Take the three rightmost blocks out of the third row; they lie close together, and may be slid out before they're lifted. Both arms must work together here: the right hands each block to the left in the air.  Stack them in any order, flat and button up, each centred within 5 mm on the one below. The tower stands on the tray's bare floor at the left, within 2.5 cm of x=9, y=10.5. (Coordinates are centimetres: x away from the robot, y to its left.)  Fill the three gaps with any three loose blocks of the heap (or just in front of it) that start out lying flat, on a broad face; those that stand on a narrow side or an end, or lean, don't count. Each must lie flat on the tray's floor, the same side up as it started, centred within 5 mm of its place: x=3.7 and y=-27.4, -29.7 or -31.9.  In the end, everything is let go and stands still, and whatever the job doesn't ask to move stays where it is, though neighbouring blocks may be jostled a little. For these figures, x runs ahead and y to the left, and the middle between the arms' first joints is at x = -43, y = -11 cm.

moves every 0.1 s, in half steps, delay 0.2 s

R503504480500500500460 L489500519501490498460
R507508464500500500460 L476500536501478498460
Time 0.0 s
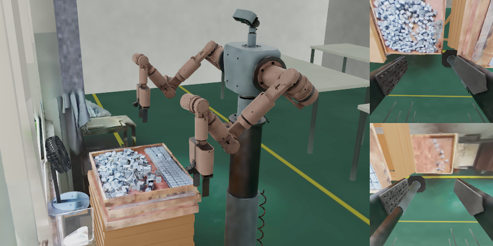C520 R440696785497600498468501595082e478664818 L515697588501600497467503594082e545665627

R517518425501498498480 L457504578504460495480
R523524396e502496441 L441504608505446493500
R530528377501496498500e504494431 L430504628506442494500
R528528376501494496500 L427506629508440495500
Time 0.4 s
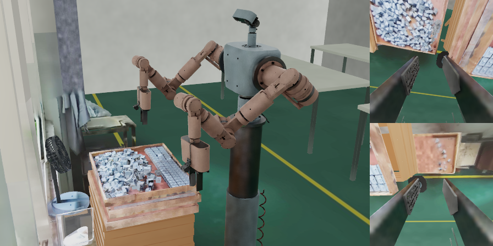C520 R443698774497600498469501595040e479664811 L508698599504600499445503583040e543662634

R530528372 L429508630508440495500
R530528371501496498500 L429508630508440496500
R528532389 L427506629510440497500
R524532406501498498500 L427506629509440499500
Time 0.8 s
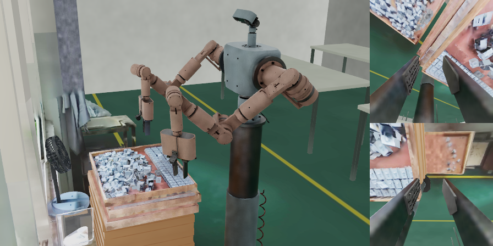C520 R449704748499600499467500594039e481663795 L493700626506599508412502548039e540659638

R514538443 L426504626508440501500
R508542471 L427506624508440501500
R503534491 L429506619508440503500
R503524499 L431504613507442505500
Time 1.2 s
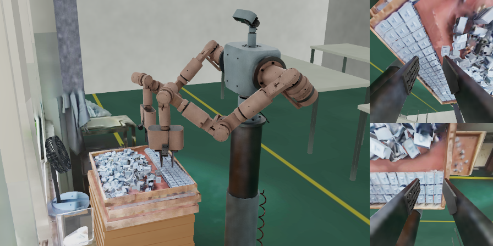C520 R453710731499600499465500594039e486662783 L478702654502598518400501501039e537656637

R499514502 L449502581505460504500e480470491
R499506504 L465502549501476503500e484474490
R497502503 L481500518499488502500
R497504503 L493498502
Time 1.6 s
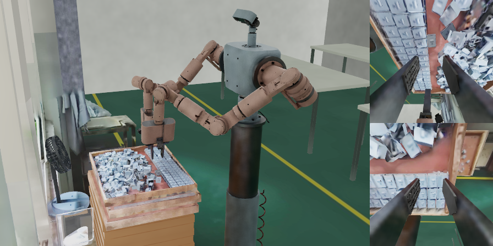C520 R453714730499600500466500594039e487663782 L466703676493597523406501466039e533650637

R499504504 L498496495
R499502504 L498498495
R499502504 L496498494
R499504504 L498498495
R496504505 L498498495
R496502505 L498498495
R499502504 L498498495
R499504504 L498498495
R498504506 L496498494
R497502503 L496498494
R497502503
R498504506
R498504506
R496512505501500498467
R495520507501498498467
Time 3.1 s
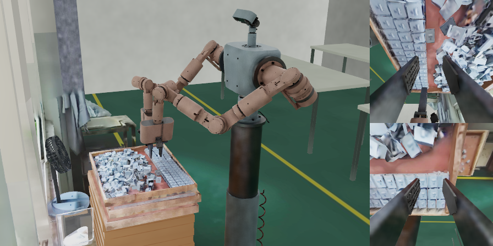C520 R453714730499600500466500594039e487663782 L465703678492597522407501463039e532649637

R495522507501498498490
R495522507
R496520505
R496516505
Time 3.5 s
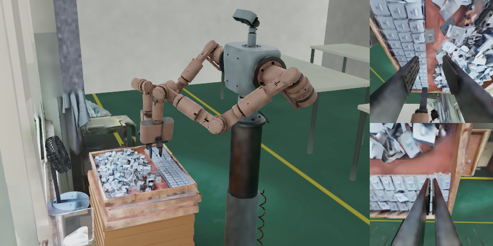C520 R453717729500600499465501594002e488664782 L465703678492597522407501463039e532649637

R496514505
R498512506
R491506501
R484502496
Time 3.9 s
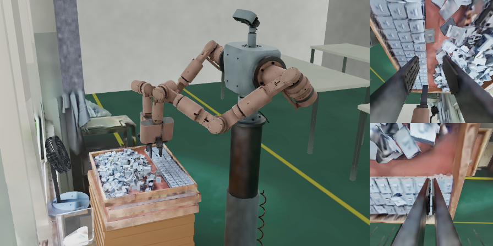C520 R453719729500600499465501594002e488664783 L465703678492597522407501463039e532649637

R482502496
R484502498
R483502500
R483502500
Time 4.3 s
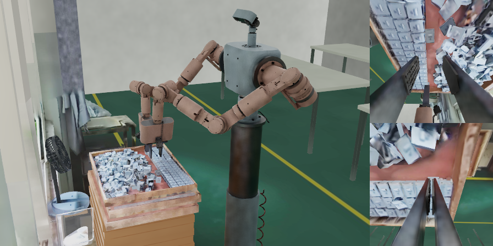C520 R451719729500600500465501594002e487663782 L465703678492597522407501463039e532649637

R487504502
R492504504
R497492503
R499480502
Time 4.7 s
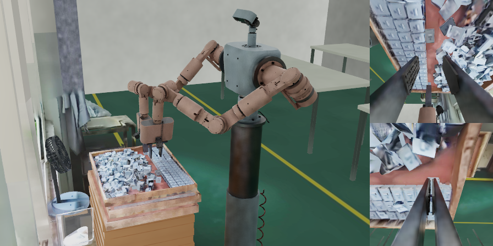C520 R448719728500600500465500594002e486661781 L465703678492597522407501463039e532649637

R489484500501498498535
R477490498501500498535
R479496499500500500513
R485502501
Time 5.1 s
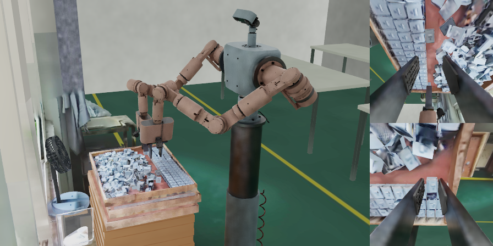C520 R448717728501600501464500593023e485660780 L465703678492597522407501463039e532649637

R490504503
R497502503
R497502503
R497502503
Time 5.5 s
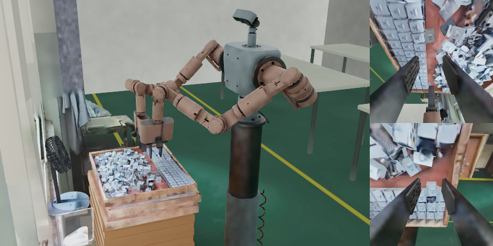C520 R445717728501600501465500594036e484658779 L465703678492597522407501463039e532649637

R499504504
R499504504
R498502506
R496502505
R496504505
R497504503
R499502504
R499502504
R498504506
R497512508
R499518508
R501526509
R501530509
R500526506
R500520506
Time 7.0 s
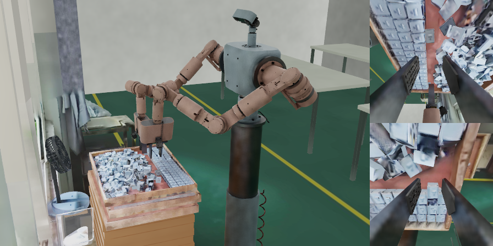C520 R445719727501600500465500593036e485659780 L465703678492597522407501463039e532649637

R500514506500500500477
R498508506500500500477
R498506506500500500491
R498504506500500500495
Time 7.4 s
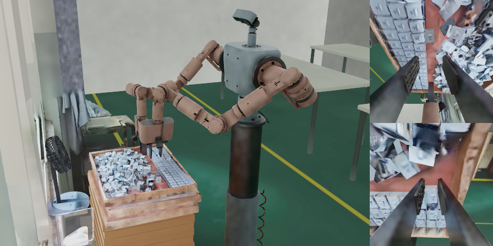C520 R446722727501600500465500594020e486660780 L465703678492597522407501463039e532649637

R498504506500500500495
R496504505500500500495
R498504506500500500505
R499504504
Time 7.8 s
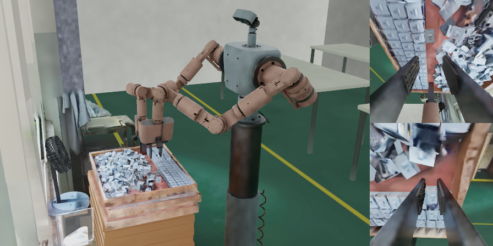C520 R446722727500600500464501593019e486661780 L465703678492597522407501463039e532649637

R496504505
R496504505
R499504504
R498504506
R498504506
R496502505
R498504506
R499490502
R498474499
R499454497501504498500
R497440497501510498500
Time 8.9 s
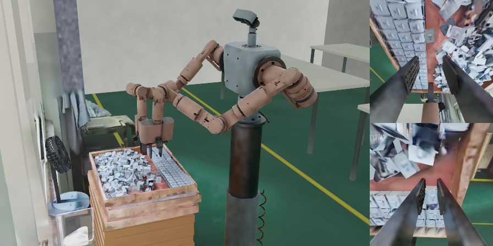C520 R446721728500600500464500593019e486660780 L465703678492597522407501463039e532649637

R504450476499532496500
R514466456500554494500
R524478434501570492500
R526486422499582491500
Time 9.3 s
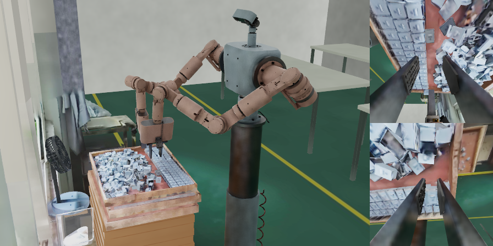C520 R447711724502600501482500598019e485655775 L465703678492597522407501463039e532649637

R528488417495586490500
R530490417493586489500e519468454
R531492420493586489500e519478466
R531494422493584491500
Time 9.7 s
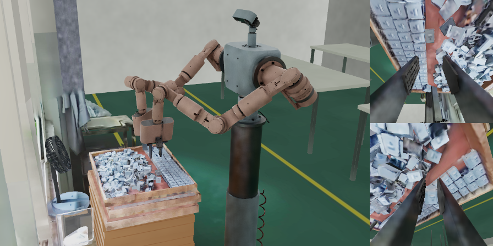C520 R452708709508600496544500590019e490648761 L465703678492597522407501463039e532649637

R527494427494572494500
R528496429493560495500
R519496449494538498500e507494492
R512500468498518499500e488490504
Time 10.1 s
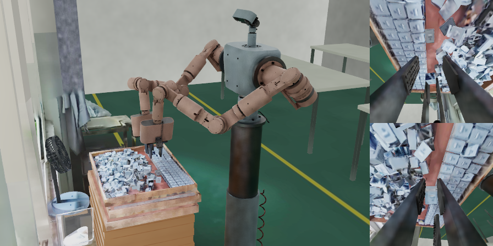C520 R458706693507599487587500550019e495645754 L465703678492597522407501463039e532649637

R498500489
R496502501
R497504503
R497504503
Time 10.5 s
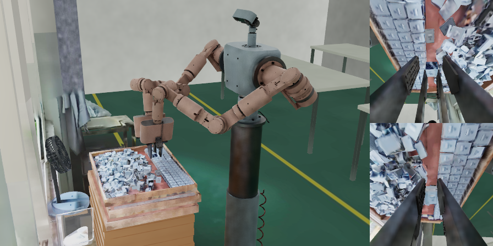C520 R461705686506598484592500538019e496643753 L465703678492597522407501463039e532649637

R497504503
R497504503
R497504503
R497502503
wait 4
L498500506
L495500513496500499500
L493500514
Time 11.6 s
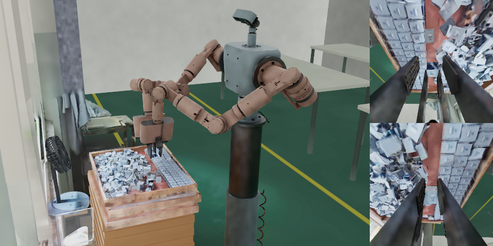C520 R460705686506599484593500538019e496643753 L465703677492597522407501463039e532648637

L491498514496502501500
L495500507496500501474e488476485
L497500503498500499474e490480481
L498500495498500499491
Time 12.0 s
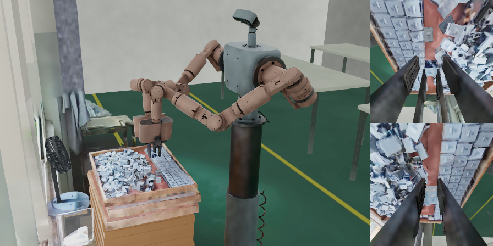C520 R461705686506599484593500538019e496643753 L463703679492598519407500463031e530645637

L499498497500500500495
L500500500500500500495
L500500500500500500495
R501502503500500500518 L500500500500500500505
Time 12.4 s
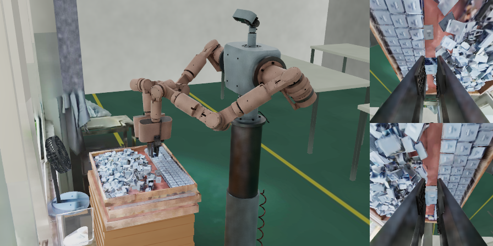C520 R461705686507598484593500538019e496643753 L463703680493598519407500463019e529643635

R502504505500500500518
R498502510500500500508
R497502514e477506523 L500502500e496490482
R492500527500492500500e468508535 L507506488e500500464
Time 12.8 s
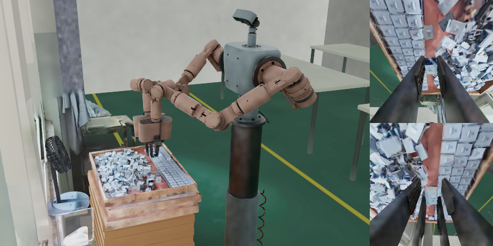C520 R460705687506598484593501537036e496644754 L463703680493598519407500463019e529643634

R484500543502486501500 L511508470502500501500
R483500551504466501492 L517512442508500503500
R486502557505444504492 L521518420509500503500
R487504564506430506500 L524524400509498503500
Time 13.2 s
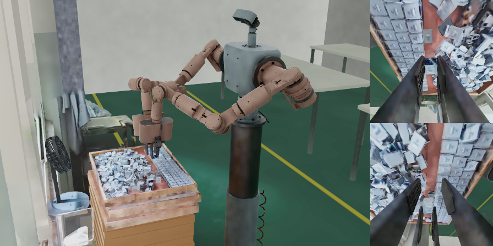C520 R459706693508599485589500546033e491646760 L464703676491598520407500463019e530644628

R491508567508422507500e461496543 L526524394511498504500
R492512567507420509500e463502548 L526524388511498504500
R489512571507418511500 L525524390511498504500
R492512569505418510500 L524524400509498503500e555538441
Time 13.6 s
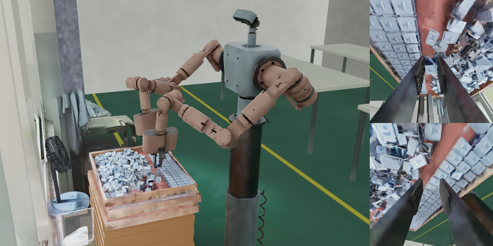C520 R457707705509599494552501586028e485647767 L469707657489595528407499463019e539653611

R492512569503418510500 L523526408509498503500e553534455
R492516563501426509500 L520530435508498503500
R492518557500436506500 L516532450
R495524537501460504500 L510530472
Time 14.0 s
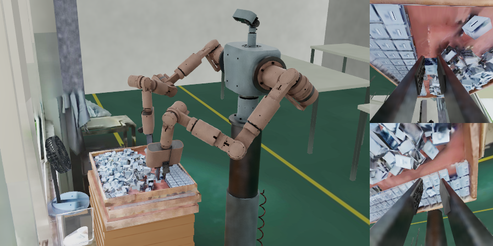C520 R456709719503600499492501600028e479650779 L473712638486593534407499463019e549660599

R495530519501480503500 L506526483
R499526508499490502500 L503520491
R501520504 L503514492
R499510504 L501506496
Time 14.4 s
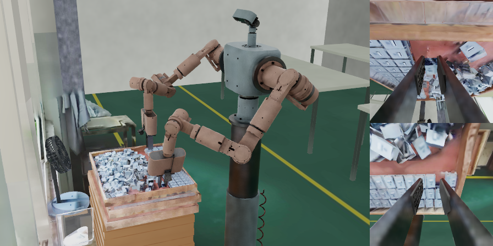C520 R454714725500600500466500594028e477653787 L475717633485592535407499463019e553662596

hold
hold
hold
hold
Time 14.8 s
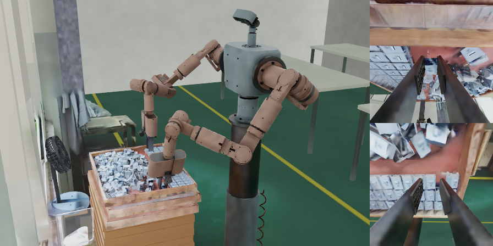C520 R454715725500600500466500594028e478655788 L475718632485592535407499463019e554663596

R501506498501500498478 L501508496502500501500
R501512496501500498478 L503516492504500499500
R501514496501498498495 L505516493
R500512500 L502510494
R500512500 L501508496
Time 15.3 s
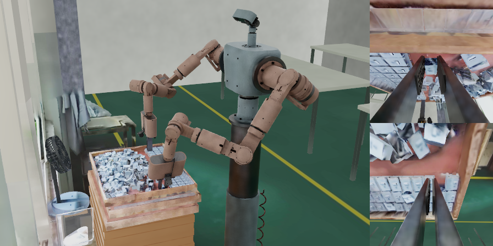C520 R454717726500600500466500594003e478655788 L475720631485592536407499463019e554663595

R501512498 L501504498
R501510498 L500502500500500500516
R503508499 L500502500500500500516
R492504504 L499496502500500500507
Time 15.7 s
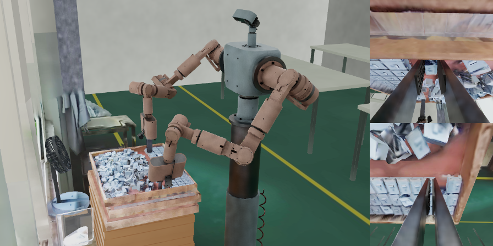C520 R454719725501600500465500594002e478655788 L475721631485592537407500463023e555663595

R485500507 L499490504
R484500509 L498486499500500500507
R486500508 L499484496500500500506
R487502506 L501472496
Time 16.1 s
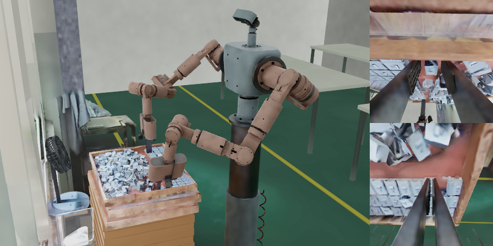C520 R453719725501600500464500593002e478655788 L475721631485592537407500463034e555664595

R487500506 L501464496
R489500507 L499468496
R489500507 L499478497
R489500507 L500490500e500502506
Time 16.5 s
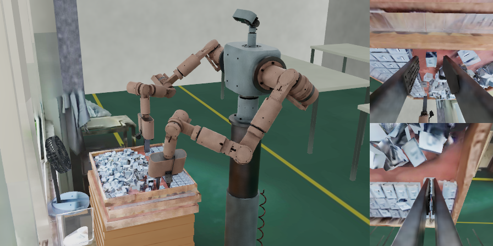C520 R450719726501600500464501593002e477654788 L476716630485592537407500463040e554662594

R487502506
R490502505
R494500504
R499490504 L500502500
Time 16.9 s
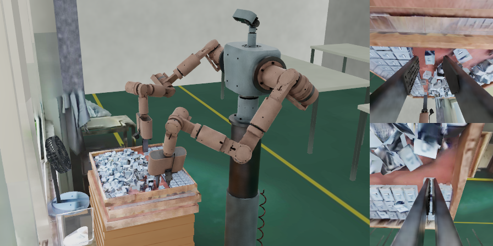C520 R448719727501600500464501593002e476653789 L475713629485592536407500462040e553661594

R501482503 L502502501
R493482495500500500534 L502502501
R483484488500500500534 L500502500
R485492488500500500513
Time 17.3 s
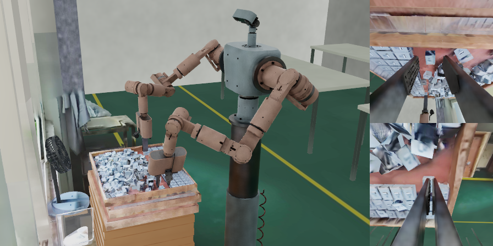C520 R448718728501600500464500593013e476653789 L476713629485592536407500463040e553661594

R490498492 L501502498
R497500497
hold
hold
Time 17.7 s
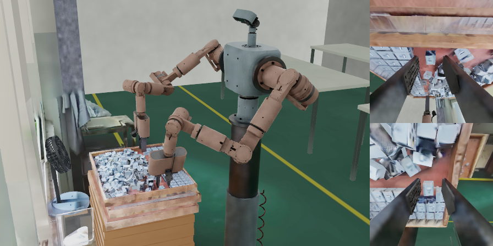C520 R445717728501600501464499593036e475650787 L476714629485592536407500463040e553661594

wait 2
R503508499
R505518498
R508524496
R506526496
R500524500
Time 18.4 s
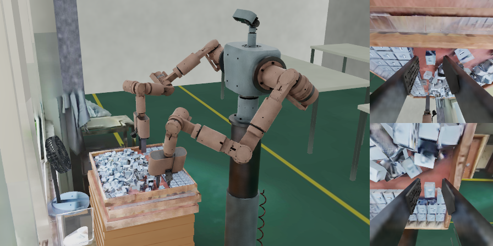C520 R445718727500600500465500594036e475651787 L476714629485592537407500463040e554661594

R498520506499500502500
R498512506499500502477
R501504503500500500477
R499502502500500500491
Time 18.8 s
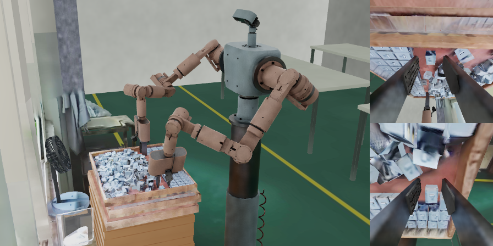C520 R445723726500600500464500593029e477653787 L476714629485592537407500463040e554661594

R500502500500500500494
R500500500500500500495
R500500500500500500495
R500484494500500500504 L497482508
R502468490 L495464515
R502450488500504500500 L488446532
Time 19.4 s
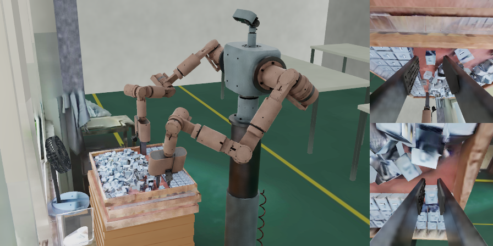C520 R445723726500600500464500593019e477653787 L476713629485592536407500463040e553661595

R503438491500508500500 L483438547497500501500
R510446474499532496500 L480458567494500500500
R514462456500554494500 L479482582492502497500
R523476436501572492500 L479494592491502497500e457490578
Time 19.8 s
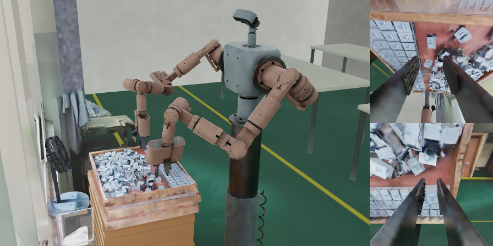C520 R446714725501600501471499596019e476649784 L473704637485592536408500462040e548658598

R528484423500584489500 L478498594491500497500e457488584
R534488419496586488500 L476498600491502497500
R536490419495586490500 L478498596491502497500
R535492421495586492500 L479498592491500497500
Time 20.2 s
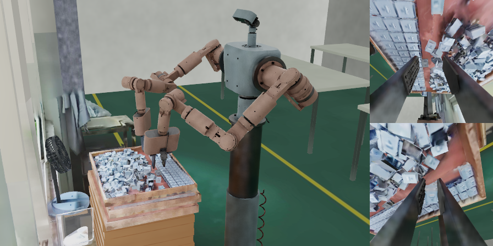C520 R450709712507600498527500596019e479644772 L469703655488595529408500462040e539655612

R534488419493586491500 L481498587491500497500
R532490424492574493500 L487498565494502498500
R530492428493560495500 L490496545496502499500
R521494448496536499500 L495498519
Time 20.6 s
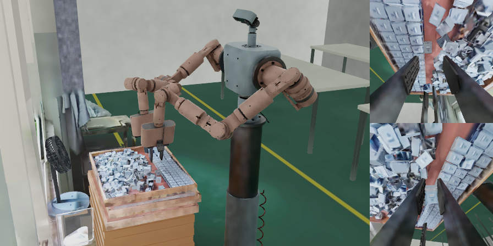C520 R455707698509599490576500565019e485643763 L466703670491597523408501461040e533650626

R513494464498518499500 L498500499e495486485
R504498482500508500500e494488498 Le496490482
R502498494e490492505 L498500495
hold
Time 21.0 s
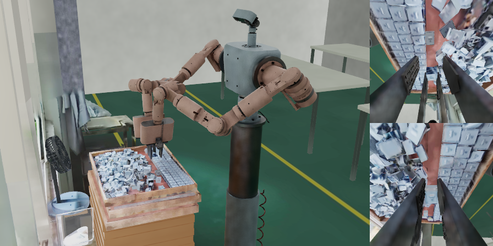C520 R460706687507599484592500539019e491642757 L465703676492597522407501462040e531646629

hold
hold
hold
L497498508
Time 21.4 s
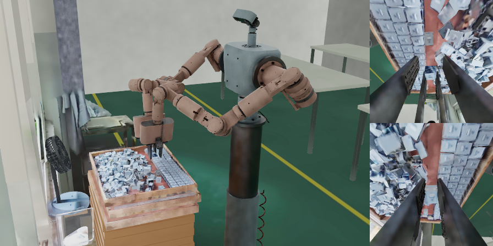C520 R461705686507598484592500539019e490641757 L465703676491597522407500462040e530645629

L496498518498496499500
L493500519
L494498523498498499500
L495498513498498499473
L498498506500500500473e495488492
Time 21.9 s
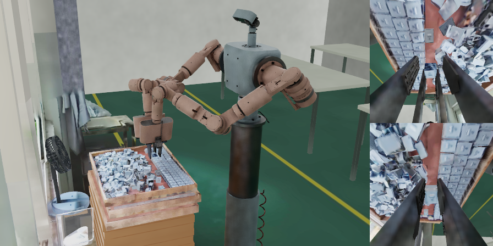C520 R461705686507598484592500538019e490641757 L464703678492598521408501460040e530644631

L500498500500500500491e497492486
L501500498499500502495
L500500500500500500495
L500500500500500500495
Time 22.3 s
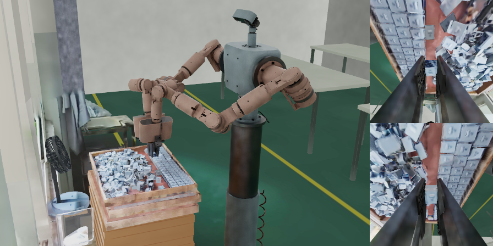C520 R461705686507599484592500538019e490641758 L463703680492598520408500460019e529642631

L499498502500498500505
hold
hold
R501502503500500500518
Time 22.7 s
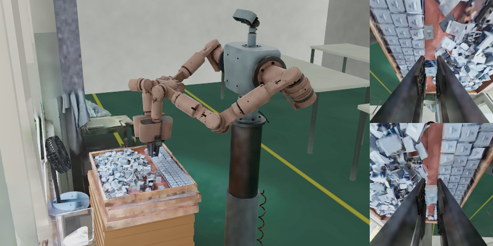C520 R461705686507599484592500538019e490641758 L463703680491598520408500460019e529642631

R502506505500500500518
R501504509500500500509
R497502514
R492500529500494500500e476508530 L505502487
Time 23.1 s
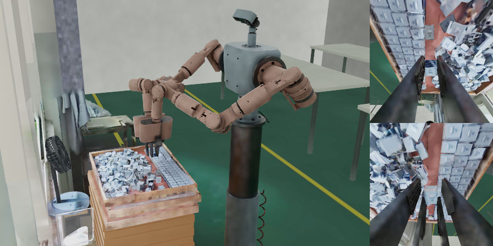C520 R460705686506598484592501538035e490642758 L463703680491598520409500458019e529642631

R487500542500488500500e470510540 L511504474502502501500
R479502563506464502480 L516508444506502502500
R478500571507442505480 L519514418508502503500
R479502580506430506493 L524516398509500503500
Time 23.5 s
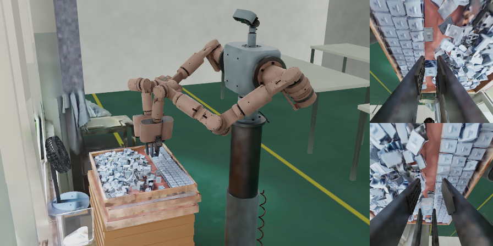C520 R459706693508599485589500546030e485644764 L464702677490597521408499460019e530644627

R481508587506422506500 L526516393509500503500
R484512590505418508500 L527518386509500503500
R484514590505418510500 L526516388509500503500
R484514590505418510500 L523516396509500503500e551532442
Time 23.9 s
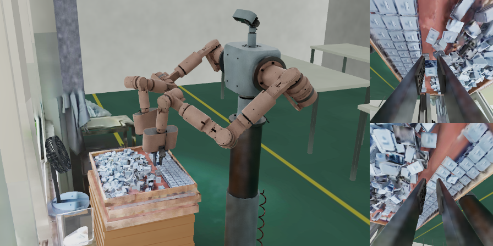C520 R456707709509599494551501586017e479645774 L469705657488595528408499462019e538652610

R484514590505418510500 L522518406508500503500e548530456
R484516579501428509500 L518526432
R483518570499436508500 L514530450504498501500
R489524549501458504500 L511530470
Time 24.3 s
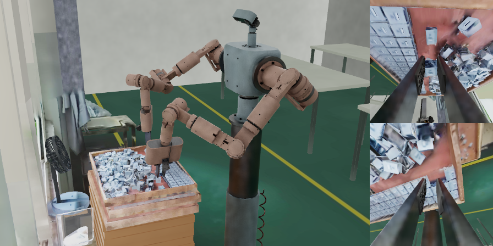C520 R453709726503600500492501600017e474648788 L473708637486593533407499463019e548658598

R493530530501480503500 L508528479
R497526514499492502500 L504520489
R500520506 L503512492
R499510502 L501506496
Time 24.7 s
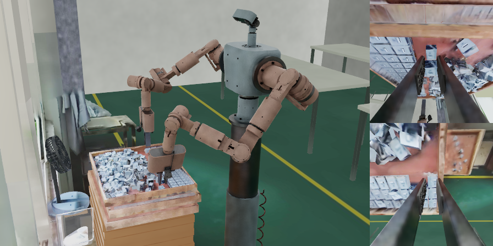C520 R451714735500600500467500594017e472650798 L475713632485592535407499463019e552660595

hold
hold
hold
R501504498501496498489 L501508496500502500500
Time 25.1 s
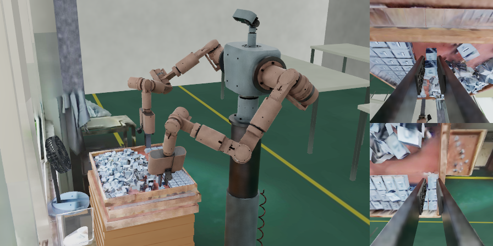C520 R451715735500600499466500594017e472652799 L475714632485592535407499463019e553661595

R501510496503496499489 L502514494
R501514496 L503514492
R503514497500498500500 L502510494
R503512499 L501506496
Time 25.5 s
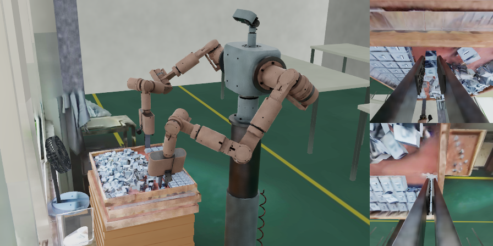C520 R450717735500600501465499594002e472652799 L475716631485592535407499464019e553661594

R500512500 L501506496
R500510500 L501504498500502500516
R500508500 L500502500500502500516
R498504493 L499494502500500500507
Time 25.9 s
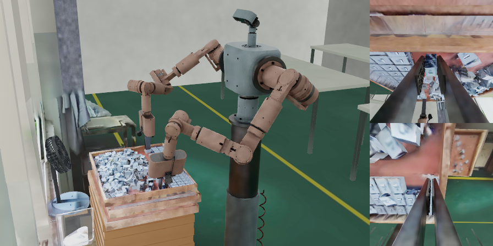C520 R450719735500600500465500594002e473652798 L476718630486592535407499464023e554662594

R497500486 L499488504
R498500482 L499486502500500500506
R500500483 L501484498500500500507
R500500483 L501474496
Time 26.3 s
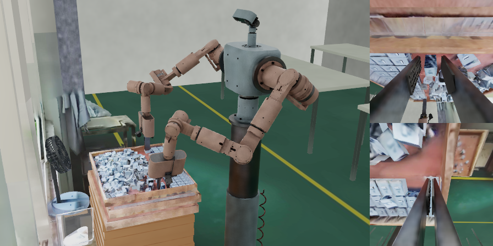C520 R450719733500600501465499594002e473652797 L476717630486593535407499464035e554661594

R500500483 L499464496
R500500483 L499468496
R500500483 L501478498
R500500487 L500490500
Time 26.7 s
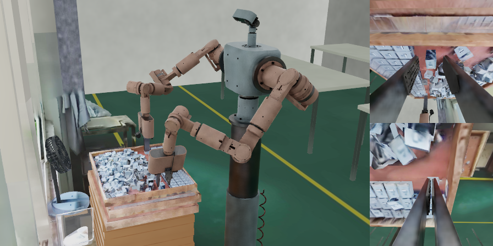C520 R450719730500600501465499594002e473651794 L476712629486593535407499464040e553660593

R501500492
R501490496
R501480498
R491480497500498500535 L502500501
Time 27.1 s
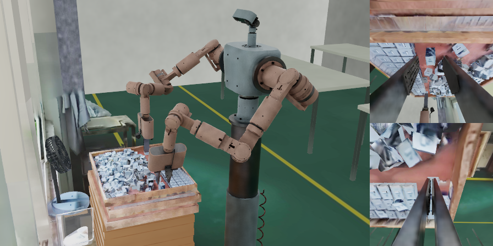C520 R450719728500600501465499594002e474650791 L476710629486593535407499464040e552659593

R481484493500498500535 L502502501
R484492492500500500513
R488498493
R494500498
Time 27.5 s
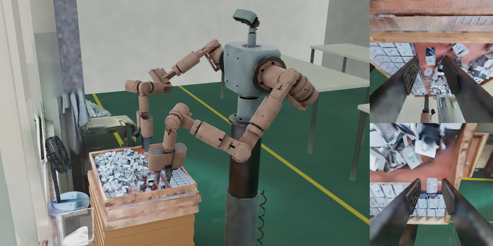C520 R448717728500600501463499593036e473648790 L476710629486593535407499464040e552659593

R498500499
hold
hold
R499508504
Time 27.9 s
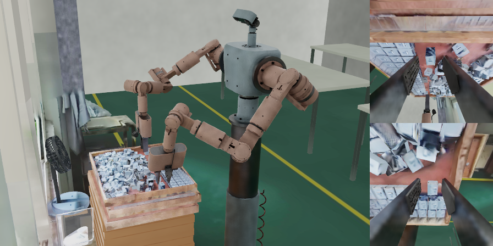C520 R447717727500600501464499593036e473648789 L476710629486593535407499464040e552659593

R497516508
R499524508498502499500
R499528508
R500526506
R499520504500502500500
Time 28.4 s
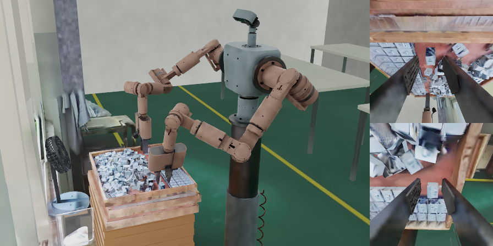C520 R447720727500600500464500593036e473649790 L476710629486593535407499464040e552659593

R499510502500502500477
R501504503500502500477
R502502501500500500492
R500502500500500500495
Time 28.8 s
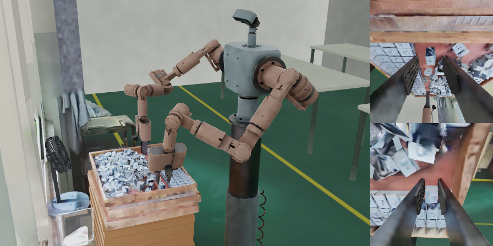C520 R447722727500600500465501594021e474650791 L476710629486593535407499464040e552659593

R500502500500500500495
R500500500500500500495
R501486498500500500505 L496486511
R501472498 L492472521
R503454492501506498500 L488464538498500499500
R505438487501510498500 L481460557496500499500
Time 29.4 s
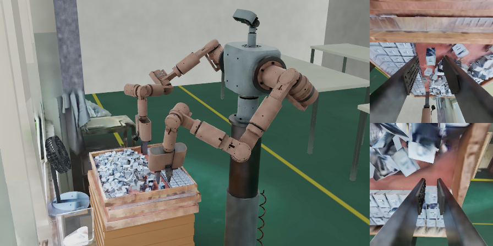C520 R447722728500600500465500593019e474650791 L476708630486593535407499463040e551658593

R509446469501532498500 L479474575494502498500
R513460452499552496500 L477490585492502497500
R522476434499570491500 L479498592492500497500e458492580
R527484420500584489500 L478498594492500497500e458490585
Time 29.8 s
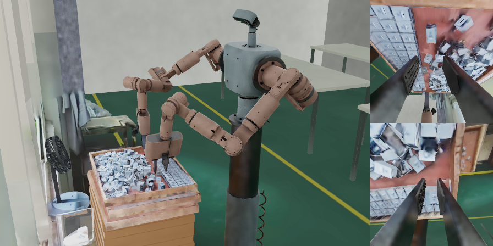C520 R448711724502600500482500598018e473645786 L472702642487594532407500463040e544654601

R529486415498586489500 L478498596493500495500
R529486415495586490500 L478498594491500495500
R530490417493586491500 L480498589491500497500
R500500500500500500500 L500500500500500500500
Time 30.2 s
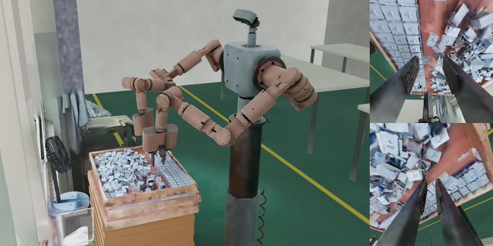C520 R452708709508600496544500590014e478642773 L468703660490596526408501462040e537652615

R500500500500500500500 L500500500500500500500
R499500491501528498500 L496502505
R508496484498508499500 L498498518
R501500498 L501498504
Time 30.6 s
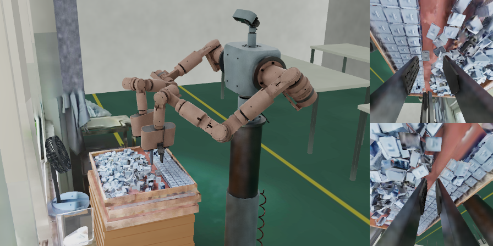C520 R454708704508599493564500577014e480641769 L467703665492597523408501461040e534650620

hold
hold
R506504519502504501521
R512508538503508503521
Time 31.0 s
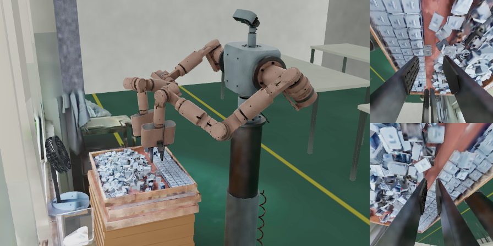C520 R455707702508599492565500576014e481642769 L467703667491597524408501462040e533649622

R514514573508514507507
R511518598511520510500
R508524590510516508500
R506528572507510505500
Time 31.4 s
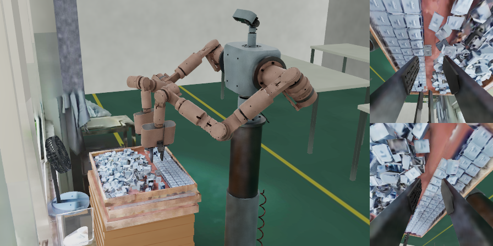C520 R456707709505600494569501572034e480648774 L467703667491597524408501462040e533649622

R502522541504506501500
R499518519
R501508504
hold
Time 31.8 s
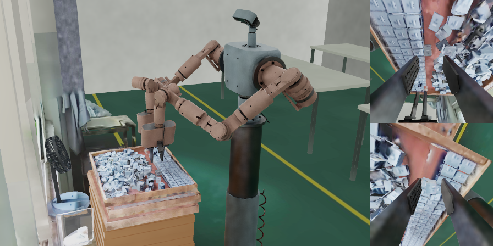C520 R457712724501600499575500566034e481656784 L467703667491597524408501462040e533649622

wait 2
R499508502
R499514502
R499520502
R499524502
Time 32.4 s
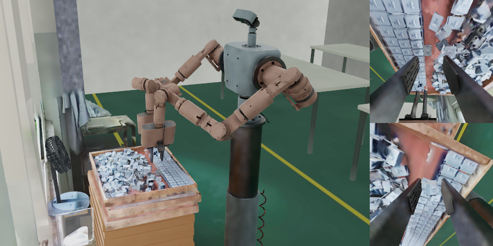C520 R457713724501600499575500566034e481657785 L467703667491597524408501462040e533649622

R499522502502500501500
R500518500
R500510500499500502479
R501504498500500500479
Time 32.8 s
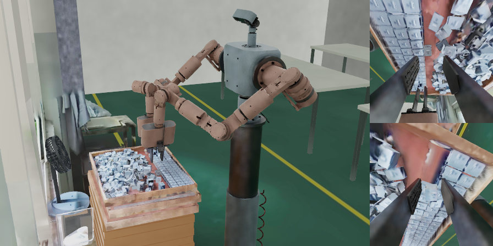C520 R457718724500600499576500565034e482659785 L467703667491597524408501462040e533649622

R500502500500500500492
R500500500500500500495
R500500500500500500495
R500500500500500500495
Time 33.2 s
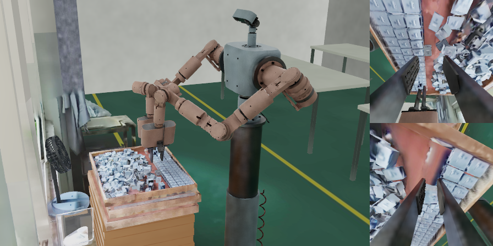C520 R457718724500600499576501566019e482659785 L467703667491597524408501462040e533649623

R500500500500500500505
R501486498 L498498506
R502470494 L498498512
R502452490 L496498518
R500440487500502500500 L494498521
R498450452495510496500 L493498525498500499500
R499464421490518492500 L492498527e488478510
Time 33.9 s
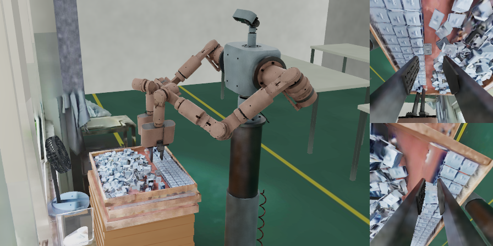C520 R457713724500600500576500565019e481656783 L466703669491597524408501461040e533648624

R504478389486524491500 L493498525497500501500e489478507
R507488370484528490500 L494500521
R513492377486526493500 L496500516498500499500
R516492391488524493500 L498500512
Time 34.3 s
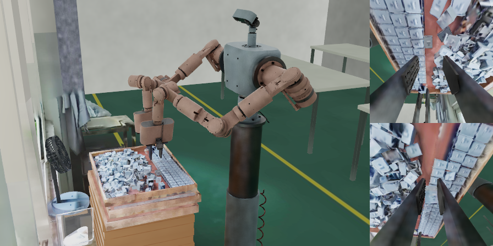C520 R457707707505600493584500554019e482648772 L465702674491597522408501461040e531645626

R516496427492518497500 L498500506
R513496458496512499500
R507498481 Le497490490
R502498494 Le497490490
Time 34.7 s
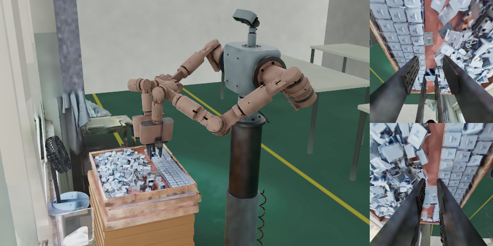C520 R460706688507599484592500540019e487641761 L464703676492597522408501461040e530644628

hold
hold
hold
hold
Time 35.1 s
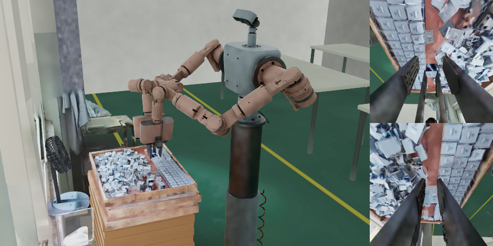C520 R460706687507598484592500538019e488641759 L464702677492597522408501461040e529643628

L497500509496500499500
L495502519492498497500
L494500523492498497500
L492500523492498497500
L495500513496498499473
L499498508499500502473
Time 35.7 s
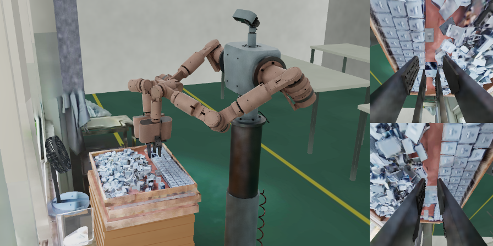C520 R460706687507598484592500538019e488641759 L463703679494598517409501460040e528640631

L499500502500500500490
L499500502500500500495
L500500500500500500495
L500502500500500500495
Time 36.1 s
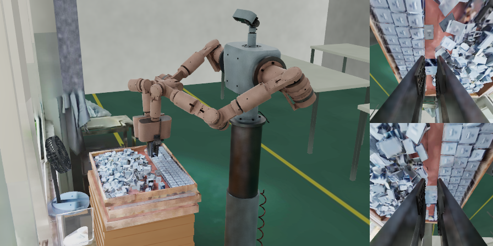C520 R460706687506599484592500538019e488641759 L463703680493599516409500460019e527639634

L500500500500500500505
R501504504500500500518
R502508507500500500518
R498506512500500500508
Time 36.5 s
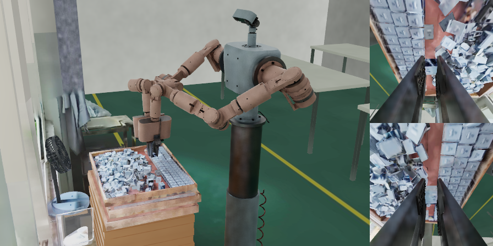C520 R460706687506599484592500538023e488641760 L463703680493599516408500460019e527638634

R497502514
R492498523502492501500 L506502483
R485496531502486501500e474494525 L512502466504500501500
R484494526504464501493e471472515 L520504427509500503500
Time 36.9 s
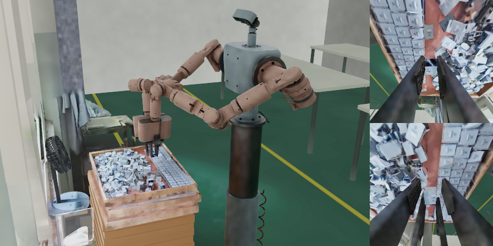C520 R460706688507598483592500539036e487642761 L463703680493598516408500460019e528639632

R482494519505442504493 L525506396513500505500
R482496515502428505500 L528506376513500505500
R479500516498420506500 L531506373515500505500
R481500517495418509500 L529506374515498505500
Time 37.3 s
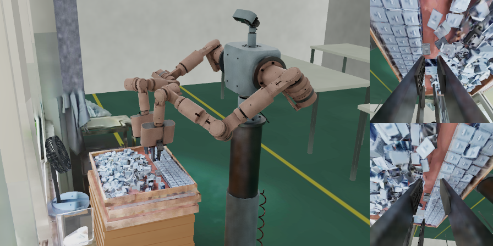C520 R457706694510599489574500567029e483638763 L466703665490597523408500461019e533647618

R484500513494418511500 L528506376516498504500e560540428
R487502512498418512500 L524512400511500504500e549534454
R488500509502418513500 L520520428508498501500
R488500509502418513500 L513530454
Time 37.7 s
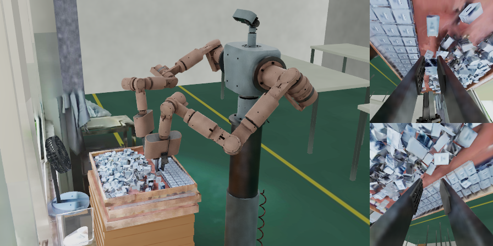C520 R455706696510599491527506596029e481633763 L471703644487594533407500462019e544654601

R486498510502418513500 L507534469
R485500512504418512500 L506526483
R485500512506418513500 L505516491
R486504516503418510500 L501508496
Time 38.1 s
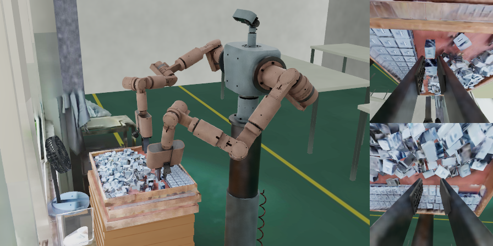C520 R451706699504600497458504591029e480631764 L474709633486592536408501462019e550658595

R486508520499416508500
R485510518498426506500
R486514514497434503500
R491520507497458501500
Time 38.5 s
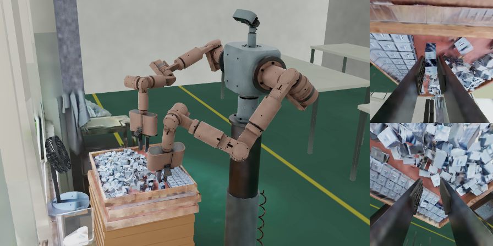C520 R449706700497600498416499555029e478631766 L475710632486592536408501462019e551659595

R494528506497478501500
R497526503498490499500
R499520504
R499510502
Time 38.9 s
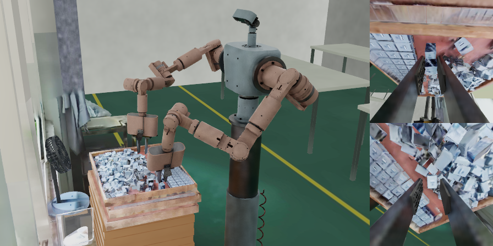C520 R447710702497600495403498523029e476634770 L475710632486592536408501462019e551659595

hold
hold
hold
R503504499 L503506499503502503500
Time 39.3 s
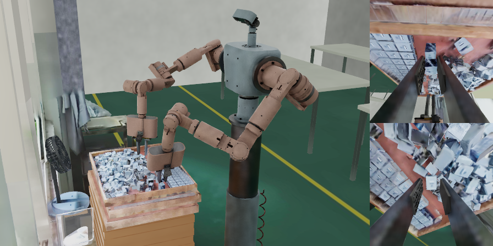C520 R447712702497600495403499523029e476635771 L475710632486592536408501462019e551659595

R504508495 L505512498504504506500
R503514497502498501500 L506514494
R501520503 L505512493
R502518501 L502508494
R502514501 L503504497
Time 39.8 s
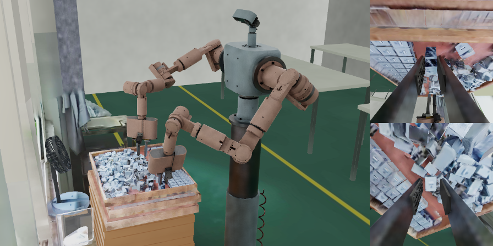C520 R447714703497600496403498523029e477635770 L475712631485592537407500463019e553661594

R500508500499498502484 L502502501501500498516
R500504500499498502484 L500502500501500498516
R501502503500500500494 L500500500500500500507
R499500502500500500495
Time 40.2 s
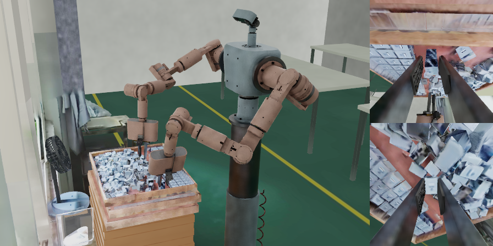C520 R447717702497600496402498522019e477637770 L476714630485592537407500463030e554661594

R500500500500500500495
R500500500500500500505
hold
R498488499 L500492500
R498476499 L502484501
R499464504500506500500 L503470499
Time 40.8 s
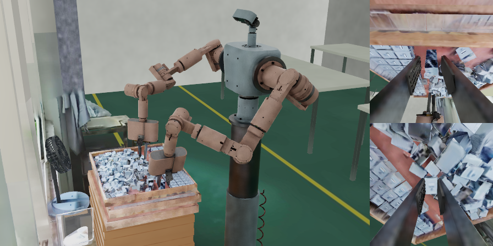C520 R447717702497600496402498521019e477637771 L476713630485591538407500463034e554661593

R499454508500510500500 L501458496498500499500
R505470532500532500500 L516456478485500495500
R511490553500556500500 L531460462474500490500
R514508573502574501500 L544466448461502486500
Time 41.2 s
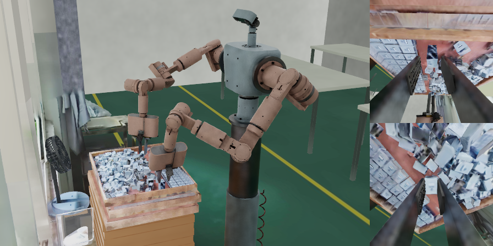C520 R448709704496600496404498529019e476636773 L477707629486592536407501463034e552658593

R517514581502584501500 L554468439452502480500
R518518579500580500500 L542476454463502484500e472480518
R517520576500576500500 L526484469476502491500e482494519
R510524559501550498500 L512494490489500496500
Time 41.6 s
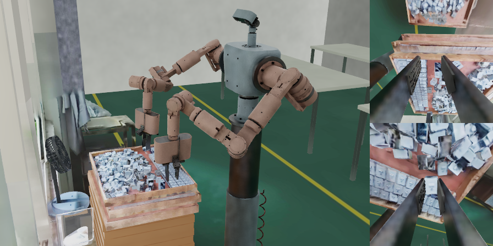C520 R451710718494600499435497576019e474645783 L487701618497600509407501462034e547652592

R506528543501526498500e513538528 L503498497
R500524523500514500500e512528515
R500520511
R501508504
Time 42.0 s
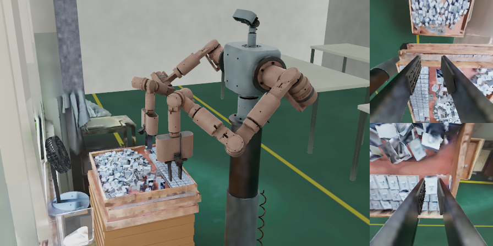C520 R453714728494600501462497593019e475653791 L489699615500600501407501463034e545651594

hold
hold
hold
R501510503
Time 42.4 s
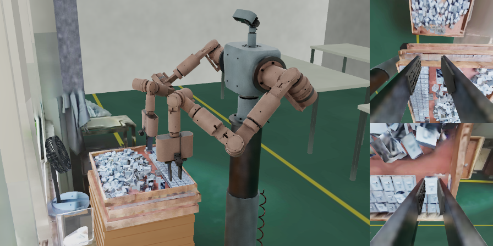C520 R453716729494600501463497593019e476655792 L489699615500600501407501463034e545651594

R502520505
R502524507501502498500
R502522507
R502514505
R501508503
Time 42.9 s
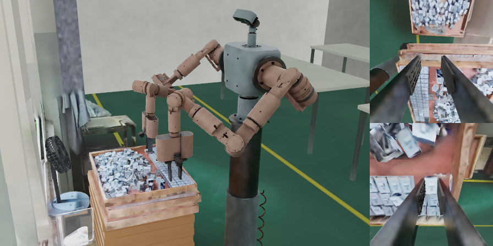C520 R453719730495600500464498593019e477656793 L489699615500600501407501463034e545651594

R499504502500502500514
R500502500500502500511
hold
hold
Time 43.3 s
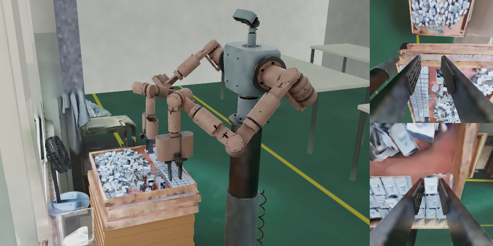C520 R453721730495600500465498594028e477657794 L489699615500600501407501463034e545651594

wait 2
R501486496
R500472494
R500458489499496502500
R500448483499492504500
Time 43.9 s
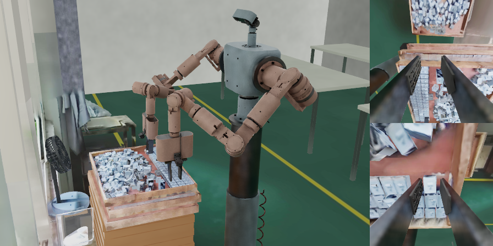C520 R453720731495600501466497594030e477657794 L489699615500600501407501463034e545651594

R499456451494474511506
R498470418490456516506
R503482386484442520500
R505486370482432521500
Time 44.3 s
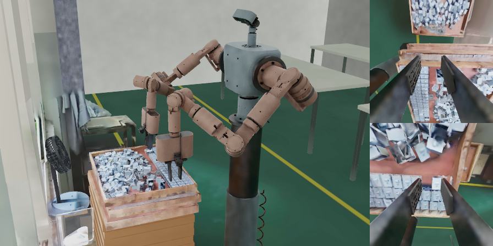C520 R453711724490600497454498589034e476653790 L489699615500600501407501463034e545651594

R508488362478430520500
R510488363475432516500
R509490365474432512500
R506488366473434509500e516494461
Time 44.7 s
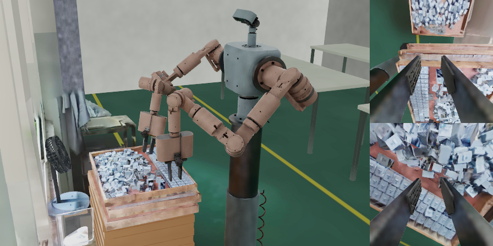C520 R453709697483595476417499556035e477650783 L489699615500600501407501463034e545651594

R505498393479452505500e519494460
R506508419485466501500
R505516457492482499500
R506518483
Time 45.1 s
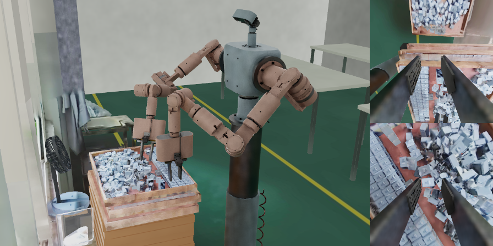C520 R454708673491589455401498516035e480649777 L489699615500600501407501463034e545651594

R504512495
R503504499
hold
hold
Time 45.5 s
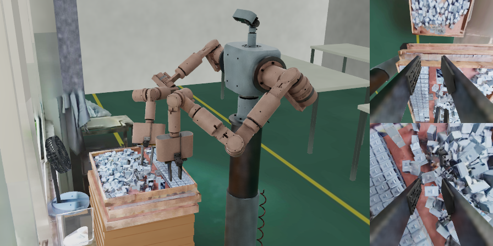C520 R455710669494588453401500512035e481649774 L489699615500600501407501463034e545651594

R500506500
R500512500
R500518500
R500522500
R500518500
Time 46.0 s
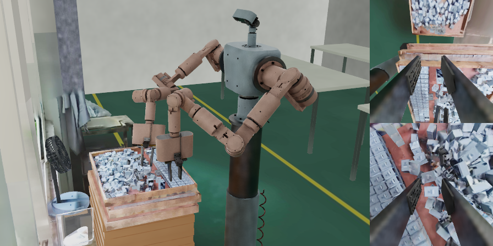C520 R455712669494588452401500512035e482649774 L489699615500600501407501463034e545651594

R503512499
R503506499499498502487
R501504498499498502487
R500502500500500500495
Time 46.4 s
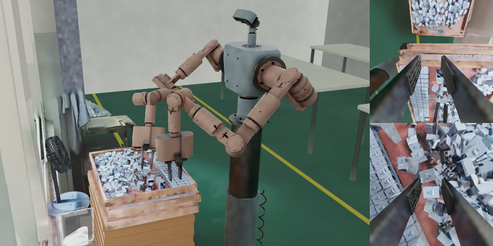C520 R455715669494588452401500512032e482651774 L489699615500600501407501463034e545651594

R500500500500500500495
R500500500500500500495
R500500500500500500505
R497488501
R495478502
R495468507
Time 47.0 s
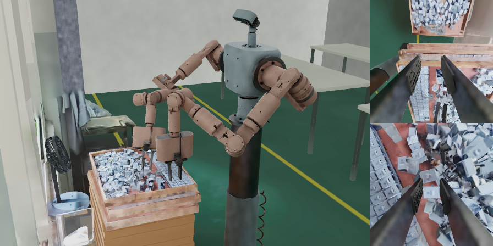C520 R455715668494588452401499511028e482651774 L489699615500600501407501463034e545651594

R497458509500498500500
R496468539501490498500
R497480567500486494500
R491498601501480492500
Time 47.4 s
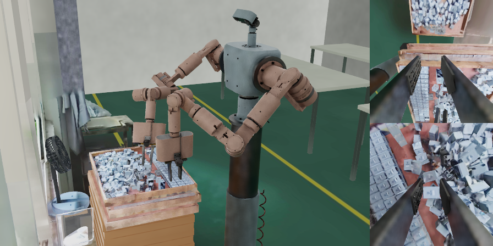C520 R456709670496588452400500508028e480649777 L489699615500600501407501463034e545651594

R490506622501474492500
R486510633502474490500
R486510631502474488500
R486510631502476488500
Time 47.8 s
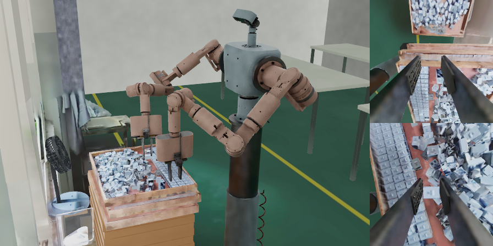C520 R455707690509588453401505491028e474651792 L489699615500600501407501463034e545651594

R488508632502476488500
R490512622503478491500
R490514609503480492500e496502552
R492518576502486494500e503508533
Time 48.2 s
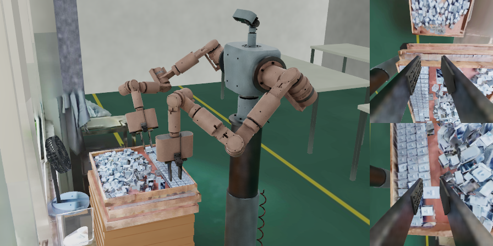C520 R453709716525587457405513472028e471652808 L489699615500600501407501463034e545651594

R495522549501494496500
R495520526
R495514513
R496506505
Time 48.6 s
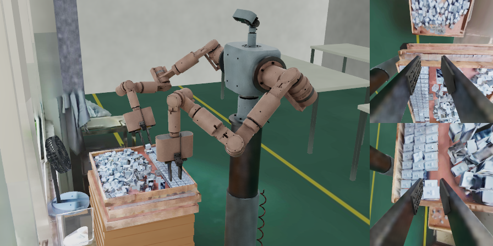C520 R452713731531587461408516464028e470652815 L489699615500600501407501463034e545651594

hold
hold
hold
R500502500500502500500
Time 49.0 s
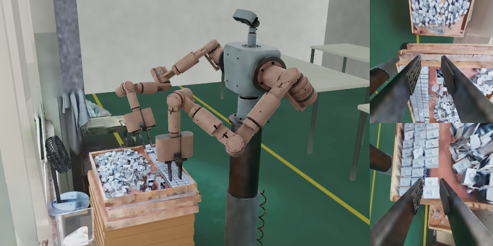C520 R452714732532587461409517463028e471653816 L489699615500600501407501463034e545651594

R502502501501504498500
R504510501
R502518501
R504522499
R507522498
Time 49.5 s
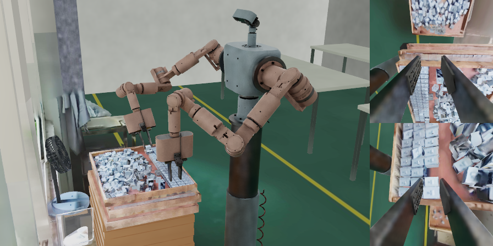C520 R452715732531586461408517465028e471653816 L489699615500600501407501463034e545651594

R504514499
R502506501
R500502500500500500514
R500502500500500500506
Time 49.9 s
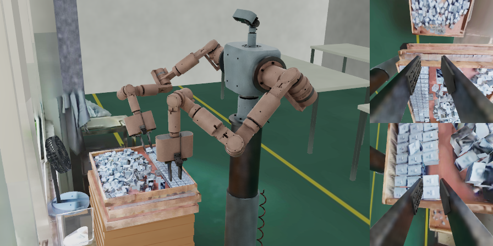C520 R452718732531586460408518466028e472655817 L489699615500600501407501463034e545651594

hold
hold
hold
hold
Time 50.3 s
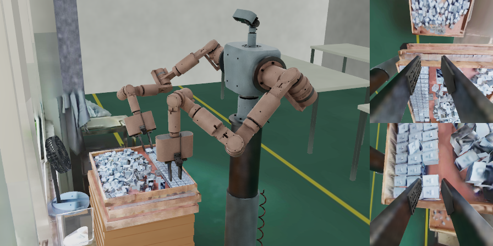C520 R452719732531586460408518466034e472655817 L489699615500600501407501463034e545651594

R497488501
R493476502
R496462499500502500500
R498450493500504500500
R507460464499524502504
R515472435499542502500
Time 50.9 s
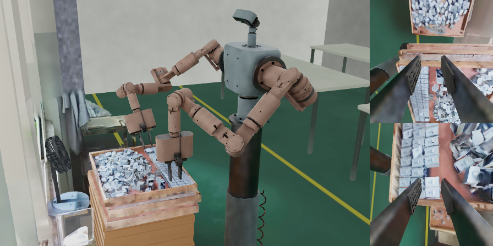C520 R452714731531586460408518466034e472654816 L489699615500600501407501463034e545651594

R527490408499560504500
R533500391499574504500
R537504381499576504500
R536500379501578504500e554548394
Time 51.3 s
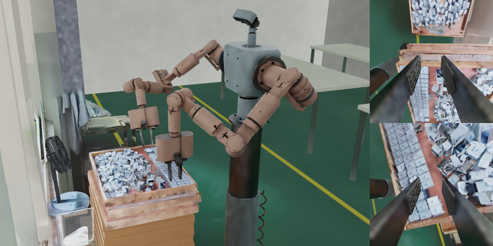C520 R453708720516587453401517498037e473657816 L489699615500600501407501463034e545651594

R536498377501578504500e565538362
R540498374501578504500
R536496377503574503500
R536492379501570503500
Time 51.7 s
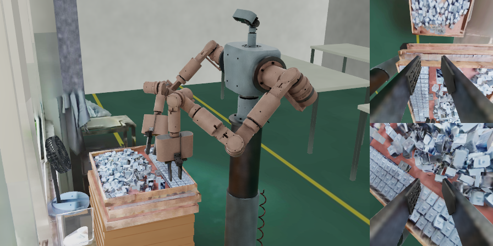C520 R458709694480587455423514562037e486666794 L489699615500600501407501463034e545651594

R531498405501550503500
R526506429502530501500
R512514462500516500500
R507516488e492490497
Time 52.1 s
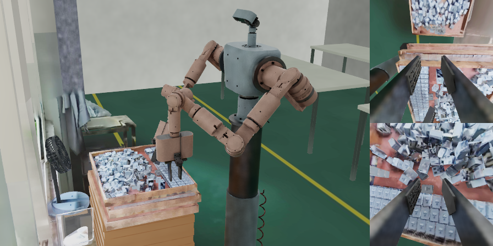C520 R465710673462587469456512589037e501662765 L489699615500600501407501463034e545651594

R503510499e482494508
R497504503
hold
hold
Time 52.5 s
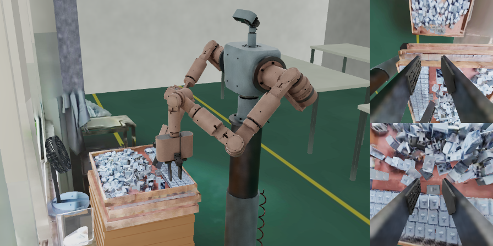C520 R466713670461587471460512591037e502659761 L489699615500600501407501463034e545651594

hold
R499506502
R501512503
R501520503
R501522503499500497500e487502512
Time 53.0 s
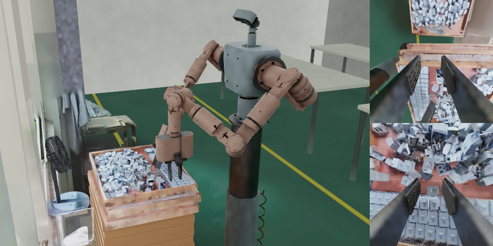C520 R465713670461587471461513591037e502659762 L489699615500600501407501463034e545651594

R499522502e485498512
R496522501
R498518499
R500514500
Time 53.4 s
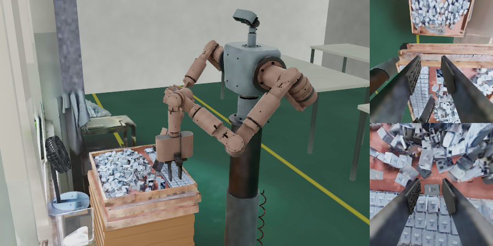C520 R466717670462588470461513591037e501660763 L489699615500600501407501463034e545651594

R501508498500498500485
R501504498500498500485e485492505
R500502500500500500494e486492503
R499500502500500500495
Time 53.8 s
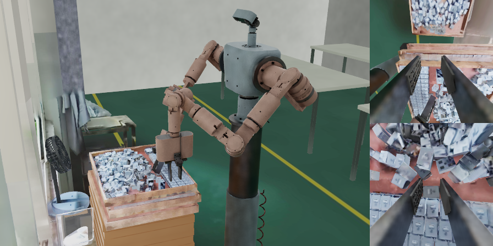C520 R465719670462587470460514591029e501660764 L489699615500600501407501463034e545651594

R499500502500500500495
R499502502500500500505
hold
hold
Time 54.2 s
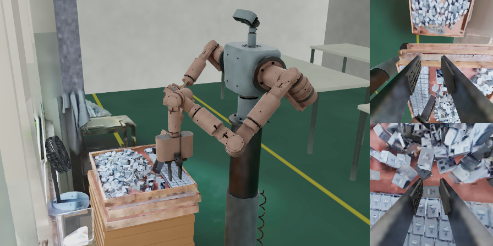C520 R465719670462587470460514591029e499659764 L489699615500600501407501463034e545651594

R501486498
R502472494
R500456500500498500500
R493446508500496500500
R488454532496474499500
R483466551496454499500e422508597
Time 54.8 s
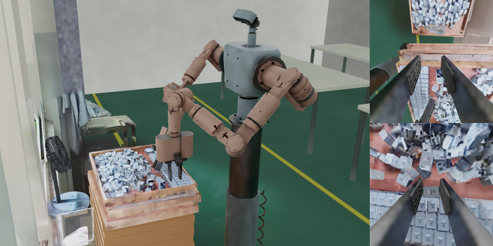C520 R466716671462588471460513591029e498658764 L489699615500600501407501463034e545651594

R472488583495436496500e408510641
R468498599493420495500
R463506612494418494500
R465506613496418492500
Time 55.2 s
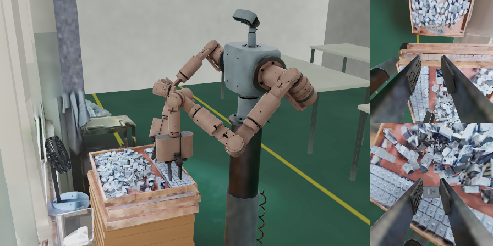C520 R464708681480587455426517565029e484658783 L489699615500600501407501463034e545651594

R465504613498418489500
R468502612498418487500
R476502595500428489500
R483502581502436490500
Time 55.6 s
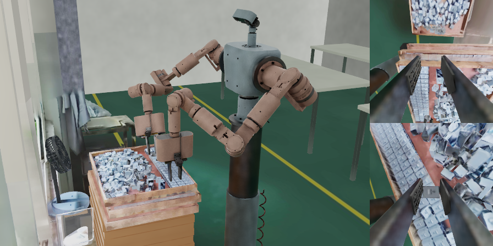C520 R459710704517586452403522506029e472654805 L489699615500600501407501463034e545651594

R490512558502458494500
R493518536501480496500
R496520524501492498500
R495518515
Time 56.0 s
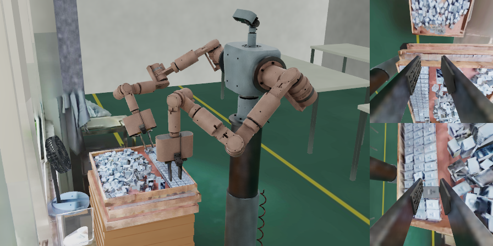C520 R455712719537585463408527470029e468645804 L489699615500600501407501463034e545651594

R498510506
hold
hold
hold
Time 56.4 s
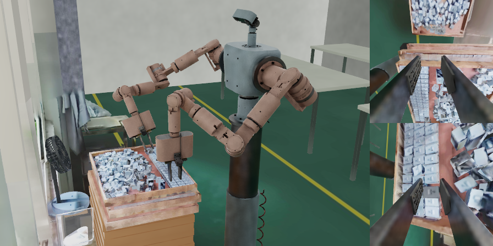C520 R455715722539585465410528467029e468646804 L489699615500600501407501463034e545651594

hold
R501500498497500501500
R503502497497498503500
R505510498
R506516496
R503518497
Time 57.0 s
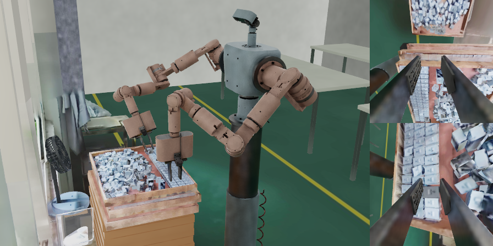C520 R455715721539585464410527466029e468647804 L489699615500600501407501463034e545651594

R503518499
R502510501
R502506501
R500502500500500500514
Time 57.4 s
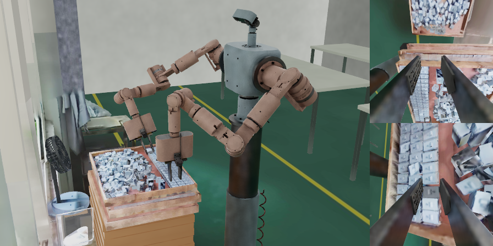C520 R456718721538585464410526466029e469648804 L489699615500600501407501463034e545651594

R500500500500500500505
hold
hold
hold
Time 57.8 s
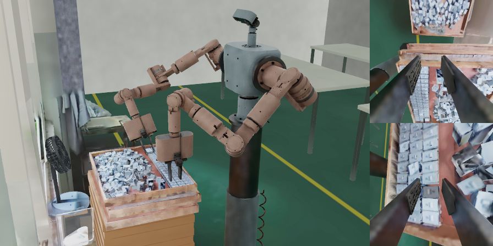C520 R456719721538585464410526466035e469648804 L489699615500600501407501463034e545651594

hold
R497484501
R493468502
R492450504500500500517
R495438502499502502517
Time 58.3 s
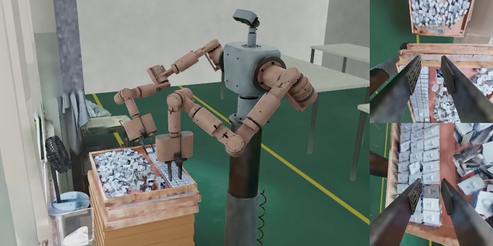C520 R456719722539585464410527466034e469648804 L489699615500600501407501463034e545651594

R496446505499500502506
R497458509
R496476505
R497492501
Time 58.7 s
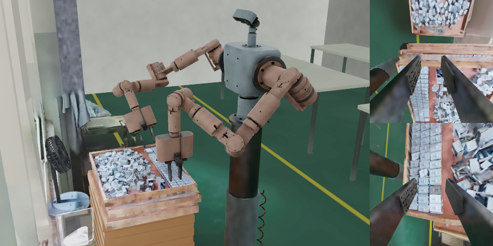C520 R456708722538585464410526465050e467645806 L489699615500600501407501463034e545651594

hold
hold
hold
hold
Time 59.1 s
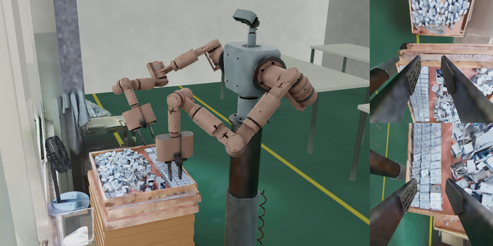C520 R455705723538585464410526465050e466643806 L489699615500600501407501463034e545651594

hold
hold
hold
hold
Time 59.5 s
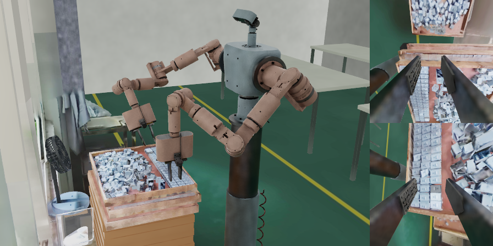C520 R455705723538585464410526465050e466643806 L489699615500600501407501463034e545651594

hold
hold
hold
hold
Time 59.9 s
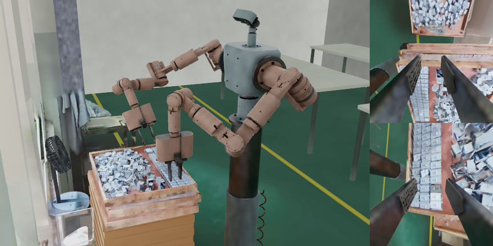C520 R455705723538585464410526465050e466643806 L489699615500600501407501463034e545651594

hold
hold
hold
hold
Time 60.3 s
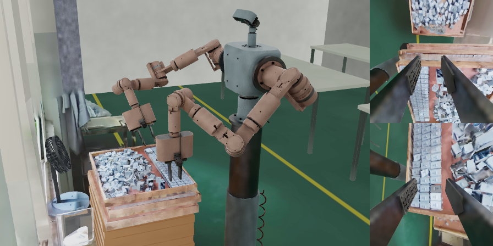C520 R455705723538585464410526465050e466643806 L489699615500600501407501463034e545651594

done
